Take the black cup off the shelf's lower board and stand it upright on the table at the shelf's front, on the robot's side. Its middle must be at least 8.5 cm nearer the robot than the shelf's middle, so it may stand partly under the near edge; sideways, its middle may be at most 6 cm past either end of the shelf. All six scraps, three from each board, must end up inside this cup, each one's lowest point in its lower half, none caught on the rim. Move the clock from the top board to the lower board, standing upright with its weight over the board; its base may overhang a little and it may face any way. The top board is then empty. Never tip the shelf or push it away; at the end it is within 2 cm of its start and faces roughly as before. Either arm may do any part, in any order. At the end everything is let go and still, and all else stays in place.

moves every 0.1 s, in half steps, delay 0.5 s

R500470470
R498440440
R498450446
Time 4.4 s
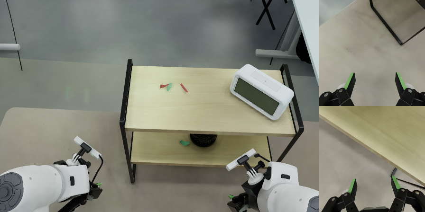C555 R559717330485586549580482556081e600601207 L449716338521587545582509444082e395602222

R501486480
R501514510
R499504508
R500496498
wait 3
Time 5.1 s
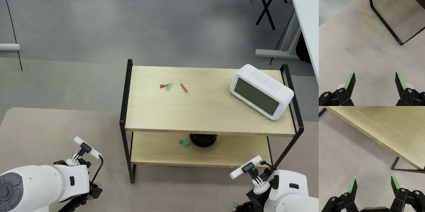C555 R559709322486586549581482556081e604603194 L449716338521587545582509444082e395602222

hold
R498498502e500500500
R498492502502502500500e498500496
R494484504504506502500e497502490
R494476504506508502500e495504482
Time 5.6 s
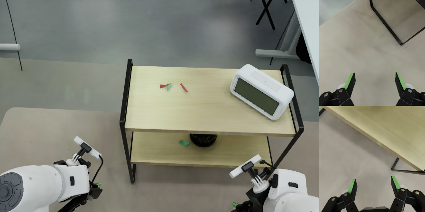C555 R559709322486586549580482556081e603602195 L449716338521587545582509444082e395602222

R492470507508510501500e492504478
R492464507508512501500e488506475
R488458507510514503500e486506471
R488454507512516503500e484508467
R488452507514518503500e479510463
R486450505514520503500e475512462
R484448503516520503500e473514460
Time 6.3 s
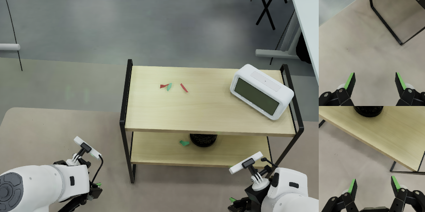C555 R557703324487583554584481550081e602603191 L449716338521587545582509444082e395602222

R482448501516520505500e469518458
R484450501518522505500e465520458
R484452501520522505500e461522459
R482456499520522505500e457524461
R482460497520522505500e453528461
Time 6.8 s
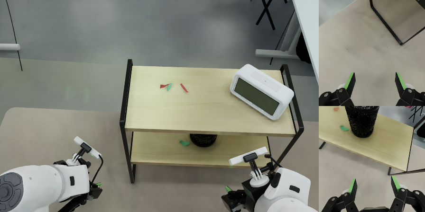C555 R553691325492575565592480534081e597606183 L449716338521587545582509444082e395602222

R480464497522522504500e449530464
R480472497522522504500e447534466
R480480497522520504500e446536470
R482486499522518504500e442538472
R482494499522518504500e442540476
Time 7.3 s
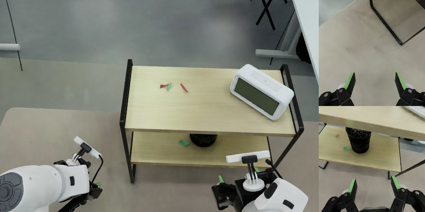C555 R547678325502563578597482513081e588611172 L449716338521587545582509444082e395602222

R484502501522518504500e440542480
R484506503522516504500e441544486
R490514505520514503500e443544488
R492520507518512503500e445544492
R493524509516512503500e446544498
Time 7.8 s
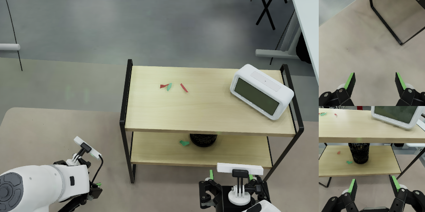C555 R542672324514547587599486492081e575620164 L449716338521587545582509444082e395602222

R495526510516510503500e448544500
R499530510516510501500e452542501
R505532510514508501500e458540503
R505532510512506501500e462536505
R505530510510506501500e466534506
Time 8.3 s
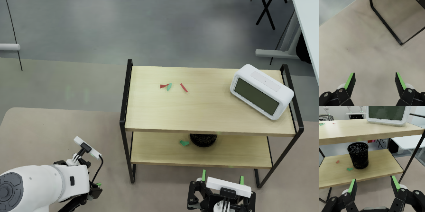C555 R538675324523533591597492478081e562630160 L449716338521587545582509444082e395602222

R507528510508506501500e471530508
R507524510508504499500e474526508
R507518508506502500500e480520505
R504514504e486514505
R502506504502502500500e492508503
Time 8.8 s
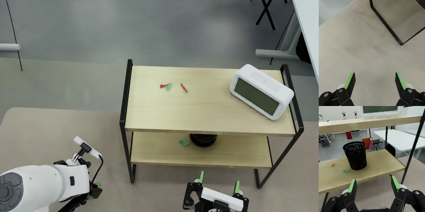C555 R539684326530522593595498469081e550641161 L449716338521587545582509444082e395602222

Re496504502
hold
hold
hold
hold
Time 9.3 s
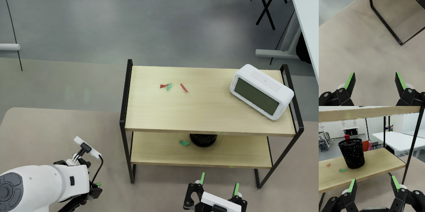C555 R540689328533518593594499467081e545647162 L449716338521587545582509444082e395602222

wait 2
R482506523
R463510545502500500500
R471510540
R477508536
R474506524
R468508530
R486506525
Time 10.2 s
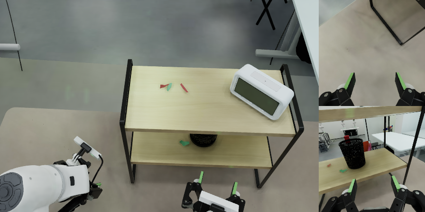C555 R538690330533517593594500466081e543647164 L449716338521587545582509444082e395602222

R489506517500500502500
R485504511
R483506515
R489502517
R491502513
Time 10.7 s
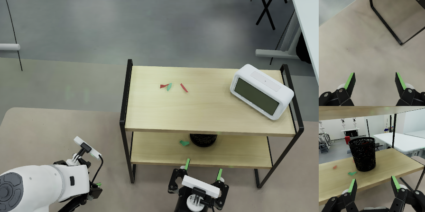C555 R531692340534516593594500466081e536650173 L449716338521587545582509444082e395602222

R491502509
R491504511502500500500
R491502513
R493502509
R496500502
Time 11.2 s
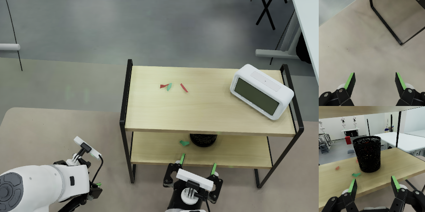C555 R528693343533516593594501466081e533650177 L449716338521587545582509444082e395602222

hold
hold
hold
R507500516
R515500535
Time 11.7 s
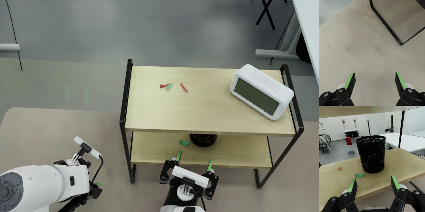C555 R526694346533515593594501466081e531652180 L449716338521587545582509444082e395602222

R518502549
R514502551
R511502543
R511500543502498498500
R511500545
R511502545
R506502528
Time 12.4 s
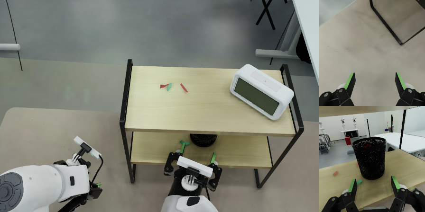C555 R529694352534516593594501466081e529653186 L449716338521587545582509444082e395602222

R504500522
R505500520
R506500526
R506502524
R501502512
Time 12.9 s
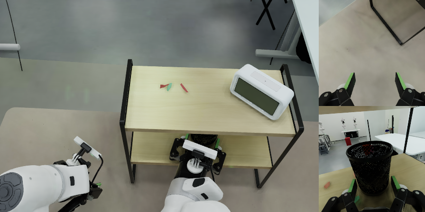C555 R533694363533515593594500466081e525658196 L449716338521587545582509444082e395602222

R498502502500500500460
R498502500500500500460
R498500500500500500460
R498500500500500500460
R498500500500500500460
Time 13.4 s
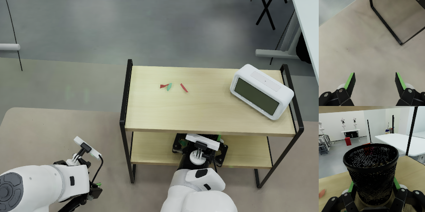C555 R535694368533515593594500466081e524659201 L449716338521587545582509444082e395602222

hold
hold
hold
hold
R500486498508500497490
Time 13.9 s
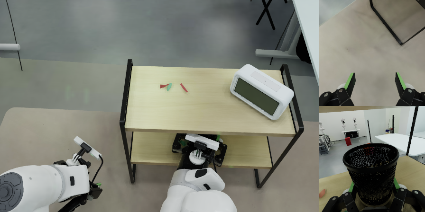C555 R534694368533515593594500466080e523659201 L449716338521587545582509444082e395602222

R500472496518500493490
R498478494514500495490
R500498494
R504498500
R502494502
hold
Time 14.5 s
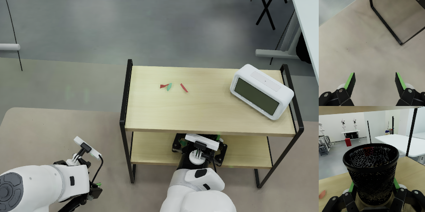C555 R534692368534511593594500466080e523660200 L449716338521587545582509444082e395602222

hold
R498498470
R494498440
R495498432
R497496434
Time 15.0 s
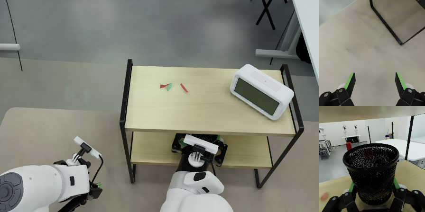C555 R534690367534508594594500466080e522665197 L449716338521587545582509444082e395602222

R498498440498500500490
R498498446
R498500438496500500490
R499502436
R499502436494502502490
R499508432494502502490
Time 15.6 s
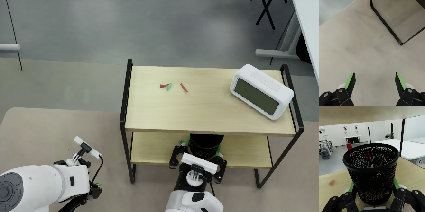C555 R532690354533507594594500467080e526663185 L449716338521587545582509444082e395602222

R499518432492500503490
R502516442492500501490
R502538468
R500560494
R499570508
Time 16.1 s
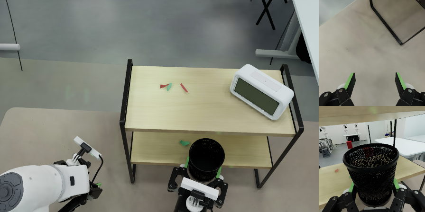C555 R531690338533510594594500467080e534656171 L449716338521587545582509444082e395602222

R495564508
R492564505
R496570506
R495570512
R495570514
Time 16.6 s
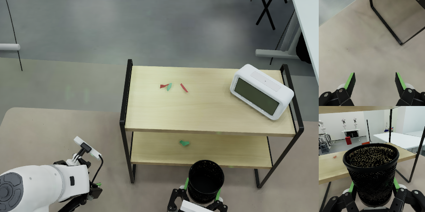C555 R531698328533514593594500467080e540653164 L449716338521587545582509444082e395602222

R495564512
R496536506
R497524512498500502490
R499522518
R502530524
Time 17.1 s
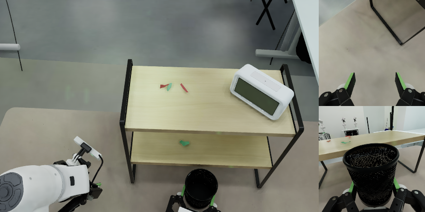C555 R530718330533514593594499467080e533665168 L449716338521587545582509444082e395602222

R500524522
R497516512498500500490
R498512504
R498514502
R498518502496500502490
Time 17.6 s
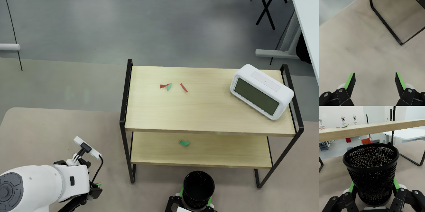C555 R530727334533515593594500467079e530671172 L449716338521587545582509444082e395602222

R498516502
R500514504
R500512502
R498506500
hold
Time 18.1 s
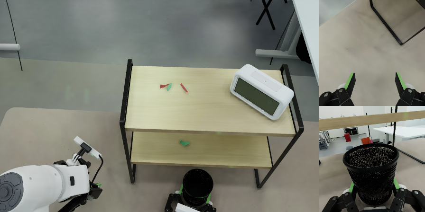C555 R529732336533516593594500467079e527674175 L449716338521587545582509444082e395602222

hold
hold
R498502500498500500514
hold
hold
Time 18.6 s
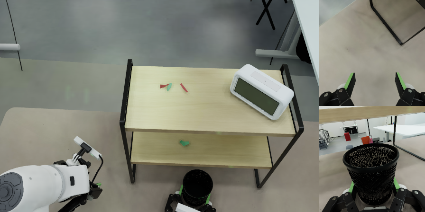C555 R529734337533517593594500467079e527675176 L449716338521587545582509444082e395602222

hold
hold
hold
hold
hold
hold
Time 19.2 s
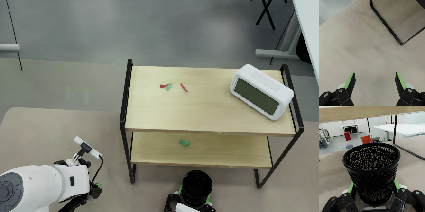C555 R529734337533518593594500467082e527674176 L449716338521587545582509444082e395602222

hold
R490498471
R480496443
R481492435
R488472445498500500500
R491456457
R492418469494502502500
R496396476
R504390496496500500460
R506398504496498500460
R509400517496500500460
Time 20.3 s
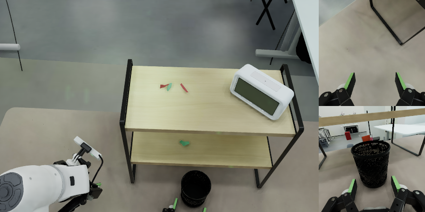C555 R525732326532518593594500467082e532667168 L449716338521587545582509444082e395602222

R514400527496500500469
R508442522498500500478
R500486506500498500487
R498510494
hold
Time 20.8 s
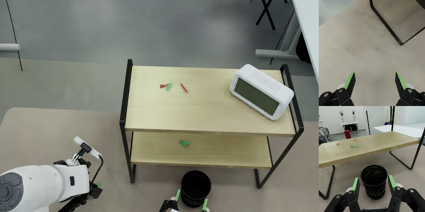C555 R524705323533523592594500466065e543646165 L449716338521587545582509444082e395602222

hold
hold
hold
hold
hold
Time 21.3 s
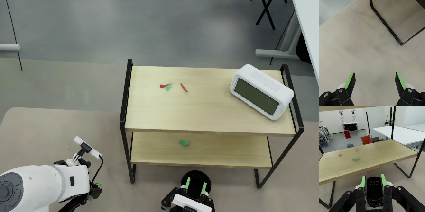C555 R525695326533524591594499466038e546640167 L449716338521587545582509444082e395602222

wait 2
R475494516
R450490534498498500500
R437488549496498500500
R456496555500500500500
R472500550504500500500
R479504542506498498500
R493502537506498498500
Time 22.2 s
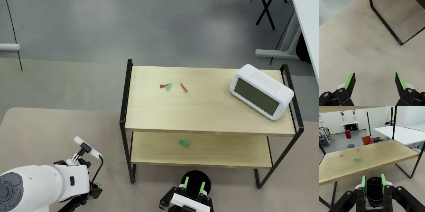C555 R522694328531524592595500468038e545640168 L449716338521587545582509444082e395602222

R504502530506500498500
R506506524506500500500
R501504518506500500500
R501502516
R501502516504500498500
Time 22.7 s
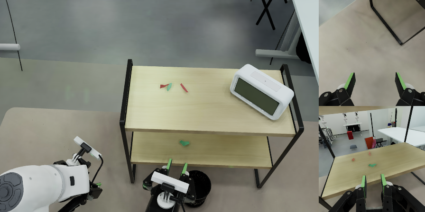C555 R514693340530522593595500469038e537642178 L449716338521587545582509444082e395602222

R501502518
R503502518504500500500
R501504514
R498502506
R498502502
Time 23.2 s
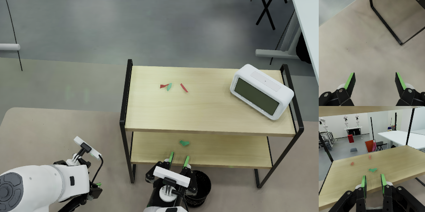C555 R515693345531517594595500469038e533648181 L449716338521587545582509444082e395602222

hold
hold
R506500522502498500500
R511500539
R511502539500496498500
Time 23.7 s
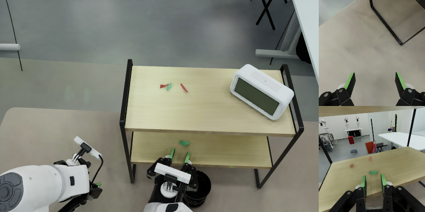C555 R516694348531516594595500469038e531651183 L449716338521587545582509444082e395602222

R504500530
R501498520
R506500522502498500500
R506502522
R503502518
R499498510
R498504506496498502500
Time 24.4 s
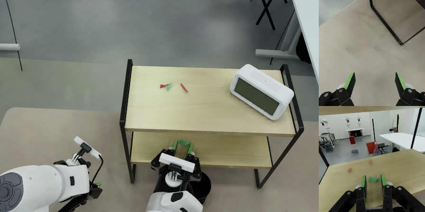C555 R518694354529515594596500471038e528653188 L449716338521587545582509444082e395602222

R500510504492498503500
R500512502490500503500
R500510502492502501500
R498506500496500500488
R498504502498500500488
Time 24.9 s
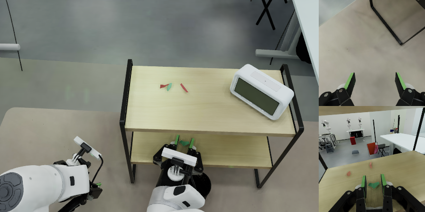C555 R519694358528515595596500472038e526655191 L449716338521587545582509444082e395602222

R500504502500500500490
R502504502
R502504500
R500504500
R500504500
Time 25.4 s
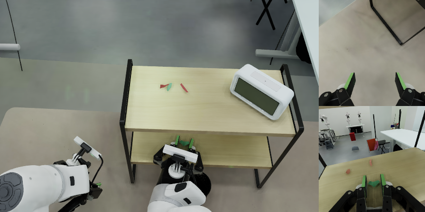C555 R519696359527520594596500472036e528651193 L449716338521587545582509444082e395602222

R500504500
R500504500
R500504500
R500504500
R500492500506500498500
R500482498512500497500
R498480468506500500500
R493486436494500502500
R497488430490500503500
R497488434492500503500
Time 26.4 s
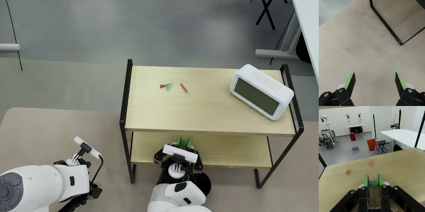C555 R519696359527519594596500472026e528651192 L449716338521587545582509444082e395602222

R498494438492500503500
R500494442492502503500
R502494444486500503500
R506504447482496503500
R518518465474490504500
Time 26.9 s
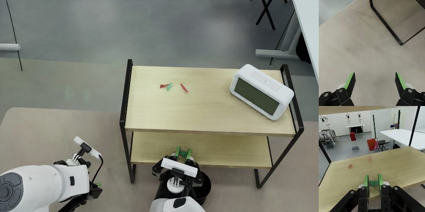C555 R518693348527520594596500473026e533646184 L449716338521587545582509444082e395602222

R525524484472486504500
R526530500472484506500
R524530500472486506500
R520526495474486504500
R516520495478488502500
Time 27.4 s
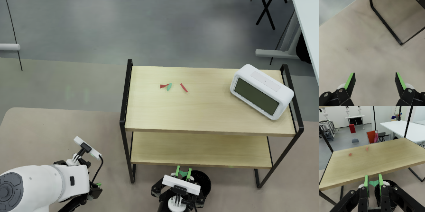C555 R518695334524532592597499475026e545634177 L449716338521587545582509444082e395602222

R514516497482492503500
R508508497490496503500
R506506498492496501500
R508506497492494501500
R510512497488494503500
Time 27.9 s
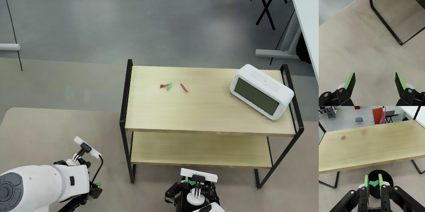C555 R524703332511555583599499488026e557618187 L449716338521587545582509444082e395602222

R512510499490494503500
R508510497490494501500
R506506498492496501500
R504502500
hold
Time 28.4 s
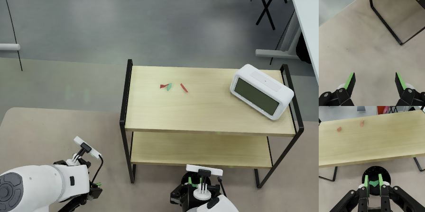C555 R525706331507562578600499492026e564612193 L449716338521587545582509444082e395602222

hold
R502496502
hold
hold
hold
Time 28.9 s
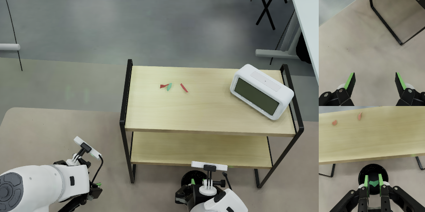C555 R527708331503568573600500496026e571608199 L449716338521587545582509444082e395602222

hold
R500512506486500501500
R501526510472500502500
R499534516464498503500
R499528516468498500500
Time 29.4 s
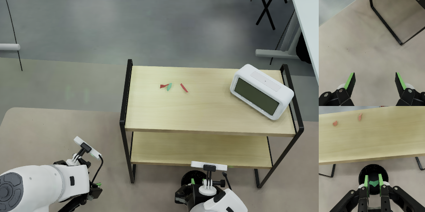C555 R527708331503568573600500496026e572607201 L449716338521587545582509444082e395602222

R496522506472500500500
R494518504476500500500
R499514510480500501500
R499510508490500501500
R498508504490500501500
R498510504488500501500
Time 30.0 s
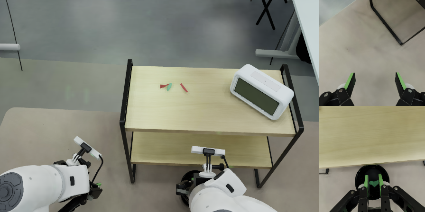C555 R528714334502582557600500496026e584603216 L449716338521587545582509444082e395602222

R499512508484500501500
R499512510486500501500
R498508506490500501500
R498502504496500502506
R500498502500500500506
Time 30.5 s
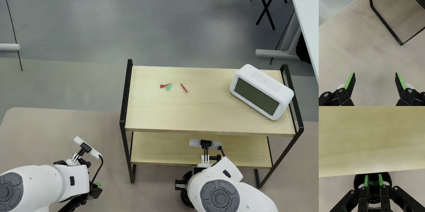C555 R528718334502590543600500496026e588604225 L449716338521587545582509444082e395602222

R500500500500500500505
hold
hold
hold
hold
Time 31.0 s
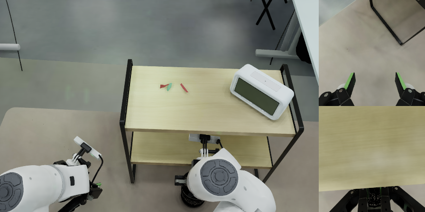C555 R527721336501594534600500496030e591605231 L449716338521587545582509444082e395602222

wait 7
R500486496514500499500
R499474492528500500500
R503470482536500497500
R503474482534500498500
R503472490534500500500
R503472490534500500500
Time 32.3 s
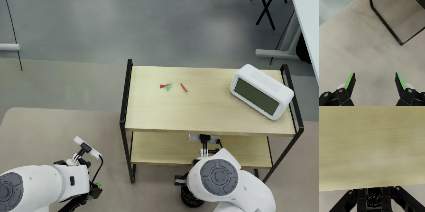C555 R527720336501593536600500496032e590604229 L449716338521587545582509444082e395602222

R497472488534500500493
R487468493536500499493
R468464502534498500494
R453464509534498500500
R441460514534498500500
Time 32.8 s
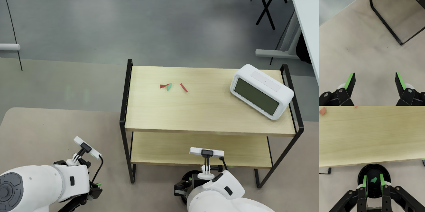C555 R527712333502578562600500496032e581604212 L449716338521587545582509444082e395602222

R443460516536498499500
R445460514534496500500
R443458514534496500500
R452466524530498502500
R458470533526496502500
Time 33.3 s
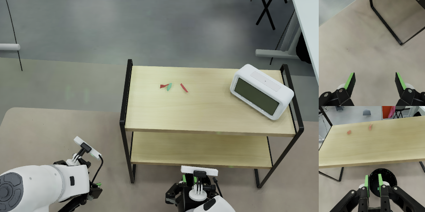C555 R519703333502555583600500498025e558617191 L449716338521587545582509444082e395602222

R476486554518496501500
R489494569510496501500
R494500553
R491496547506498502500
R489494541508498501500
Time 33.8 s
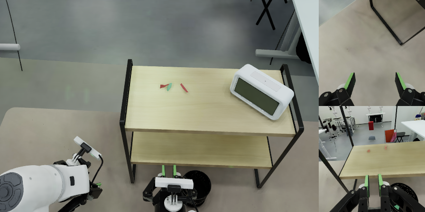C555 R506694337500528596600499500025e535647178 L449716338521587545582509444082e395602222

R491500547508498501500
R494500530
R491490521504498500500
R489490515
R494494523
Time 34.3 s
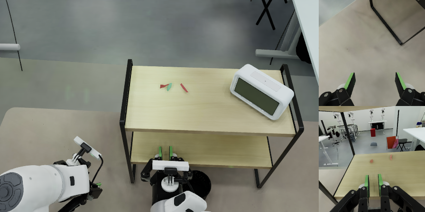C555 R505693351499521598600500502025e525664187 L449716338521587545582509444082e395602222

R496496524504498502500
R493494517
R491496511e499510508
R491494511
R495492514
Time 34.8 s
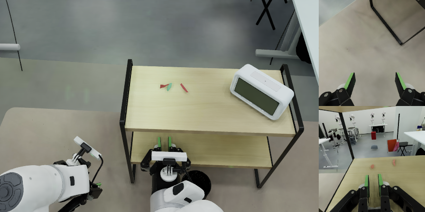C555 R504694359498518598600499502025e522672194 L449716338521587545582509444082e395602222

R495494512502498500500
R492496507
R494494500
R494492496
R494492496
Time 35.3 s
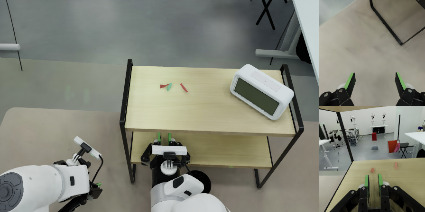C555 R504694362497516599600500503025e521675198 L449716338521587545582509444082e395602222

R494492496
R496492498
R498496498
hold
hold
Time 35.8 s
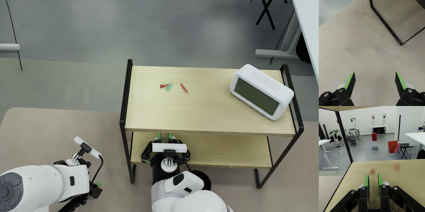C555 R504695364497516599600499503025e520676200 L449716338521587545582509444082e395602222

R498498522
R497498540502498500500
R497500542
R496504532500496500500
R495500520
R496498522500498500500
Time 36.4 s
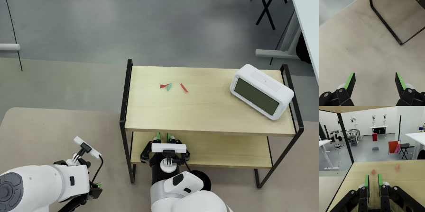C555 R504694364497515599600500504025e520676201 L449716338521587545582509444082e395602222

R498500524
R497500520500496500500e501488520
R497500512e501486510
R500506504496500500500
R500510500494500500500
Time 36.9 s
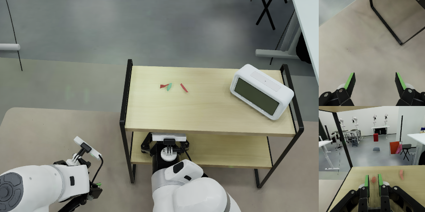C555 R503694372495515599600500505025e520678208 L449716338521587545582509444082e395602222

R498510500492500501500
R498512504492500499500
R498508504494500498484
R498504504498500500484
R500504502500500500487
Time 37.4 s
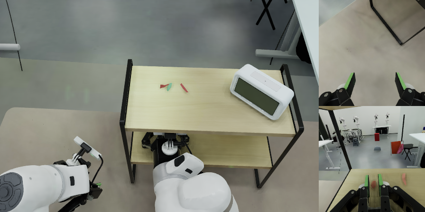C555 R503694375493516598600500507025e520675212 L449716338521587545582509444082e395602222

R498504500e500496500
R498504500
hold
hold
hold
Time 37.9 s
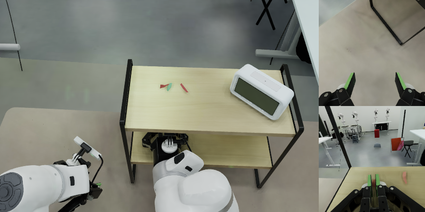C555 R503695376493520598600500507011e521670213 L449716338521587545582509444082e395602222

hold
hold
hold
hold
hold
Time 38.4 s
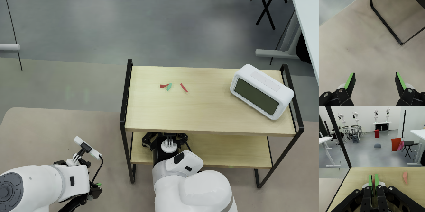C555 R503695376493520598600500507010e520670213 L449716338521587545582509444082e395602222

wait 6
R500492500506502500500
R502480498512502501500
R512480471510500501500
R524488442
R528490438
R520488438500504500500
R518492441498506500500e513460435
R520490440496508500500e517450435
R519490434494510500500
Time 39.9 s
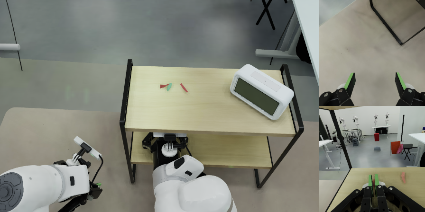C555 R504694373493516599600500507010e520674209 L449716338521587545582509444082e395602222

R517490435494512500500
R515490437494512500500
R517490435492514499500
R517492435492514499500
R517492435492512501500
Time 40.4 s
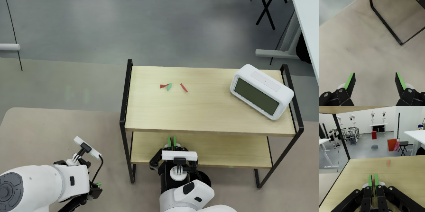C555 R510694356498519598600501502010e523667192 L449716338521587545582509444082e395602222

R522504448486506501500
R529518464476502502500
R533530486466498502500
R534530496466494502500
R520518501480496501500
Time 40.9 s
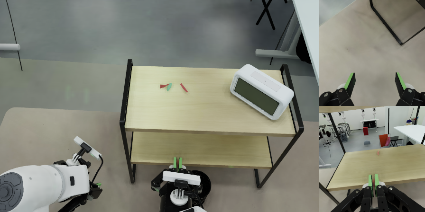C555 R513693339509525596600500491010e534651177 L449716338521587545582509444082e395602222

R516514499484496501500
R514520495482496501500
R522524496476496504500
R514508503486498501500
R508504499492498501500
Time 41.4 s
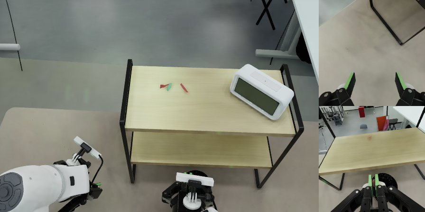C555 R520699332508545589600500491010e548629179 L449716338521587545582509444082e395602222

R506506496492500501500
R514512499488498501500
R512510503488498501500
R510506501490498501500
R508506499492498501500
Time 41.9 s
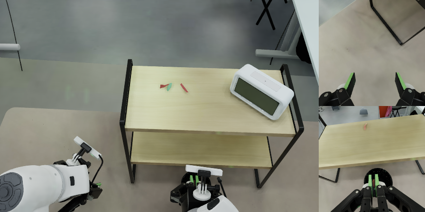C555 R524704332505559580600500494010e559616189 L449716338521587545582509444082e395602222

R508506501492500501500
R506502504
hold
R500496502
R502498502
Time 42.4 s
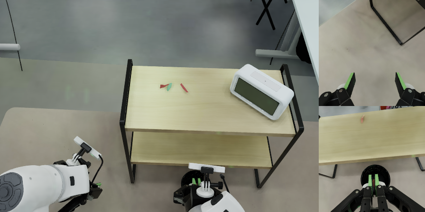C555 R526707331503566575600500496010e565611194 L449716338521587545582509444082e395602222

R502498502
hold
hold
hold
hold
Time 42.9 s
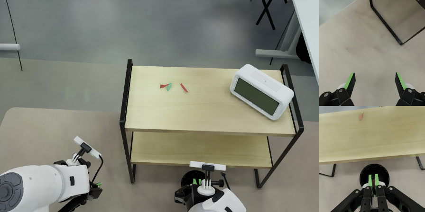C555 R527708331503568573600500496010e568609197 L449716338521587545582509444082e395602222

R502514504488500501500
R503528508474500502500
R499536512464498503500
R499530516466498502500
R497526508472500502500
R494522504476500500500
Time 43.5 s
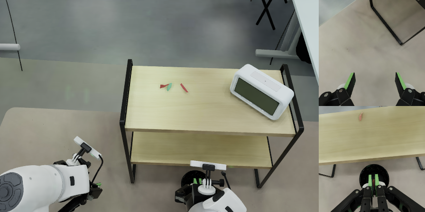C555 R527708331503569573600500496010e569609199 L449716338521587545582509444082e395602222

R496518506480498499500
R498510504488500501500
R498508504492500503500
R498512500490500501500
R498516504486500501500
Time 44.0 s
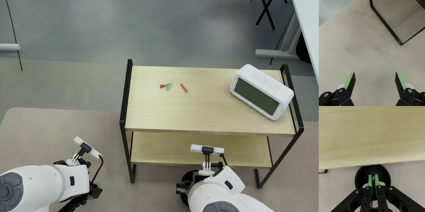C555 R528717333502586551600500496010e584603218 L449716338521587545582509444082e395602222

R499512510486500501500
R498510506488500501500
R498506502492500501506
R498500502498500500506
R498498502500500500505
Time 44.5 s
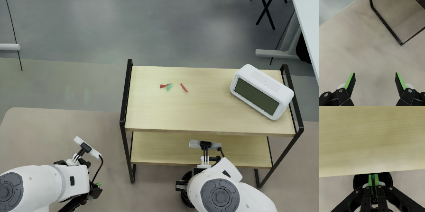C555 R527720334501591541600500496010e589604226 L449716338521587545582509444082e395602222

hold
hold
hold
hold
hold
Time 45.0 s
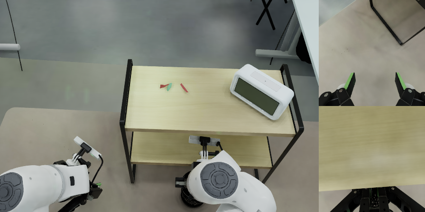C555 R527722335501594534600500496016e592605232 L449716338521587545582509444082e395602222

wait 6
R500486496516500499500
R501470490530500500500
R503464482538500499500
R505466482538500497500
R503464490536500499500
R505464490536500499500
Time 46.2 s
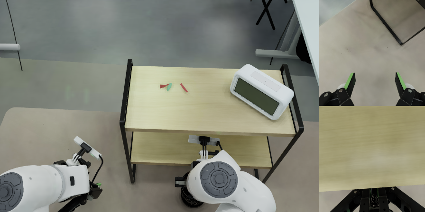C555 R527721335501593536600500496016e591605230 L449716338521587545582509444082e395602222

R497464492538502497506
R492464497538504497506
R482462505536506497505
R477458510536506497500
R473458512536508497500
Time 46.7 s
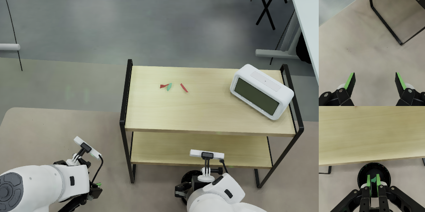C555 R527712332502577563600501497016e577606209 L449716338521587545582509444082e395602222

R473458514536508497500
R475458514536506497500
R475458514536506497500
R484472533528504498500
R494484553520504501500
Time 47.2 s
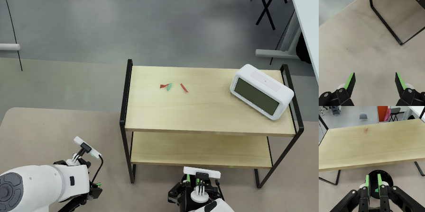C555 R523702333507552585600499492022e553622185 L449716338521587545582509444082e395602222

R505492576510500501500
R506496578508498499500
R504500552506498500500
R501498546508500499500
R501498546508500499500
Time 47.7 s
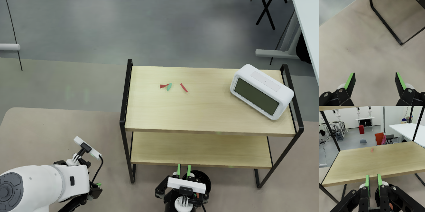C555 R517693338514526596599500486022e536649174 L449716338521587545582509444082e395602222

R504498552506498500500
R500498534
R500494522
R497494516504500500500
R502496524
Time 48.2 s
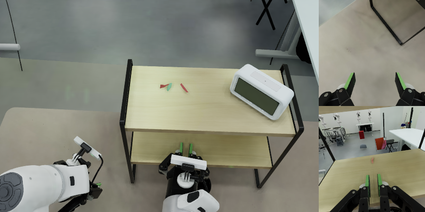C555 R520694354514520597599500485022e526660187 L449716338521587545582509444082e395602222

R502498524504500500500
R499498518
R499496512504498500500
R499496512
R499496514
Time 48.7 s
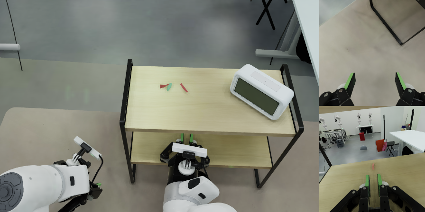C555 R521694362514518597599500486022e523665195 L449716338521587545582509444082e395602222

R499496514
R497496508
R498496502
R496494498
R498494498
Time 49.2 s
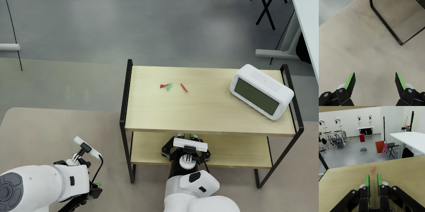C555 R521694367514516598599500486022e521668199 L449716338521587545582509444082e395602222

R498494498
R498494498
R498496498
hold
hold
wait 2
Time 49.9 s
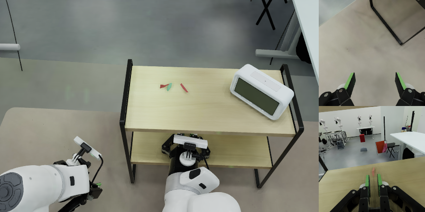C555 R521694368514516598599500486022e521668201 L449716338521587545582509444082e395602222

hold
R504500522502500500500
R507500540
R505502542
R500502534
R498498522
R500500522
R504502524
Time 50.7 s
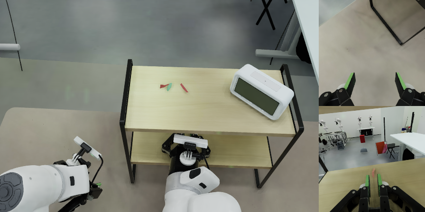C555 R522694370514515598599500486022e521669202 L449716338521587545582509444082e395602222

R501502520
R499502514
R499506508496502500500
R498510504494502500500
R498512502492500501500
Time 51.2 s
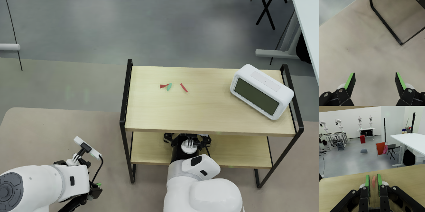C555 R523693377514515598599500486022e520671210 L449716338521587545582509444082e395602222

R500510502492500501500
R500510504494500500485
R498504502496500500485
R498504502498500500487
R500504502
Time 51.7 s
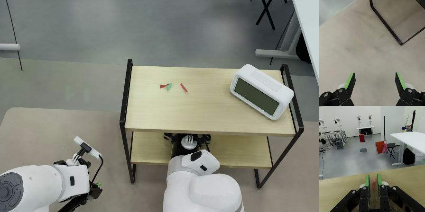C555 R523695379514517598599500486022e521668213 L449716338521587545582509444082e395602222

R500504502
R500504502
hold
hold
hold
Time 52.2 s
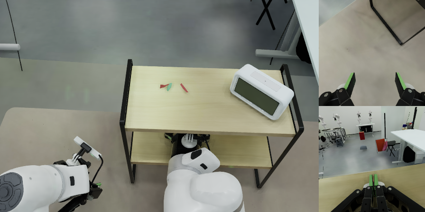C555 R523695380514520597599500486007e521665213 L449716338521587545582509444082e395602222

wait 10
R500492498506500500500
R500480498512500499500
R506482468512500499500
R512490437
R515490429
R507492431498500500500
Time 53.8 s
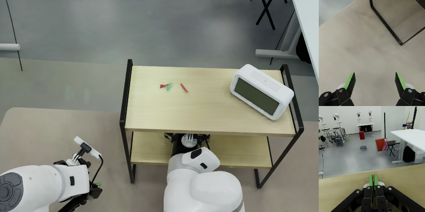C555 R523695380514520597599500486007e522665213 L449716338521587545582509444082e395602222

R503492436496500500500
R503490434494500502500
R501490428494500500500
R497492428494500500500
R497490430494502502500
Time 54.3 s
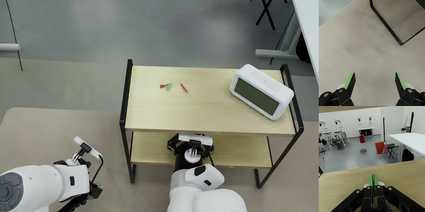C555 R525694369514515598599500486007e521670202 L449716338521587545582509444082e395602222

R497490428494502500500
R499492426494500500500
R499492428494500502500
R504504440486500503500
R504514450478498502500
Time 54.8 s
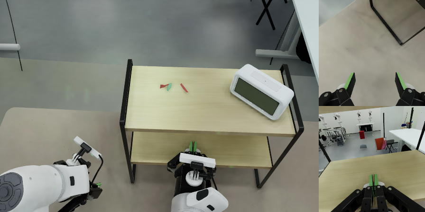C555 R524693352513521597599500486007e526660186 L449716338521587545582509444082e395602222

R512524475470494502500
R515530491466492504500
R514534499468494504500
R510526499474494502500
R506518496480496501500
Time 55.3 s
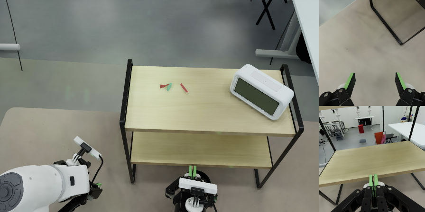C555 R523695334513530594599500487007e539646173 L449716338521587545582509444082e395602222

R504508496490498501500
R504506500490498501500
R504508500490498501500
R506512498486498503500
R508510499488498501500
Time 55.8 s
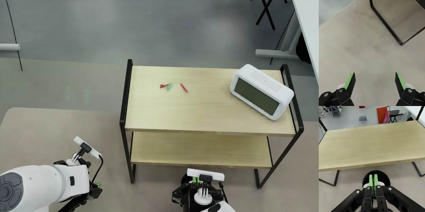C555 R526703332506555583600499493007e554621185 L449716338521587545582509444082e395602222

R504510498490498501500
R504508498490498501500
R504502502
hold
hold
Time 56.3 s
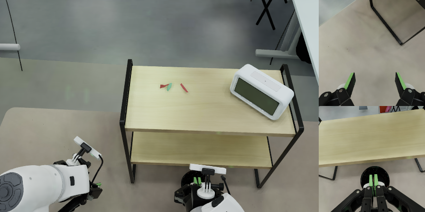C555 R527706331504564577600500495007e563612193 L449716338521587545582509444082e395602222

hold
R502498500
R502498500
hold
hold
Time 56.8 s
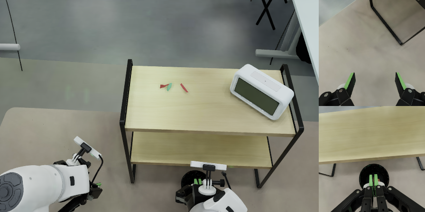C555 R527708331502568573600500497007e569609198 L449716338521587545582509444082e395602222

hold
R500514504486500501500
R501528508474502502500
R499536514464500503500
R499530516466498502500
R496528506470498500500
R494522506476500500500
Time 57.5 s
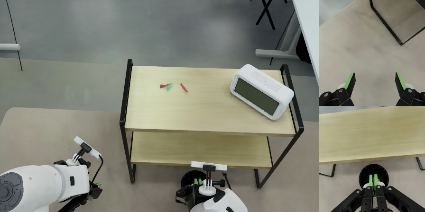C555 R527708331503569573600500496007e570608199 L449716338521587545582509444082e395602222

R497516508482500501500
R498510504488500501500
R498508504490500501500
R496510502488500501500
R496514506486498501500
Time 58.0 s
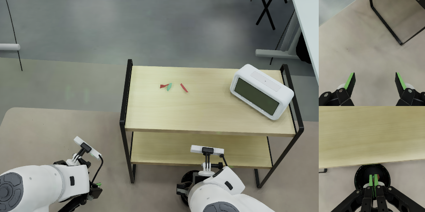C555 R528716333502585553600500496007e585603218 L449716338521587545582509444082e395602222

R499514508486498501500
R498512506488500501500
R498506504492500501508
R498500502498500500508
R498498500500500502507
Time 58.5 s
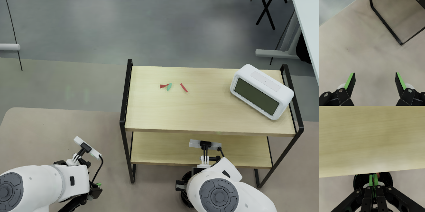C555 R527720334502591542600500495007e588604225 L449716338521587545582509444082e395602222

hold
hold
hold
hold
hold
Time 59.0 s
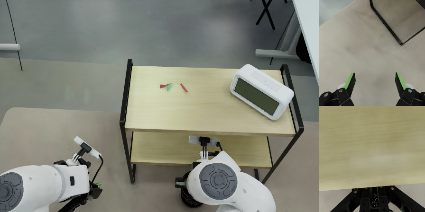C555 R527722335502594535600500495015e591605232 L449716338521587545582509444082e395602222

hold
hold
hold
hold
hold
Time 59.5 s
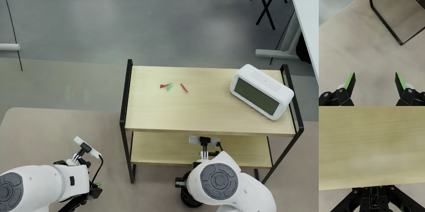C555 R527722335501594535600501495015e591605231 L449716338521587545582509444082e395602222

hold
R500486496514500499500
R499470492528500498500
R503464486538500495500
R503468486536500497500
R503468492534500500500
R503466492534500500500
R499456488532500498506
R499448488528500498505
R497420492516496501500
R499400490508494501500
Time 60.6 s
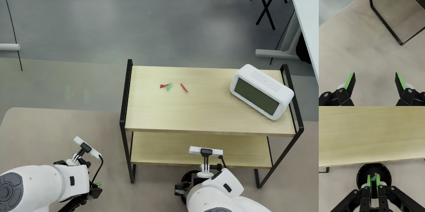C555 R527714333502582558600500496015e582604214 L449716338521587545582509444082e395602222

R500392494500492500500
R494398496498490498500
R490396501496490498500
R490396503496490500500
R488396503496488500500
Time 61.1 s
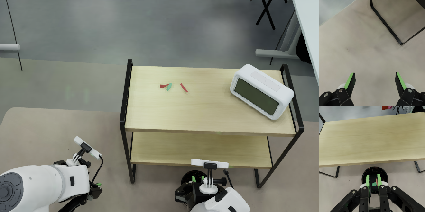C555 R526701330502566575600500498020e572608194 L449716338521587545582509444082e395602222

R490396503496488498500
R490398503494488498500
R488398503494488500500
R488426525494488500500
R487452549492488499500
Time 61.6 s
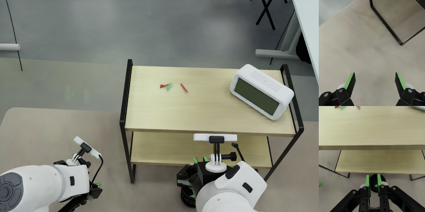C555 R524670331494566574600500508020e591604188 L449716338521587545582509444082e395602222

R485488571492490499500
R485502573494490498500
R486508561496492498500
R491502539
R494500532496496500500
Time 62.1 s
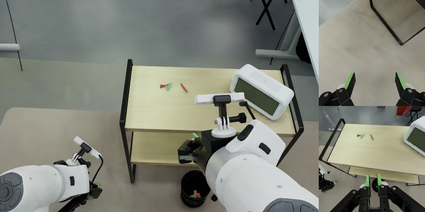C555 R522646334486569571598500519020e598603191 L449716338521587545582509444082e395602222

R494502530496496498500
R495504536
R494502530498498498500
R497502518498496498500
R499500516
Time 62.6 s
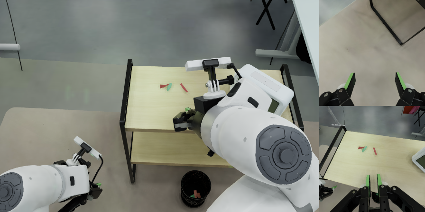C555 R519646349482572567597500526020e595601207 L449716338521587545582509444082e395602222

R499502516
R497502516
R497502516498498500500
R497502516
R499500510
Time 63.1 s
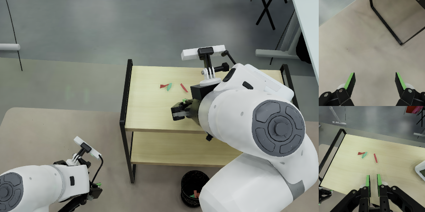C555 R518647356480573565596500529020e594602213 L449716338521587545582509444082e395602222

hold
hold
hold
hold
hold
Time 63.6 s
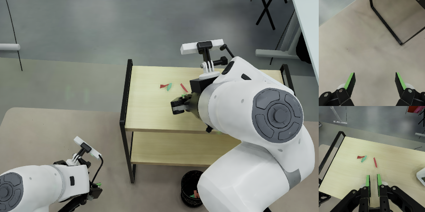C555 R517648359479574564595501530020e593602217 L449716338521587545582509444082e395602222

hold
hold
R496506526500498498500
R492512553500496498500
R487516573500494500500
R487512571500494500500
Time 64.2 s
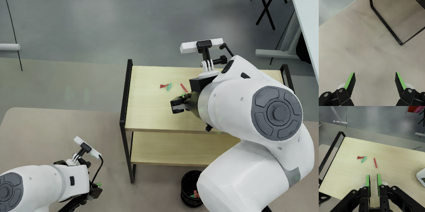C555 R517647359479574564595500530020e593602218 L449716338521587545582509444082e395602222

R491508537
R497508510
R500508494
R502508498
R502506500
R502506500
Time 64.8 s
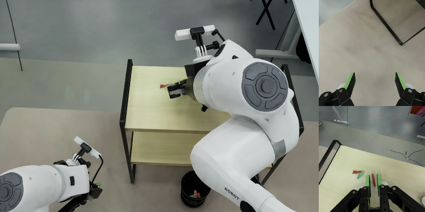C555 R515651373478574563594499534020e590604229 L449716338521587545582509444082e395602222

R502504498500500500479
R502504498500500500479
R502506498500500500482
R500506498500500500491
R500504498
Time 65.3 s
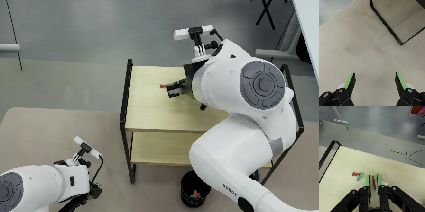C555 R515652373478574563594500534020e590605231 L449716338521587545582509444082e395602222

R500504498
R500494498
R500482498
R506466477
R511452461
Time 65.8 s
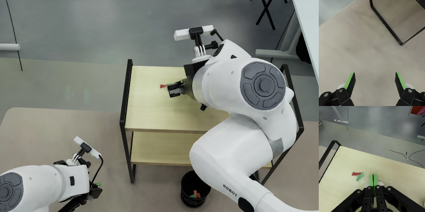C555 R515652373478574563594499534004e590605230 L449716338521587545582509444082e395602222

R516452447
R514456449
R508476473
R502492494
R498502506
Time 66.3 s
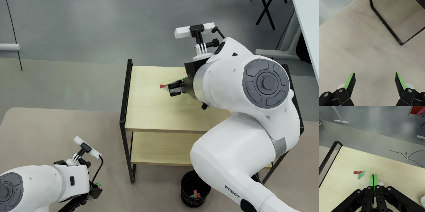C555 R516648370478574563594499534004e590604228 L449716338521587545582509444082e395602222

R500496506
R500492500
R500496498
hold
hold
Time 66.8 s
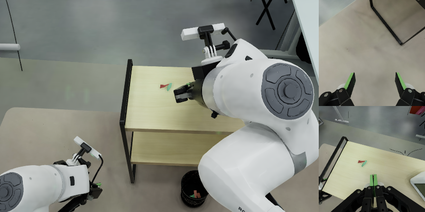C555 R518641362478575563594499534004e592602219 L449716338521587545582509444082e395602222

hold
R504502470500504502496
R508506441502508502496
R510508421506510502496
R507506451506508500496
R507508459504508500496
R509506451504508502496
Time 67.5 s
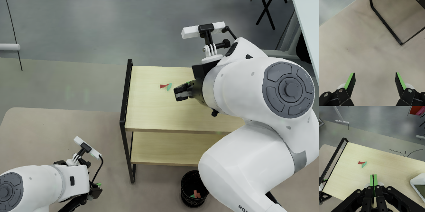C555 R518641362478574563594500534004e592602218 L449716338521587545582509444082e395602222

R511506427506510502496
R508504449504508502496
R509512461504508500496
R513520457504508502496
R512522439506510502496
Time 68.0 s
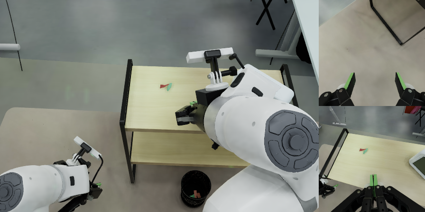C555 R520642347481573566596500527004e594602204 L449716338521587545582509444082e395602222

R515540455506510502496
R517558483506508500496
R520572495506508500496
R511538491504506502496
R506536494504506502496
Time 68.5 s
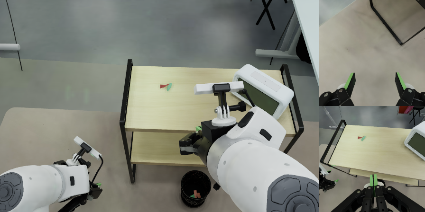C555 R522645333486570570598500519004e595604189 L449716338521587545582509444082e395602222

R502552500504508502496
R504578500504508500496
R500546500
R498538502502506500496
R496552500502508500496
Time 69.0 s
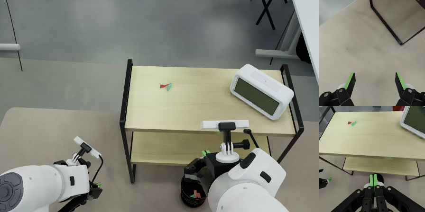C555 R526658327491568573599500513004e594607180 L449716338521587545582509444082e395602222

R496576500504508500496
R498546502504504502496
R498542504502506502496e475502514
R496554502502508502496
R496576502502508500496
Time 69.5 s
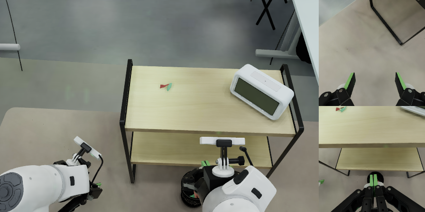C555 R527672327496567574600500506004e588608180 L449716338521587545582509444082e395602222

R496548502
R494540506
R497552510498502500496
R499574516496504500496
R495544512
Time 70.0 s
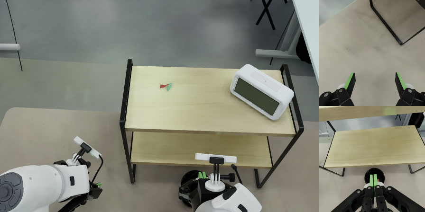C555 R527688327501566575600500499004e579609183 L449716338521587545582509444082e395602222

R491540515490500503496
R493550515482498501496
R497542516482498501496
R497524516480498503496
R492530505470500502496
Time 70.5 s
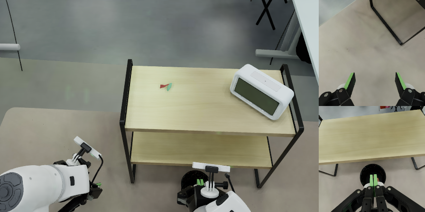C555 R528702328504567574600499496004e569611188 L449716338521587545582509444082e395602222

R493534509464500503496
R497524514470498502496
R496518506480498501496
R494510500490500501496
R496508502490500501496
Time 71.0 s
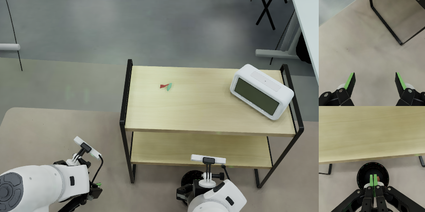C555 R527713331503578563600500496004e572607204 L449716338521587545582509444082e395602222

R496510504488500499496
R496514506486500501496
R497512508486500501496
R498514504486500501496
R496506504492500501496
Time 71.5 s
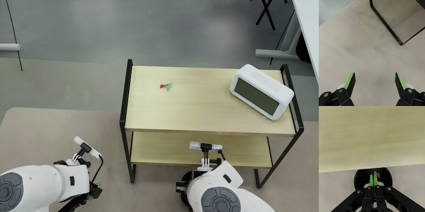C555 R527719333502589545600500496004e585604222 L449716338521587545582509444082e395602222

R496500504498498500514
R498500498502498500511
R498500498500500500510
hold
hold
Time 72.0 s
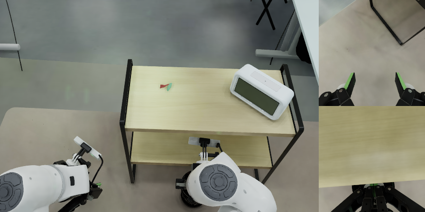C555 R527722334501594534600500496004e593605232 L449716338521587545582509444082e395602222

hold
hold
hold
hold
hold
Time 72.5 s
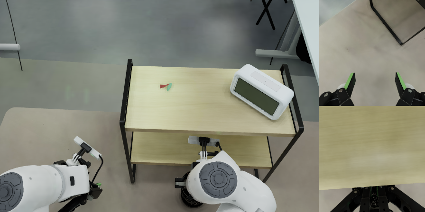C555 R527722334501594534600500496015e594605233 L449716338521587545582509444082e395602222

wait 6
R500484496516500499500
R499468492532500500500
R503464482542502497500
R503468480538500497500
R501466490536500499500
R508466493536500499500
R505450488532496500522
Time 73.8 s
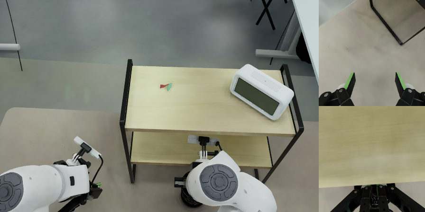C555 R527721335501593536600501497015e593605232 L449716338521587545582509444082e395602222

R503434486524490500522
R501408492512482501520
R504398494504476500511
R496398496496470498500
R490408499490466497500
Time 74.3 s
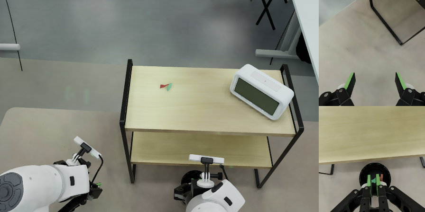C555 R526709331502573569600500497016e571607200 L449716338521587545582509444082e395602222

R484406503490464497500
R484402501490464497500
R484404499490464497500
R484406501490464497500
R484404503490466497500
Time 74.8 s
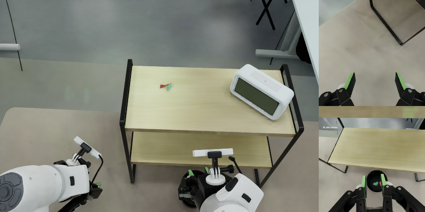C555 R525685330487567573598499518037e586605191 L449716338521587545582509444082e395602222

R482404501490466497500
R479420520488464497500
R481442541488464495500
R483476565489472493500
R481494568491478493500
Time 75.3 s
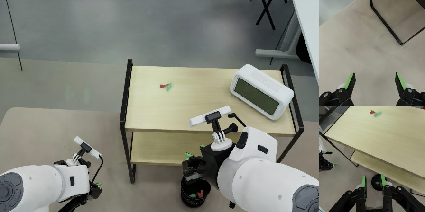C555 R520660331468574560587498549037e606602197 L449716338521587545582509444082e395602222

R483502567493480492500
R489496543496486496500
R489492543496486496500
R490496551494482494500
R487500569491482493500
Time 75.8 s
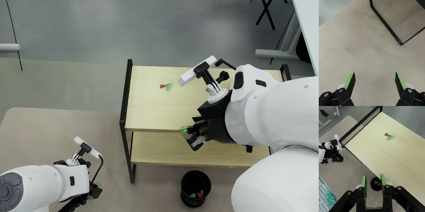C555 R516646340459581541570499572037e605601211 L449716338521587545582509444082e395602222

R488500551496486496500
R488492533498488498500
R496490528496488498500
R495496536496490496500
R492498533498492498500
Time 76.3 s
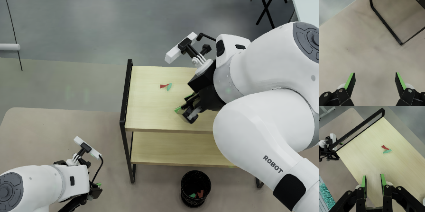C555 R514648354459586531558499581037e593603226 L449716338521587545582509444082e395602222

R493494519498494500500
R497490514498494500500
R497494516
R495496514498496500500
R497496512498494500500
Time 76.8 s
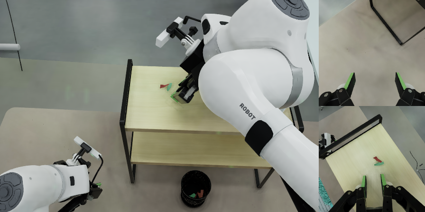C555 R511649364461589523550499587037e584609240 L449716338521587545582509444082e395602222

R497494514498494500500
R497494510
R496492504
R498492500
R500494500
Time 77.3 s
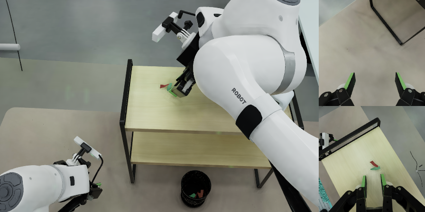C555 R511649368462590520546500589037e581613246 L449716338521587545582509444082e395602222

R500494500
R498494500
R500496500
hold
hold
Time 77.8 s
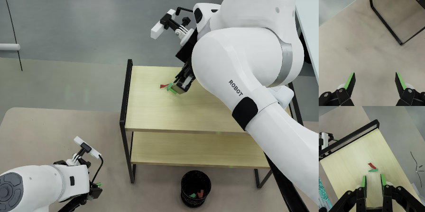C555 R510649370462590519544500590037e579615249 L449716338521587545582509444082e395602222

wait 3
R479508512
R456516523
R463520521
R489514511
R508502499
R504506498
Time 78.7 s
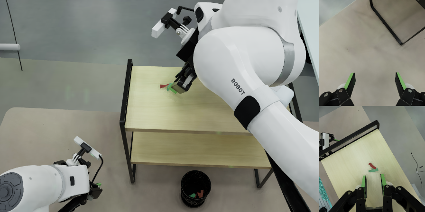C555 R510649370461590519544500590037e580615249 L449716338521587545582509444082e395602222

R498508500
hold
R500502500500500500487
R500502500500500500487
R500502498500500500489
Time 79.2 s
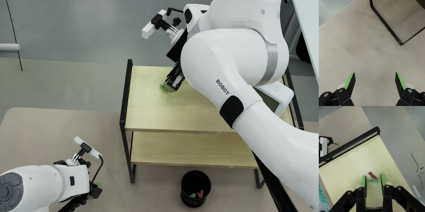C555 R505652373461590519544500590037e577618253 L449716338521587545582509444082e395602222

R500504498
R500504498
R500504500
R500504500
hold
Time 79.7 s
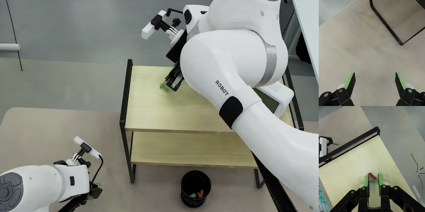C555 R505652373460590519544500590025e577618253 L449716338521587545582509444082e395602222

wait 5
R500492500
R500482500
R515464489
R530454478
R542452469
R540456469
R521478484
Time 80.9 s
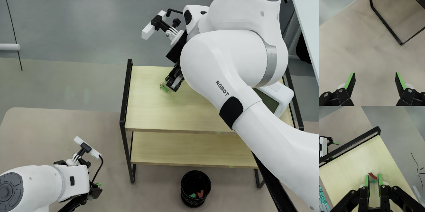C555 R505652372461590519544500590024e577617252 L449716338521587545582509444082e395602222

R506494498
R498502504
R500496506
R502492504
R502494502
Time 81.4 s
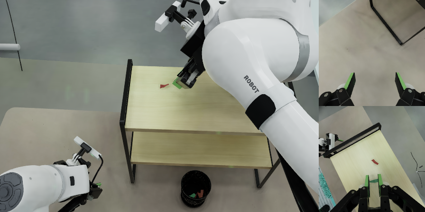C555 R512641366460590519544501590024e581613248 L449716338521587545582509444082e395602222

hold
hold
hold
R506500471504510504500
R510504443507520508500
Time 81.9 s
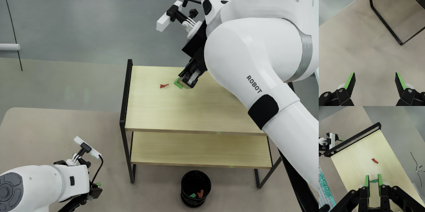C555 R513641366460590519544500590024e582612246 L449716338521587545582509444082e395602222

R511506429509520509500
R513510435509520509500
R514512443509524507500
R510512441507520508500
R512506437507520508500
R518508441507524510500
R512510441509522507500
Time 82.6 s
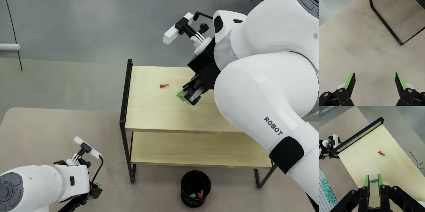C555 R514641356459587528555500583024e591605230 L449716338521587545582509444082e395602222

R514514439509522507500
R520522444509526509500
R517520457509520507500
R522536470508518505500
R527552488508524505500
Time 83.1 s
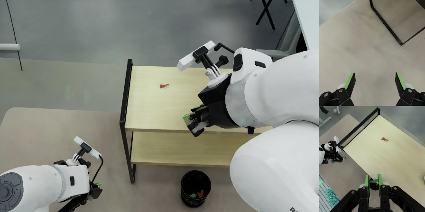C555 R517642340460582541571500570024e603601211 L449716338521587545582509444082e395602222

R525556488510520505500
R519554485510520503500
R520556493508524505500
R514558497508522503500
R506560496506520502500
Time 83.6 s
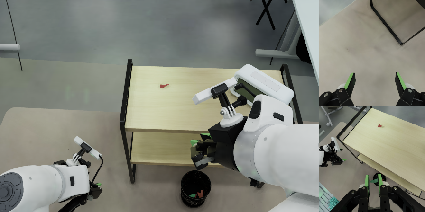C555 R522648330464576554584501555024e609603195 L449716338521587545582509444082e395602222

R506560500506524502500
R500560500506524502500
R500566500506524502500
R500562502506524502500
R500560502508522501500
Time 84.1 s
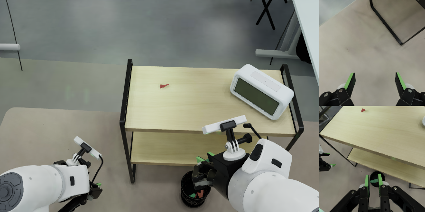C555 R526664327473571565593500538024e605604188 L449716338521587545582509444082e395602222

R500562502506522502500
R502562504506524500500
R498558502506522500500
R499560508504516502500
R501562514500510502500
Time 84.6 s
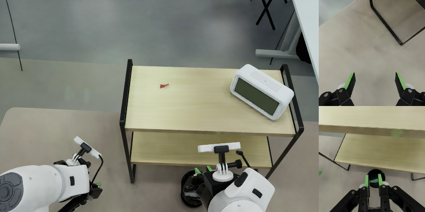C555 R526681327488568572599500517024e590606185 L449716338521587545582509444082e395602222

R501566518496508502500
R497564520486504501500
R495556520480500501500
R497532518484500501500
R501524514480500501500
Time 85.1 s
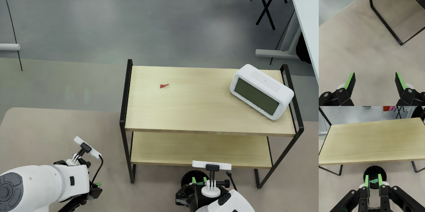C555 R527697328501566575600500499024e572610186 L449716338521587545582509444082e395602222

R496528504472500500500
R497530510464498503500
R503520516470498502500
R498518506478500502500
R496508500490500501500
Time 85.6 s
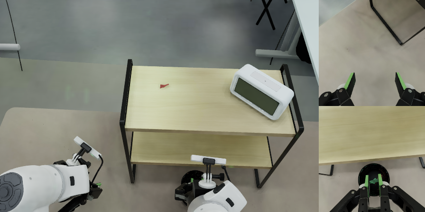C555 R527711332502575567600500496024e570608202 L449716338521587545582509444082e395602222

R498508502492500501500
R502512504488500499500
R500516506482500501500
R501512510484500501500
R500512504486500501500
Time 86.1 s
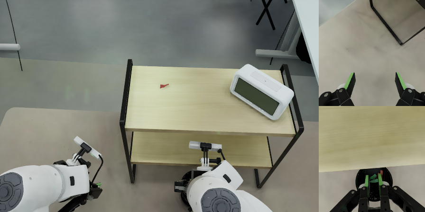C555 R527717334501588547600501496024e583604220 L449716338521587545582509444082e395602222

R498506500494500500506
R498500500498500500506
R500502498500500498505
hold
hold
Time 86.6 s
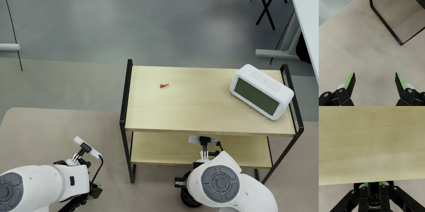C555 R527720335501593536600501497024e592604230 L449716338521587545582509444082e395602222

hold
hold
hold
hold
hold
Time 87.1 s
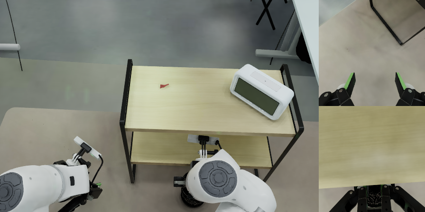C555 R527721335501594534600500496030e594605233 L449716338521587545582509444082e395602222

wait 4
R500486496516500501500
R499472492530500500500
R505470482538502495500
R501472480536502497500
R505470492534500502500
R512472493534500500500
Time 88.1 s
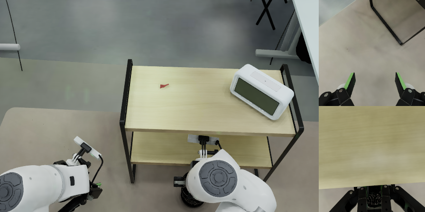C555 R526720335500594535600501497030e592605231 L449716338521587545582509444082e395602222

R505460486532498498489
R501446486528496498489
R503420490516490501491
R505402492508486499500
R498392494502480500500
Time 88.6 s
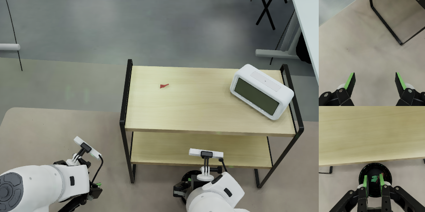C555 R526713333501580560600501497030e573606206 L449716338521587545582509444082e395602222

R490396497498476500500
R486398501496472500500
R486396505496472498500
R482394503498472498500
R482396499498472500500
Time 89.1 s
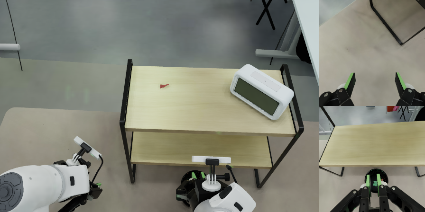C555 R525692330495565576600500507019e574609188 L449716338521587545582509444082e395602222

R482398501496470500500
R484398503496470500500
R483424515496470498500
R486458527496468498500
R487492541496466496500
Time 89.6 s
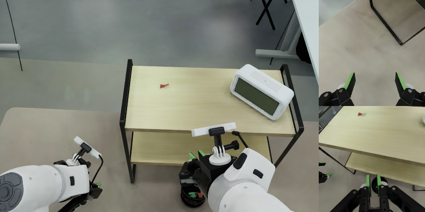C555 R521663331477566572595500531019e597604190 L449716338521587545582509444082e395602222

R489496545498464496500
R489498543498464496500
R489498545496466498500
R489498545496466498500
R487496545496464498500
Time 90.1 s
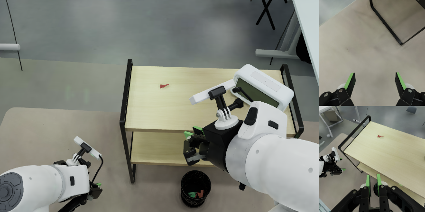C555 R517645335459568561583499556019e607602198 L449716338521587545582509444082e395602222

R487496545496464496500
R487496547498466496500
R487494547498466498500
R489496545496464498500
R491494547496464498500
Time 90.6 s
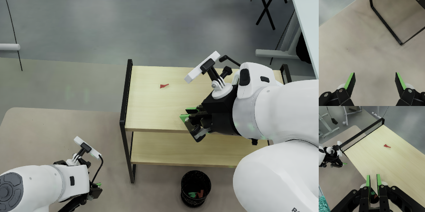C555 R515646346447571546563497578019e606601213 L449716338521587545582509444082e395602222

R489494549498466498500
R492494529498480500500
R494492523498482498500
R495490520500478498500
R496494530498478500500
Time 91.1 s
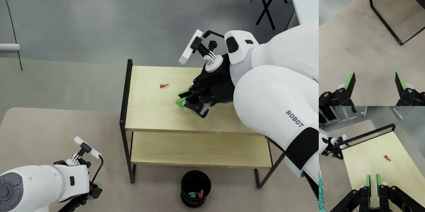C555 R512648358438576523532498595019e592605231 L449716338521587545582509444082e395602222

R496498522498488502500
R495490510500492502500
R495486508500490500500
R497494516498488500500
R497496518498488500500
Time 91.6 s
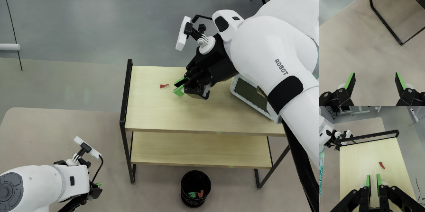C555 R511648366438578508511499599019e582612246 L449716338521587545582509444082e395602222

R497492514500488500500
R497488512500488500500
R499492510500492502500
R500494506
R498490498
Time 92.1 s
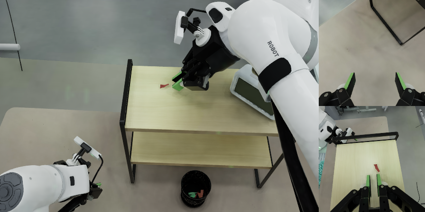C555 R510649370438579501501500600019e579620257 L449716338521587545582509444082e395602222

R498490496
R500492498
R500492500
R500494500
hold
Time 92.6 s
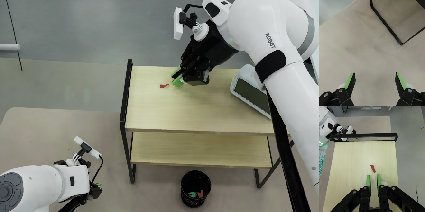C555 R510649373439579497495500600019e579627265 L449716338521587545582509444082e395602222

hold
hold
hold
hold
R482504499
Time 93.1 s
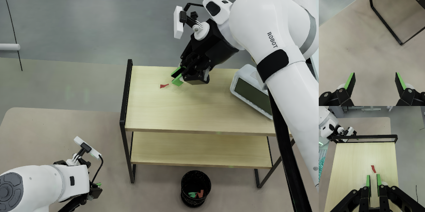C555 R510648373438579497495500600019e579627265 L449716338521587545582509444082e395602222

R464510499
R452514499
R454512501
R478510502
R496510504
R504512504
R500510500
R498506498
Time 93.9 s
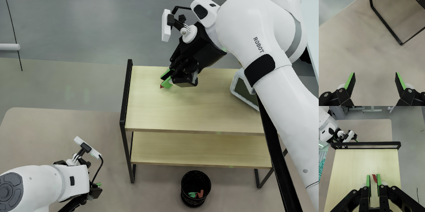C555 R502650372438578496494500600019e577628265 L449716338521587545582509444082e395602222

hold
R502504500500500498487
R502502502500500498487
R502502502500500500489
R500502500
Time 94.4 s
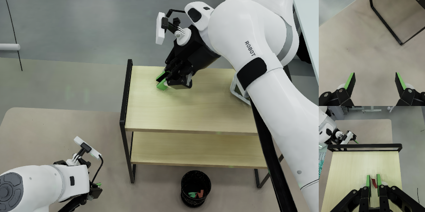C555 R500652372438578497494500600019e576629266 L449716338521587545582509444082e395602222

R500492500
R500480500
R518464497
R536456493
R545456491
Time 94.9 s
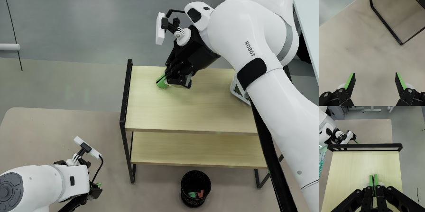C555 R501652372438578497494500600006e576629265 L449716338521587545582509444082e395602222

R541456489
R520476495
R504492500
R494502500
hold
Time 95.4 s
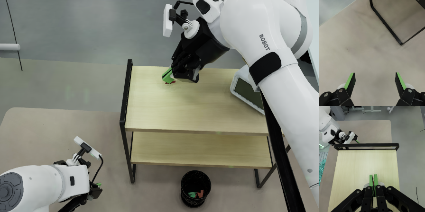C555 R505645371438578497495500600006e578629266 L449716338521587545582509444082e395602222

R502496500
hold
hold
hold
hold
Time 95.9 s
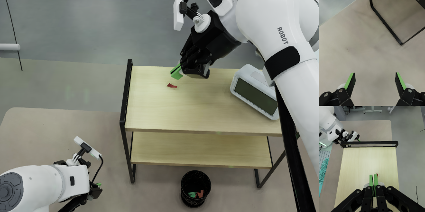C555 R509641370438578496494500600006e581628266 L449716338521587545582509444082e395602222

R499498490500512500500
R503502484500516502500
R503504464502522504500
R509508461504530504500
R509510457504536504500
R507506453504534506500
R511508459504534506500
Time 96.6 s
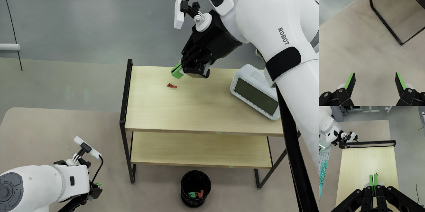C555 R509640370438578500500500600006e581624262 L449716338521587545582509444082e395602222

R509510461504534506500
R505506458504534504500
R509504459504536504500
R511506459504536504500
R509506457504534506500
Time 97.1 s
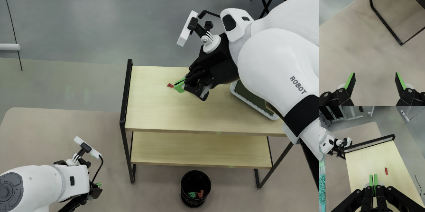C555 R511640361437576518525498597006e588607237 L449716338521587545582509444082e395602222

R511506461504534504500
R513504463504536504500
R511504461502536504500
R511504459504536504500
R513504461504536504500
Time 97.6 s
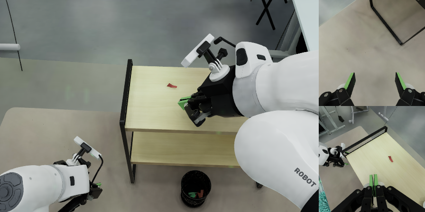C555 R513642349444571542557497582006e602602216 L449716338521587545582509444082e395602222

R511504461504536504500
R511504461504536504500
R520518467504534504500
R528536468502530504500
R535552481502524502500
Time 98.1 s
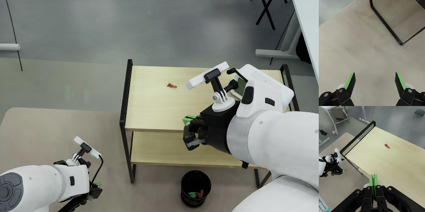C555 R515643340455568558578498562006e607602203 L449716338521587545582509444082e395602222

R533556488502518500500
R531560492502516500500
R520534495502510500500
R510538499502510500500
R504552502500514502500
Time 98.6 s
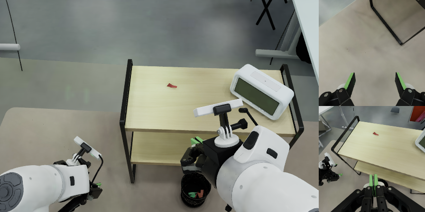C555 R520649329474565571594500534006e602604187 L449716338521587545582509444082e395602222

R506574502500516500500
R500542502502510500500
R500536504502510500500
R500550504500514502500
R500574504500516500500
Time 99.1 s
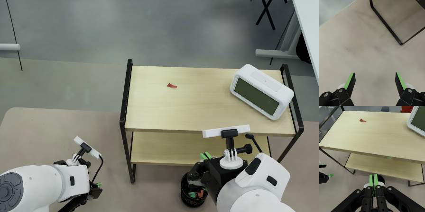C555 R526662327483565574597500522006e597606181 L449716338521587545582509444082e395602222

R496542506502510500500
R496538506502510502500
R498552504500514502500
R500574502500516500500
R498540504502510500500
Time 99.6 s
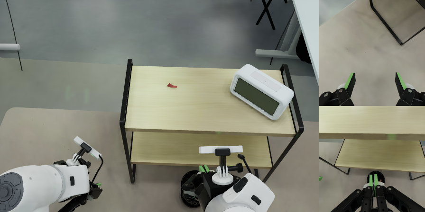C555 R527675326491565576599500512006e588607181 L449716338521587545582509444082e395602222

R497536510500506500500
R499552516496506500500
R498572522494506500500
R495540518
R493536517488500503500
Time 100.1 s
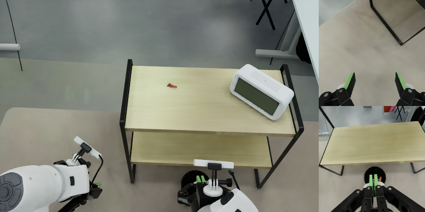C555 R527692327500565576600500500006e574610184 L449716338521587545582509444082e395602222

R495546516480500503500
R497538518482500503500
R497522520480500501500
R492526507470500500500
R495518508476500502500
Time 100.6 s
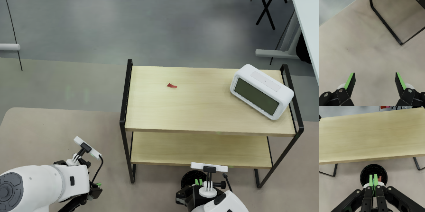C555 R527705329503567574600499496006e566611191 L449716338521587545582509444082e395602222

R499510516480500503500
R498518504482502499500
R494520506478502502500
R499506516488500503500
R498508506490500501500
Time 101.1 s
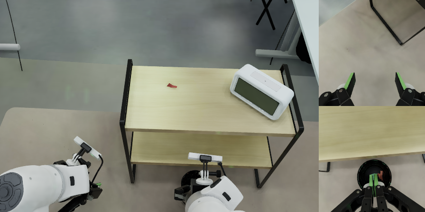C555 R527715332502581558600500497006e574606208 L449716338521587545582509444082e395602222

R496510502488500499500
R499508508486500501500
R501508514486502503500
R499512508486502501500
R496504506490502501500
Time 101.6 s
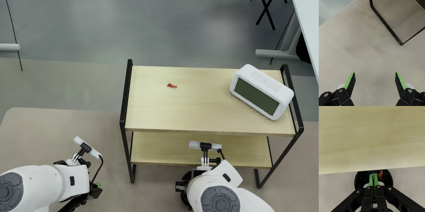C555 R527719334501589546600500496006e585604222 L449716338521587545582509444082e395602222

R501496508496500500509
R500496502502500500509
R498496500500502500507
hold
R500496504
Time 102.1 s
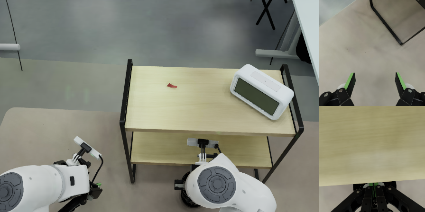C555 R527723334501594535600500496006e596605235 L449716338521587545582509444082e395602222

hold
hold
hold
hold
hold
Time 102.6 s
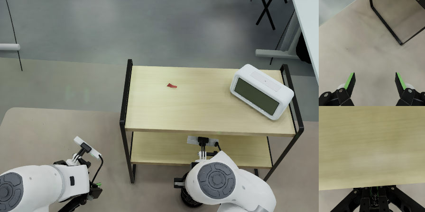C555 R527722335502594534600500496015e595606234 L449716338521587545582509444082e395602222

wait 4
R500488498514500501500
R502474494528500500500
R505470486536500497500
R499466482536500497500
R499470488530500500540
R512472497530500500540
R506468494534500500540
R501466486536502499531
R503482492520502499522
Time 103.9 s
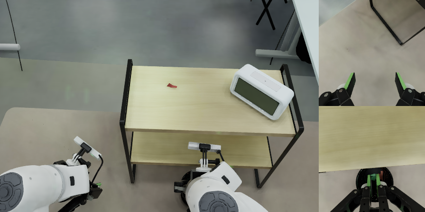C555 R526716333502586551600500497015e578605215 L449716338521587545582509444082e395602222

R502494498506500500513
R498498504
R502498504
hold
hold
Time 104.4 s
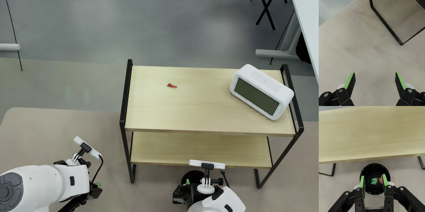C555 R526709331503569573600500496048e564611195 L449716338521587545582509444082e395602222

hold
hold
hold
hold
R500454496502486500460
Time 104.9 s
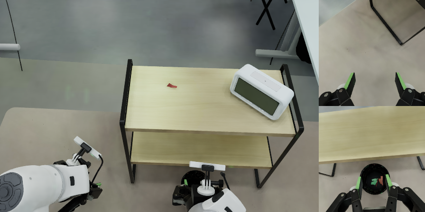C555 R526709331502568573600500497057e563612193 L449716338521587545582509444082e395602222

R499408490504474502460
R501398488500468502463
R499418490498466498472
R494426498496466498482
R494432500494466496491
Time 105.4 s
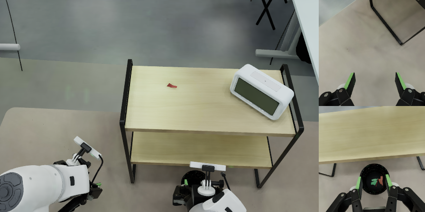C555 R526707331501567574600500498056e565612193 L449716338521587545582509444082e395602222

R490434503492464497500
R490432503492464499500
R490434501492464497500
R492432501494464496500
R490430501494464498500
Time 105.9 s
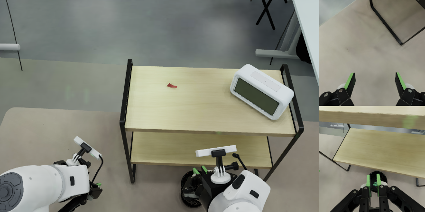C555 R525683330480566572596499528017e591604192 L449716338521587545582509444082e395602222

R490432503494464498500
R488432503494464496500
R488430501494464496500
R489440511494464496500
R490448523494464496500
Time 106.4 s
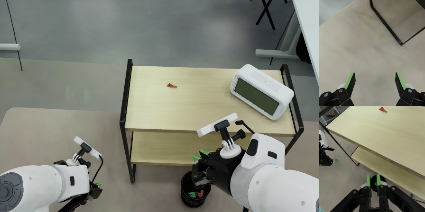C555 R523664330460570560582499557017e613603199 L449716338521587545582509444082e395602222

R487476549496468494500
R485494567496470494500
R487506563498478494500
R488500561498478494500
R488500559498474494500
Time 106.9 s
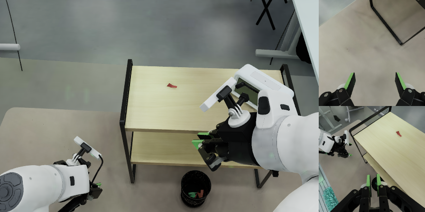C555 R521647332446573541560499580017e621604207 L449716338521587545582509444082e395602222

R490502563496476496500
R487502565498476494500
R486500561498476494500
R490500561498478494500
R490498535498486498500
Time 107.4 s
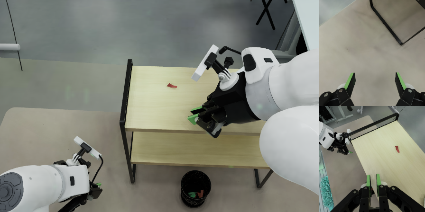C555 R519646346442577526540498592017e607603222 L449716338521587545582509444082e395602222

R494496525498488500500
R494496525500486500500
R494504532498488496500
R488506527498490496500
R491496517500490500500
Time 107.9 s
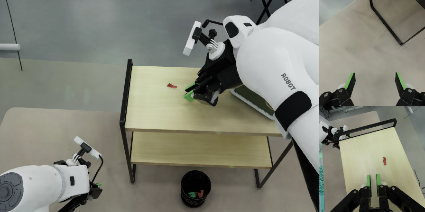C555 R517648361443581514522499597017e583608237 L449716338521587545582509444082e395602222

R497496514500492500500
R497502512498494500500
R491502513498492498500
R493502515500492500500
R495500512
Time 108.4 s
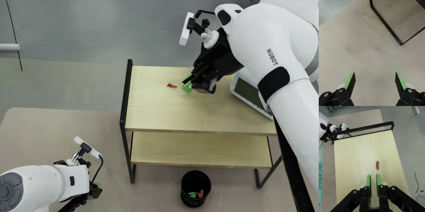C555 R516648368444582508513499599017e576616249 L449716338521587545582509444082e395602222

R496500504
R496500498
R496502498
R496502498
R496502498
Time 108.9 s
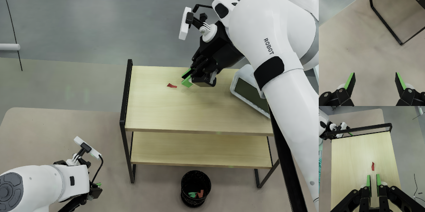C555 R516648372444583505508500600017e575621256 L449716338521587545582509444082e395602222

hold
hold
hold
hold
hold
hold
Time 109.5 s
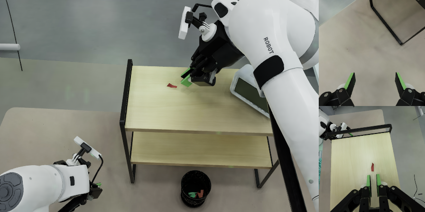C555 R516648372444583504507500600017e575622257 L449716338521587545582509444082e395602222

R480506501498506498500
R462510503498514498500
R452512505502516498500
R460512503502514500500
R480508499500510500500
R494508498
R500508498
R502510498
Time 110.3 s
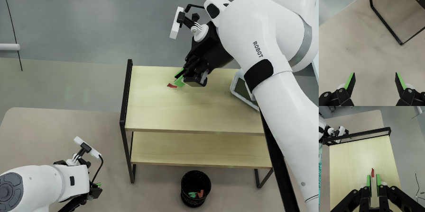C555 R512649373444583506512501599017e574622257 L449716338521587545582509444082e395602222

R502510500
R502506498
R502506498
R502506498500500500487
R502504498500500500487
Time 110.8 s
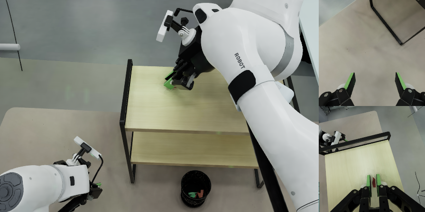C555 R506651373445583510519501598017e571621254 L449716338521587545582509444082e395602222

R502504498500500500489
R500504498
R500496498
R500488498
R500478498
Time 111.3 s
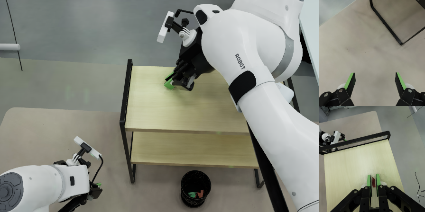C555 R506652373445583510519500598011e571621254 L449716338521587545582509444082e395602222

R502472502
R502484502
R500498502
hold
hold
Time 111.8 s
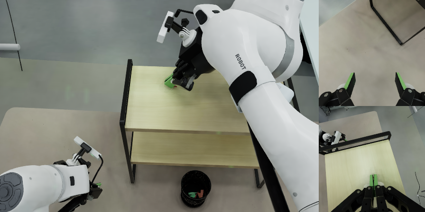C555 R506651373445583510518500598005e572621254 L449716338521587545582509444082e395602222

R500496502
R500496502
hold
hold
hold
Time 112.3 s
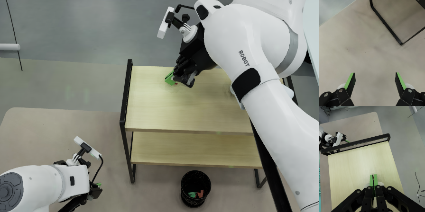C555 R506649372445583510518501598005e572621254 L449716338521587545582509444082e395602222

hold
R531474486500502500495
R562450469500504500514
R558456442500512502500
R529488428500522504500
R498516448502518504493
R504514450504518506486
R518506447504524506489
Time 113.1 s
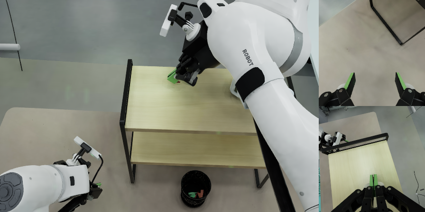C555 R510645372445583511520500598004e574619252 L449716338521587545582509444082e395602222

R506506439504520506500
R506506441502520506500
R512512447502526504500
R506508443504520504500
R510506439504520504494
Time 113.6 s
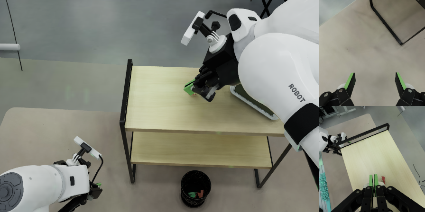C555 R517641358445581522537500593006e589606232 L449716338521587545582509444082e395602222

R514512445502526506514
R504508446504520504500
R512520449504524504500
R523532458504532506494
R521554460508532505486
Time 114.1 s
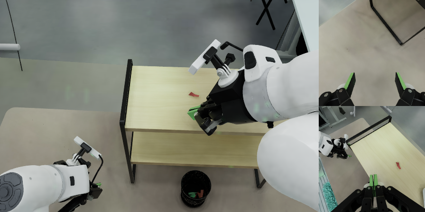C555 R519642343447577535554500584005e612602216 L449716338521587545582509444082e395602222

R526564472508532505486
R520546495504520502500
R510544493504520502500
R514552493504528504500
R512550493506520502500
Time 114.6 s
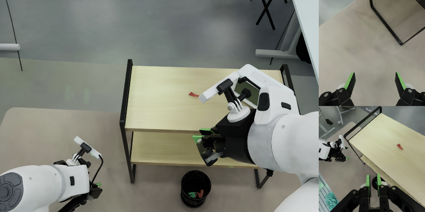C555 R522647330453573550573500568014e620604203 L449716338521587545582509444082e395602222

R502552494504520502494
R502552504502528502514
R500552500504522498500
R496552498504520500500
R504550504504528502494
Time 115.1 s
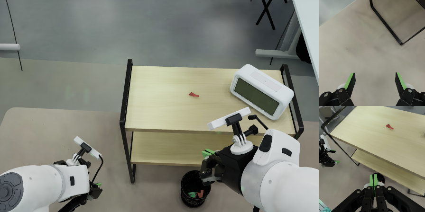C555 R526661327464570562587500550005e616604194 L449716338521587545582509444082e395602222

R500550500504522500486
R498554500504520500487
R502554504504528500500
R498550500504522498500
R498546500504520500500
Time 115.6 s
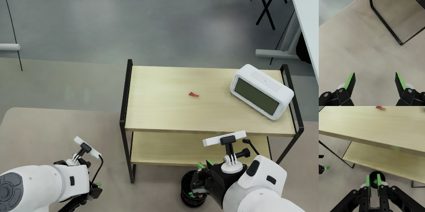C555 R527673327477568570595500531019e603604190 L449716338521587545582509444082e395602222

R504552504504526502500
R500552500504520500494
R499546508500510500514
R503552518496506500500
R499568520494506500500
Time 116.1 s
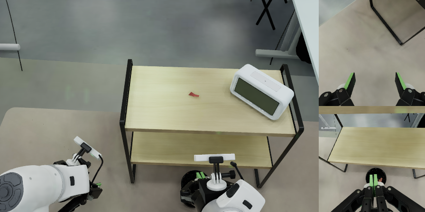C555 R526687327492566575599500511005e585606188 L449716338521587545582509444082e395602222

R496560522486504501494
R497554518478502502486
R497534514482500501487
R501526514480498501500
R498530504472500500500
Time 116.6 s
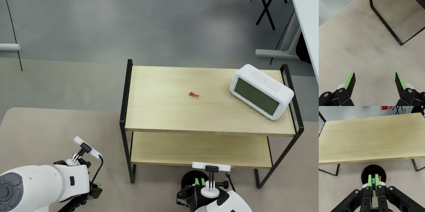C555 R527702329502567575600500497015e573609191 L449716338521587545582509444082e395602222

R499534508464500501500
R501524514470500500500
R498520504478500500494
R496512496490500501514
R500510502490500501500
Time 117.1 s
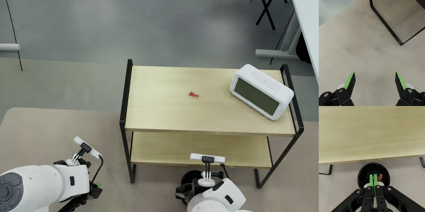C555 R527713332502578563600500496005e576605207 L449716338521587545582509444082e395602222

R500514502488500501500
R498516504484500501494
R500514506484500501486
R500514502484500501487
R498508502492498501500
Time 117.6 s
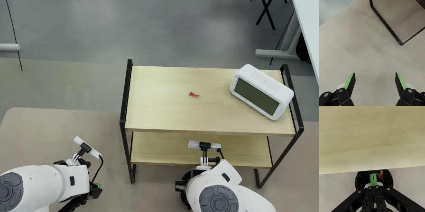C555 R527718334502589546600500496006e587604224 L449716338521587545582509444082e395602222

R500502500498498500510
R500500498500500500510
R500500498500500500510
hold
hold
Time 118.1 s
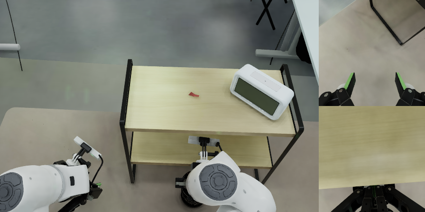C555 R527722335501594535600500496005e592605232 L449716338521587545582509444082e395602222

hold
hold
hold
hold
hold
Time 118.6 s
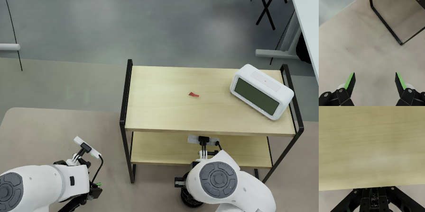C555 R527722335501594534600500497015e591605231 L449716338521587545582509444082e395602222

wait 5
R500488496512500499500
R499474492526500498500
R501468486534502498500
R501470484532502498500
R501470492532500500540
R502470494532500500540
R501474490532500500540
R501472490532502498531
R502486494518502499522
R500500496506500500513
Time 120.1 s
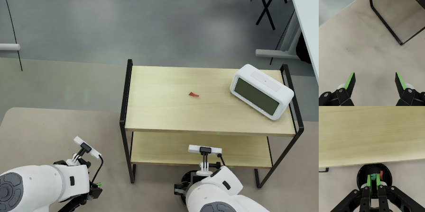C555 R527714333502583556600500496016e581604214 L449716338521587545582509444082e395602222

R498504504
R500500504
hold
hold
hold
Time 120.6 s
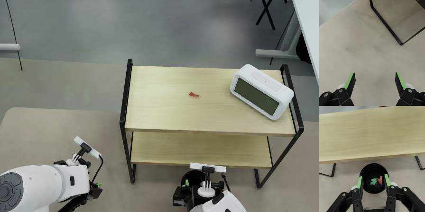C555 R527708330503568574600500496055e566610195 L449716338521587545582509444082e395602222

hold
hold
hold
hold
R500454500506500500460
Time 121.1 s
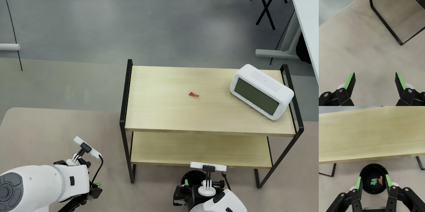C555 R527708331503568573600500496058e567610196 L449716338521587545582509444082e395602222

R500408500514498499460
R500384498512488499460
R502396496506480500460
R506404502498472500463
R500402502498468500473
R496398498496466500483
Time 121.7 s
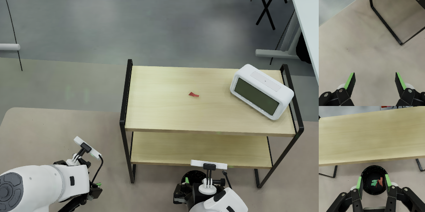C555 R527702332502566575600500497050e570609195 L449716338521587545582509444082e395602222

R498396498496464500492
R498398498494464500500
R498398498496466500500
R499410510496470500500
R498426524496472500500
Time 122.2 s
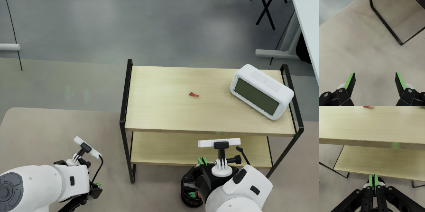C555 R526674332485562577598499519004e592604190 L449716338521587545582509444082e395602222

R498468550498484500500
R497496564498494502500
R497512566
R495500538
R498494526
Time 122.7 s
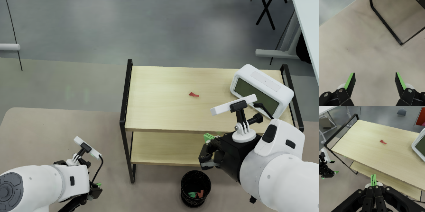C555 R526650333466564569589499545000e614604194 L449716338521587545582509444082e395602222

R498500526
R501502536
R496500528
R495496518
R499498514
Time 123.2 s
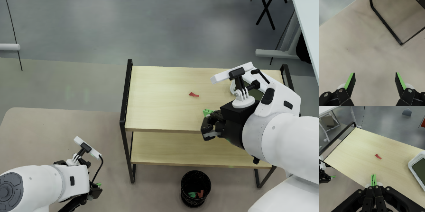C555 R527647348461565566586500551000e611602207 L449716338521587545582509444082e395602222

R497498514
R497498514
R497498514
R497500514
R496496506
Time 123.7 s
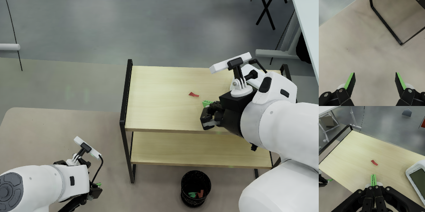C555 R527648355461565565586500551000e608601212 L449716338521587545582509444082e395602222

R498496502
R498496498
R498496498
R498496498
R498496498
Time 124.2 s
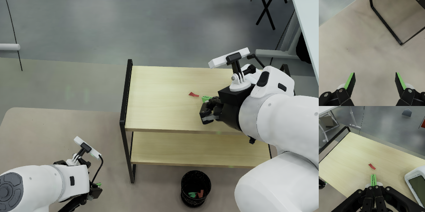C555 R527649358461565565586500551000e607601214 L449716338521587545582509444082e395602222

hold
hold
hold
hold
hold
R487502519
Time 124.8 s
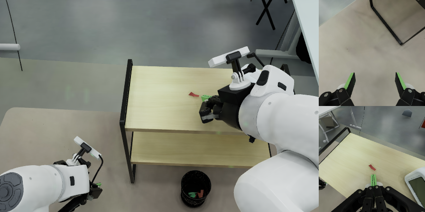C555 R527648359461565565586500551000e606601215 L449716338521587545582509444082e395602222

R475502540
R466504557
R466502555
R482506529
R497512508
R504520498
R502522498
R500518498
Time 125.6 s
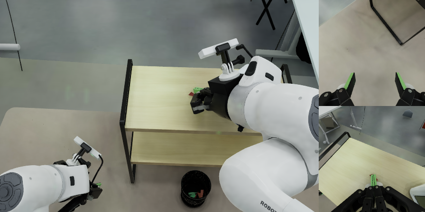C555 R522649366461565565586500551000e600602220 L449716338521587545582509444082e395602222

R500516498
R502516494498504500500
R501516492498510500500
R503514486498512498500
R505514484498514496500
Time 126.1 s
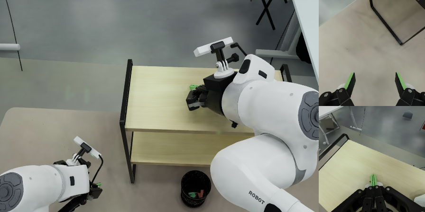C555 R520651368460564566586500551000e597602223 L449716338521587545582509444082e395602222

R507516481498516496500
R507516483498518498500
R509516481496518498500
R509516481496518498500
R509514479498520496500
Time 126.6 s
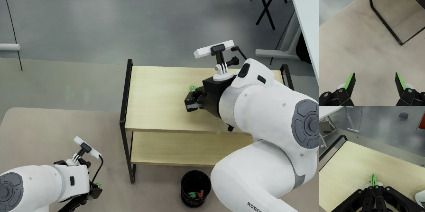C555 R520651367464563569589501546000e598602222 L449716338521587545582509444082e395602222

R509516479498520496500
R511516479498522498500
R511514479498524498500
R511514479500524498500
R511514479498522498500
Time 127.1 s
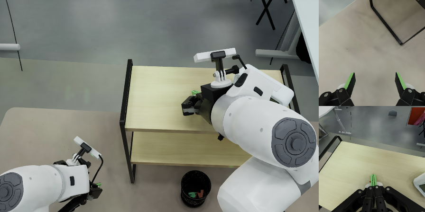C555 R521651364473563573594502533000e599602219 L449716338521587545582509444082e395602222

R509514481500522498500
R509514481500524498500
R509514481500524496500
R511514481500522498500
R511514481500522498500
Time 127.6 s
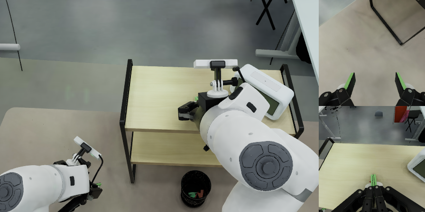C555 R523651359489563577599501513000e599601215 L449716338521587545582509444082e395602222

R511514481500522498500
R509514479500524498500
R509514481502524498500
R507514481502522498500
R507514483502522498500
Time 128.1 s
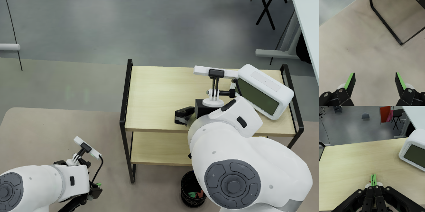C555 R525651355504562579600501494000e598601213 L449716338521587545582509444082e395602222

R507514485502522498500
R505514486502520498500
R505514486502518498500
R505514486502518498500
R505514486502518498500
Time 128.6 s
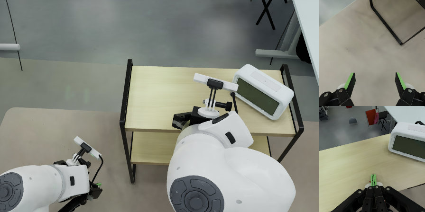C555 R526651350520560578597501475000e596601212 L449716338521587545582509444082e395602222

R503514488500516498500
R503514490500514498500
R503514490500512500500
R502514494500508500500
R502514496
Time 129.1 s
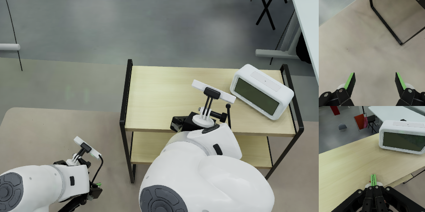C555 R528651347533557575592501460000e593602213 L449716338521587545582509444082e395602222

R502494498
R502472498
R499476488504488498524
R499490480510474497524
R504510474514468497523
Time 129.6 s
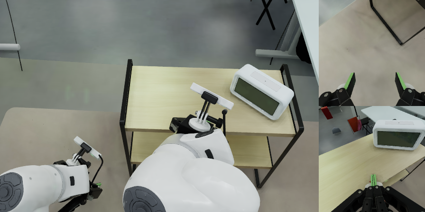C555 R528651345539556573588501452000e592602214 L449716338521587545582509444082e395602222

R506506477514470497513
R501502480514470497500
R501504480512472497500
R505502490508482499500
R503500492506486500500
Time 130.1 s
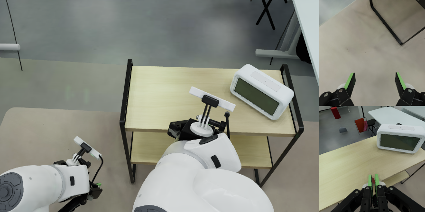C555 R527648341531553579593500463015e596601209 L449716338521587545582509444082e395602222

R497500492506484500500
R501502488508482499500
R505500492506488500500
R502506496
R500510498
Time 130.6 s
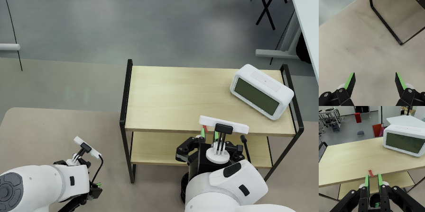C555 R528649336513545588599501485024e604602197 L449716338521587545582509444082e395602222

R500506498
R500502500501482458500
R502498502500464418500
R504498502497460408500
R502498502495460408500
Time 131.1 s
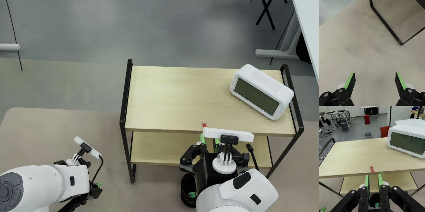C555 R527650334503542591600501497024e607603193 L449716338521587545582509444082e395602222

R502496502496462412500
R500496502498478446500
R500498504498476444500
R500500504498464416500
R500498504497460408500
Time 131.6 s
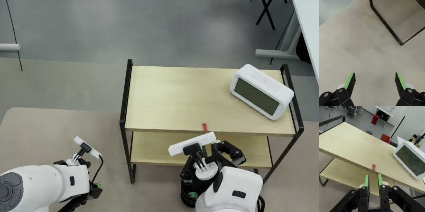C555 R527651333503540591587454518024e607603193 L449716338521587545582509444082e395602222

R500494504498478448500
R502496504499496490500
R500498504e490500497
Re490500497
hold
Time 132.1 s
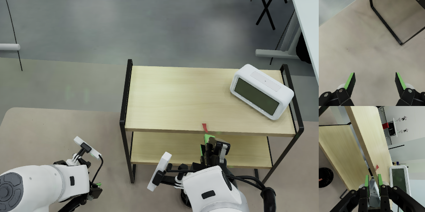C555 R527651333503541591516410540024e608603194 L449716338521587545582509444082e395602222

hold
hold
R499504512500502500516
R498510524500502500516
R498514530502500500514
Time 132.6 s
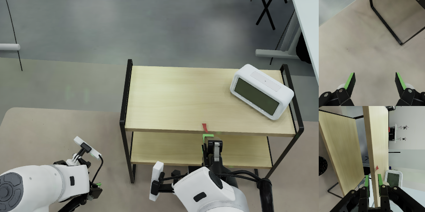C555 R527651333503541591502409541024e607603194 L449716338521587545582509444082e395602222

R496514528
R498510526
R498508526
R498504526
R500502524
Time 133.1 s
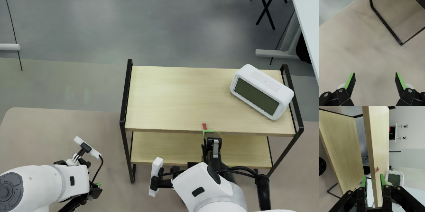C555 R527652336504541591502409541038e606602196 L449716338521587545582509444082e395602222

R499506514
R498512506
R500514500
R500512500
R500512500
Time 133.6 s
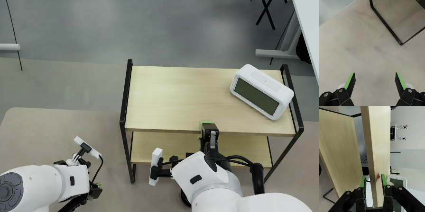C555 R527655342503541591502409541040e603602201 L449716338521587545582509444082e395602222

R500512500
R500506500
R500506500
R500506498
R500506496
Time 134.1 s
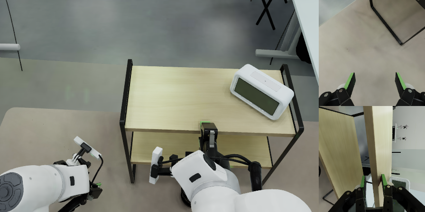C555 R527658344503541591502409541040e602601203 L449716338521587545582509444082e395602222

R500506494
R499506492
R499506490
R499506488
R499506490
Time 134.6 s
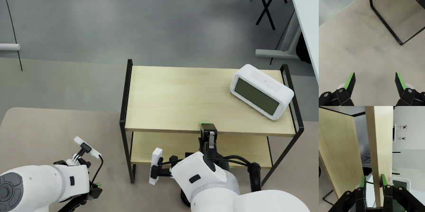C555 R527658344503540591502408540040e601601203 L449716338521587545582509444082e395602222

R501506492
R502496494
R502488494
R500480494
R500474498
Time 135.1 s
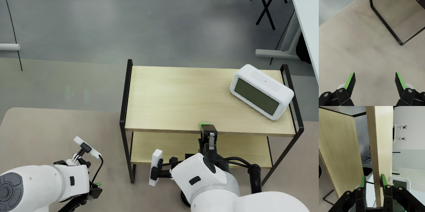C555 R527658343503540592502408540040e602601202 L449716338521587545582509444082e395602222

R501476490
R501478480
R502484478500502500484
R505490482500502500484
R503494486500500498486
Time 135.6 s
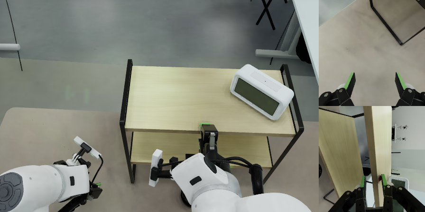C555 R527656342503541591502409541040e602602201 L449716338521587545582509444082e395602222

R501494488
R501494492
R502496498
R502496498
R502496498
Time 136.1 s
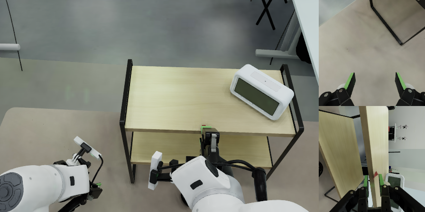C555 R527653339503541591502409541028e604602198 L449716338521587545582509444082e395602222

R502496498
hold
hold
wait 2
R502500506
R503500512
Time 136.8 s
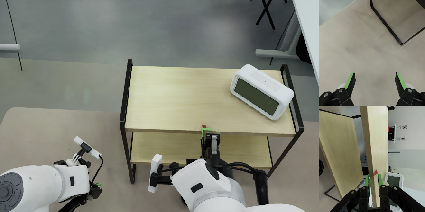C555 R527652338503541591501409540024e605602197 L449716338521587545582509444082e395602222

R503500514
R499500516
R499500516
R499500516
R499500510
R498500504
R498498504500500502476
R498498504500500502476
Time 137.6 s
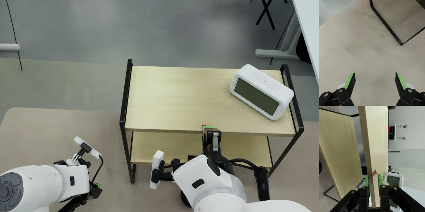C555 R528652339504541591501409541024e604602198 L449716338521587545582509444082e395602222

R498500502500500500478
R498502502500500500487
hold
hold
hold
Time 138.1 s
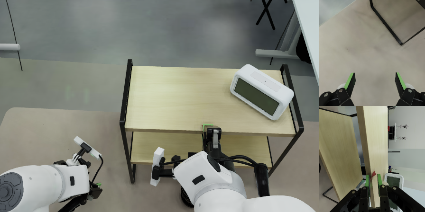C555 R528652341504541591502409541017e604602199 L449716338521587545582509444082e395602222

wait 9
R500484500
R500470498
R500470498
R504486496
R504498496
R502494498
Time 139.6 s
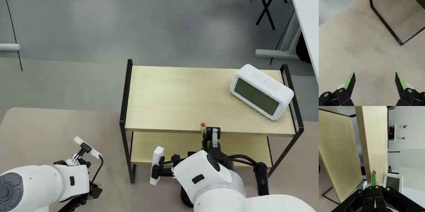C555 R528652341504541591502409541000e604602199 L449716338521587545582509444082e395602222

R502492498
R502492498
R502496498
hold
hold
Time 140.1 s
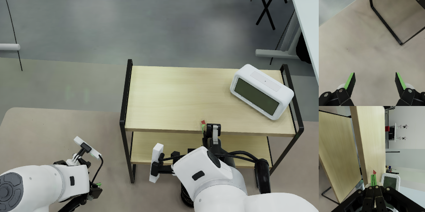C555 R527649341504541591502409541000e604602199 L449716338521587545582509444082e395602222

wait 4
R499498482497506514500
R497498464496512528499
R499500454496516530499
R499506458494516530499
R496514470494516530499
R498518476496516530500
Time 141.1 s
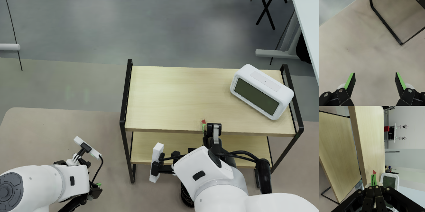C555 R527648340504541591504409541000e605602198 L449716338521587545582509444082e395602222

R499534484496518528499
R499540490494516530499
R500542494494518530499
R498542496494516530499
R496544494494518529499
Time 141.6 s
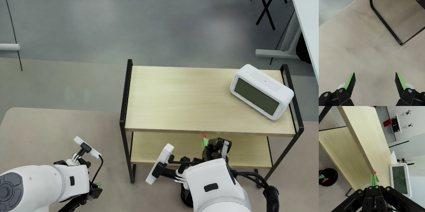C555 R527649331504547588536417542000e608603192 L449716338521587545582509444082e395602222

R496544496494518530499
R498546496496518530499
R498546498496516528500e478500500
R498548498496518528499
R496550500496520528500
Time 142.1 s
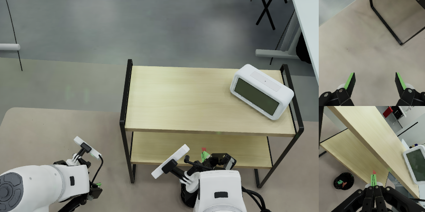C555 R527660328504553585564434538000e607603192 L449716338521587545582509444082e395602222

R496554500496520528500
R496554504496520528499
R496554504496520528499
R496554504496520528499
R496556502496520526500
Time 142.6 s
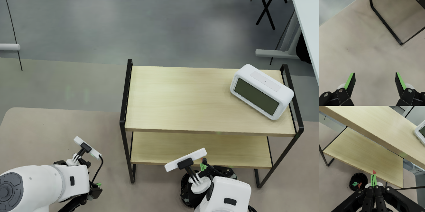C555 R527672326504558581586456527000e603603193 L449716338521587545582509444082e395602222

R498558504496520526500
R497564512495514520499
R497568518495510516499
R497562520495508512499
R494558523489506509499
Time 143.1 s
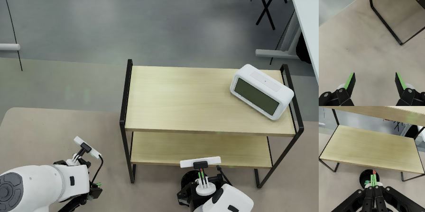C555 R527687326504563578598482510000e599602198 L449716338521587545582509444082e395602222

R495556520482506507499
R497542516486504505500
R497530514480500503499
R497528510470498502499
R497534514464498503499
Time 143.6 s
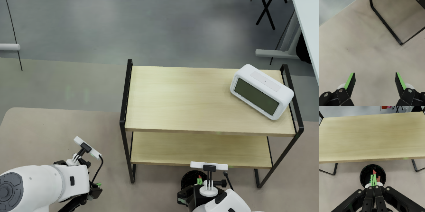C555 R527702329503567574600497499000e594601208 L449716338521587545582509444082e395602222

R493528513470500502499
R494522506478500502499
R496510504488500501499
R498510506490500501500
R498512504488500499499
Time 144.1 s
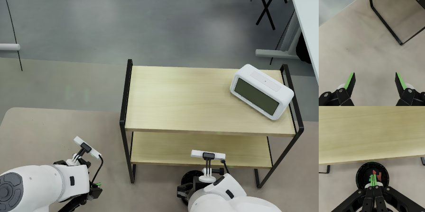C555 R528714333502582558600500496000e592602220 L449716338521587545582509444082e395602222

R497516508484500501499
R497514508486500501499
R499514508486500501499
R496508506492500501499
R496504504496500500515
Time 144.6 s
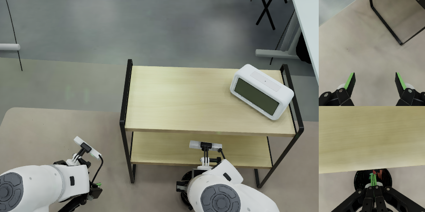C555 R527719334502590544600500496000e590603225 L449716338521587545582509444082e395602222

R500500502500500500515
R500500502500500500513
hold
hold
hold
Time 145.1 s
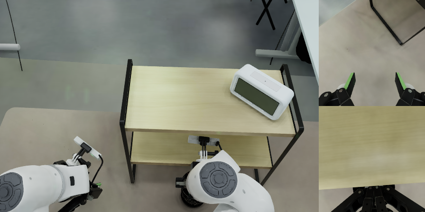C555 R527722335501594534600500496001e588605229 L449716338521587545582509444082e395602222

hold
hold
hold
hold
hold
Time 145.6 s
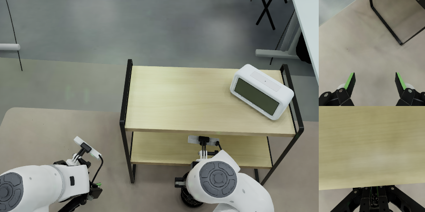C555 R527722335501594534600500496015e589605229 L449716338521587545582509444082e395602222

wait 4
R500486496514500501500
R499474492528500500500
R503468484534500498500
R505470484532502498500
R502466494532502500540
R503468492534500498540
R503468490534500498540
R503468488534502500531
R504480494518500501522
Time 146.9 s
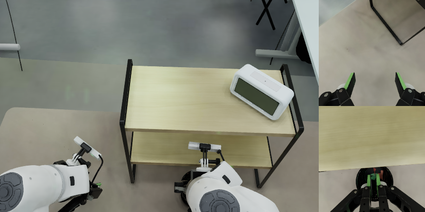C555 R526716333501586550600500497015e590603223 L449716338521587545582509444082e395602222

R504494498506500500513
R504500502
hold
hold
hold
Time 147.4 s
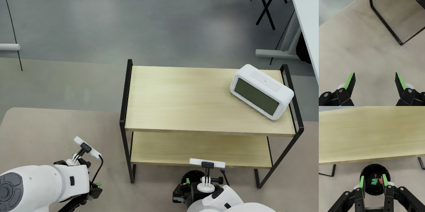C555 R526708331502569572600500496049e592602216 L449716338521587545582509444082e395602222

hold
R503456492508500499520
R505414484516500499520
R519392479514494499518
R533410480506488500509
R546416493498480500500
R550414492496476500500
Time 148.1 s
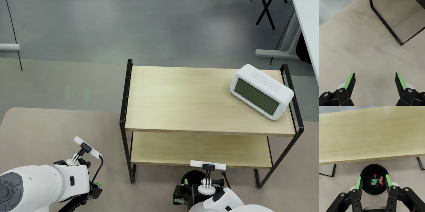C555 R526707331502568574600500497058e593602213 L449716338521587545582509444082e395602222

R549414488496476500500
R549416488496476500500
R549418488496476500500
R549416490496476500500e603534479
R549416490496476500500e597540485
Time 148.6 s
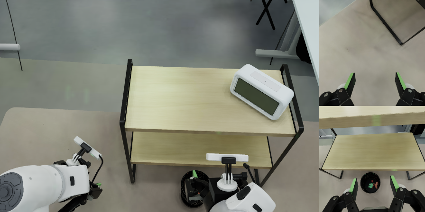C555 R533681329494561579600500507077e604603194 L449716338521587545582509444082e395602222

R548416495496476498500
R550428504498474500500
R553438512500474502500
R556460524502474504500
R554472528504472504500
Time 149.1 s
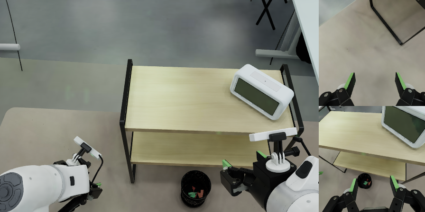C555 R547658327478563575596500528077e628610185 L449716338521587545582509444082e395602222

R538484525504480504500
R538488527504480504500
R538486529506480502500
R544490531504480506500
R521494515502488504500
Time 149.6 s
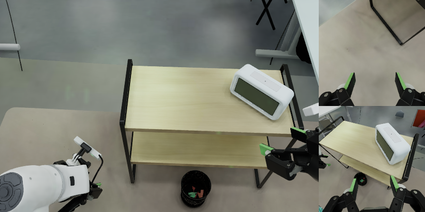C555 R561642330461562568587500550077e649620188 L449716338521587545582509444082e395602222

R515494511502490502500
R517492513502490500500
R525492516502490502500
R517494511502490502500
R513496509502492502500
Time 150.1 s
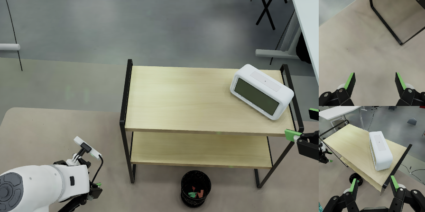C555 R571639337447557563577501564077e660628196 L449716338521587545582509444082e395602222

R511494509500494502500
R511494507500494502500
R511494507502494502500
R513496507502494502500
R508498503
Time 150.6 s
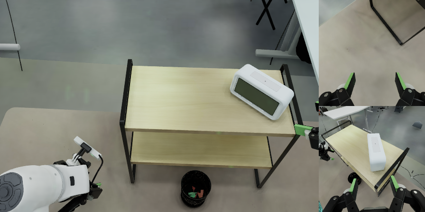C555 R576638340442556560572500569077e665633200 L449716338521587545582509444082e395602222

hold
R498496498
hold
hold
hold
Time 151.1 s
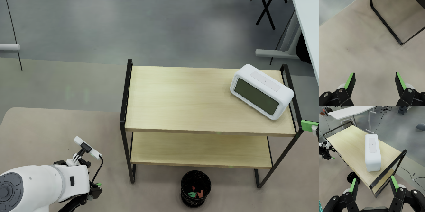C555 R579637343439555557569500573077e667635203 L449716338521587545582509444082e395602222

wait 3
R487508515
R474516530
R463520543
R465516543
R471514536
R470512534
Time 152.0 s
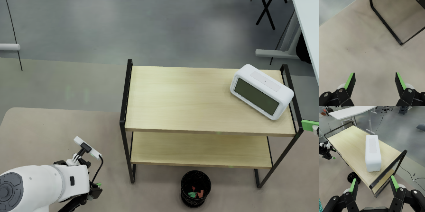C555 R578637343439554557568500573077e667635204 L449716338521587545582509444082e395602222

R468510534
R469508536
R481504521
R495500508
R504498500502502500460
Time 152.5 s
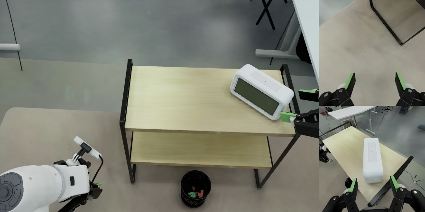C555 R570642351438555557568501573077e664631212 L449716338521587545582509444082e395602222

R502500500500500500460
R498500500500500500460
R500500500500500500460
R500498502500500500460
R500500500500500500460
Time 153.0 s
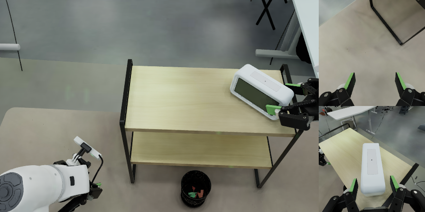C555 R565643356439554557568500573076e661628218 L449716338521587545582509444082e395602222

R500500500500500500460
R500500500500500500460
hold
hold
hold
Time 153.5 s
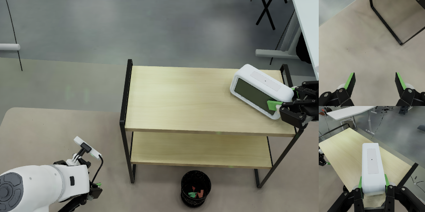C555 R565643356439554557568500573048e661628218 L449716338521587545582509444082e395602222

hold
R500480500
R500460500
R500444500
R498448500
R498472500
R498492500
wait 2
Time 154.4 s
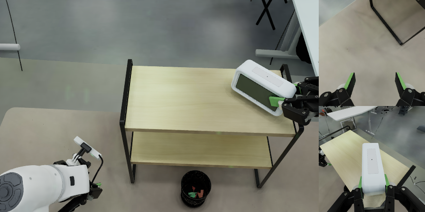C555 R566638356439554557568500573048e661628218 L449716338521587545582509444082e395602222

hold
hold
hold
hold
hold
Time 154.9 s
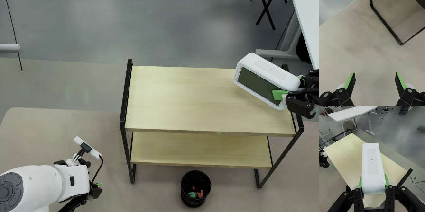C555 R565634356439555557568500573048e660627219 L449716338521587545582509444082e395602222

hold
hold
R486498475500510500490
R472498450500522500490
R467500438500526498490
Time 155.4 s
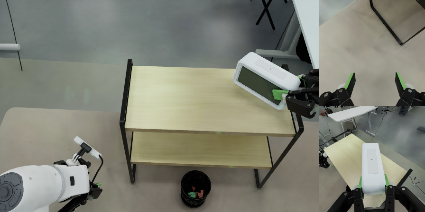C555 R565633356439555557568500573048e659626218 L449716338521587545582509444082e395602222

R472502442500524498490
R476494444500524500490
R474496444500524498490
R470498444500526498490
R468496446500526500490
R472496450502524498490
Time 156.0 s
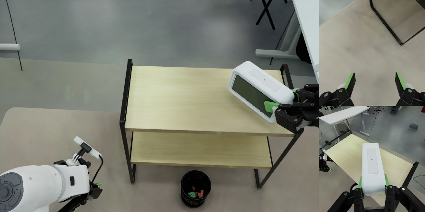C555 R559633347447555565578501563048e653620207 L449716338521587545582509444082e395602222

R471500454500526498490
R465500454500530500490
R469498466500522498490
R468500470502524498490
R464500471500530500490
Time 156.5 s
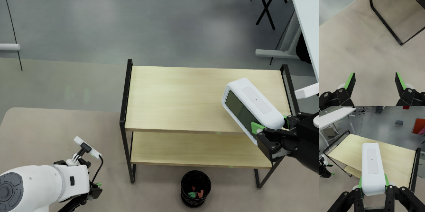C555 R551633332462556574589501545048e642615191 L449716338521587545582509444082e395602222

R466498474502522498490
R468498478500522498490
R468496474500530502490
R462498473502522498490
R466502478502520498490
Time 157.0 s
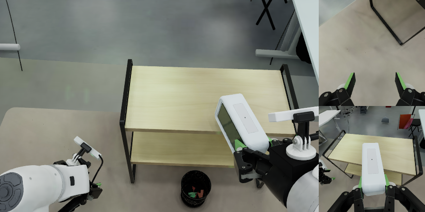C555 R542634322480557580597501524048e630612181 L449716338521587545582509444082e395602222

R477510482500526502490
R468536474502520498490
R481552487504510498490
R506550504
R500548500
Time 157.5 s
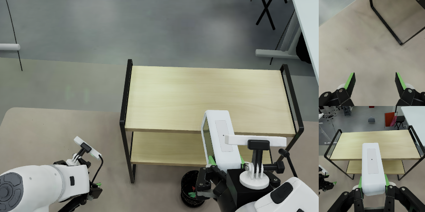C555 R532636315497557582600500503048e618610178 L449716338521587545582509444082e395602222

R498552498e481502489
R502564504e477500492
R500534504
R498530502
R500542502
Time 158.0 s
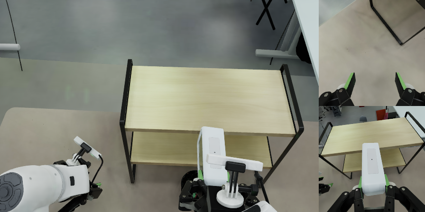C555 R527649311506558581600500492048e612608178 L449716338521587545582509444082e395602222

R500570502
R500536504
R499522520
R501530536
R501546540
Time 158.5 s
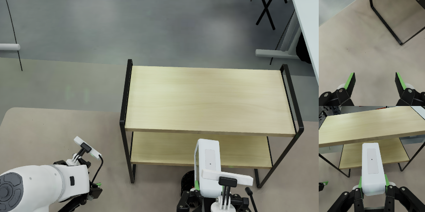C555 R527663311506558581600500492048e608608177 L449716338521587545582509444082e395602222

R500530550
R500512558
R501518570
R501516572
R501504572506500500490e466494557
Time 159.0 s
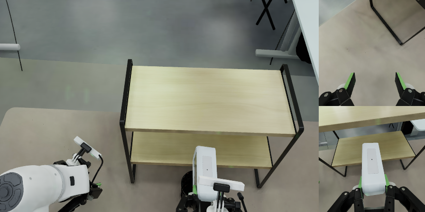C555 R527677315507558581600500492048e602606182 L449716338521587545582509444082e395602222

R500498560508500499490e473496544
R500500550506500500490
R501496542
R501492542
R502496534506500500490
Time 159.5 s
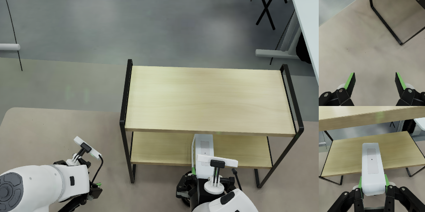C555 R528684331507558581600500492048e593603196 L449716338521587545582509444082e395602222

R500496526
R499492518
R499496514
R499502508
R501506508
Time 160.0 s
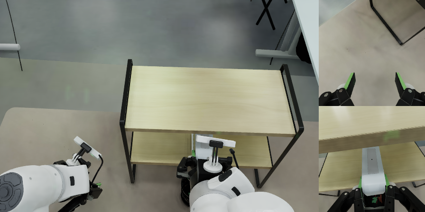C555 R529686343507556582600500492048e590602207 L449716338521587545582509444082e395602222

R501502508
R501504508
R500502504
hold
hold
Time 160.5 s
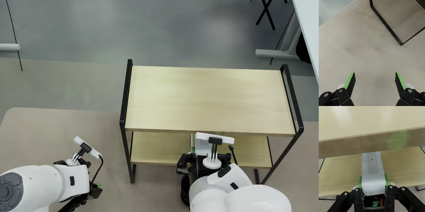C555 R529688346506556583600501492048e590602211 L449716338521587545582509444082e395602222

hold
R500502502502502498534
R500502502502500498534
R500502502500500500534
R500496502500500502527
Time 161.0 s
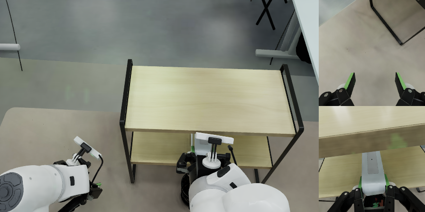C555 R529689346506555583600501492048e589602213 L449716338521587545582509444082e395602222

R500492500502500500518
R500496498500500500509
hold
hold
hold
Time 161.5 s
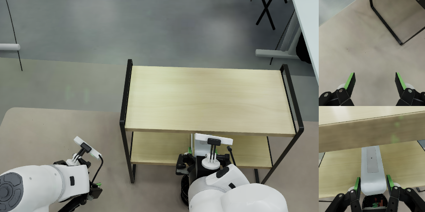C555 R529690347507555583600500492063e589602213 L449716338521587545582509444082e395602222

hold
hold
hold
hold
R498494470
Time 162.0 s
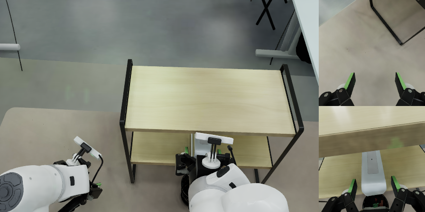C555 R529689347507554584600501492082e589602212 L449716338521587545582509444082e395602222

R496488440
R498488444
R499486452
R499488460
R497482456
R501460452
R499440452
R500454468
R503490486
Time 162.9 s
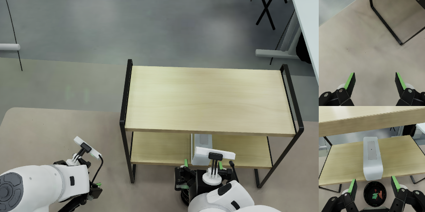C555 R528686335506555584600501492082e590602200 L449716338521587545582509444082e395602222

R505516508
R498502506
R498498502
hold
hold
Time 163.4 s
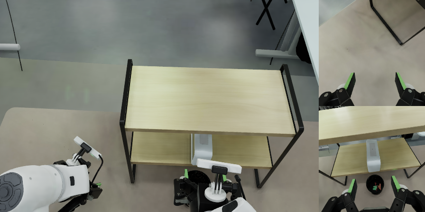C555 R527675324507554584600501492082e595605186 L449716338521587545582509444082e395602222

hold
hold
hold
hold
hold
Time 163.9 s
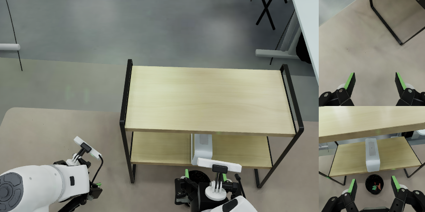C555 R528676325507555584600501492082e595604187 L449716338521587545582509444082e395602222

hold
hold
hold
hold
hold
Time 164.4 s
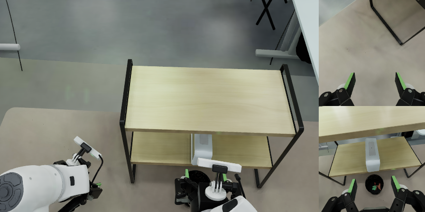C555 R528676325507555584600501492082e595604187 L449716338521587545582509444082e395602222

hold
hold
hold
hold
hold
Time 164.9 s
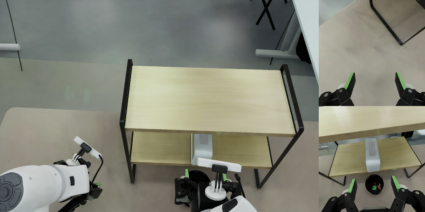C555 R528676325507555584600501492082e595604187 L449716338521587545582509444082e395602222

done
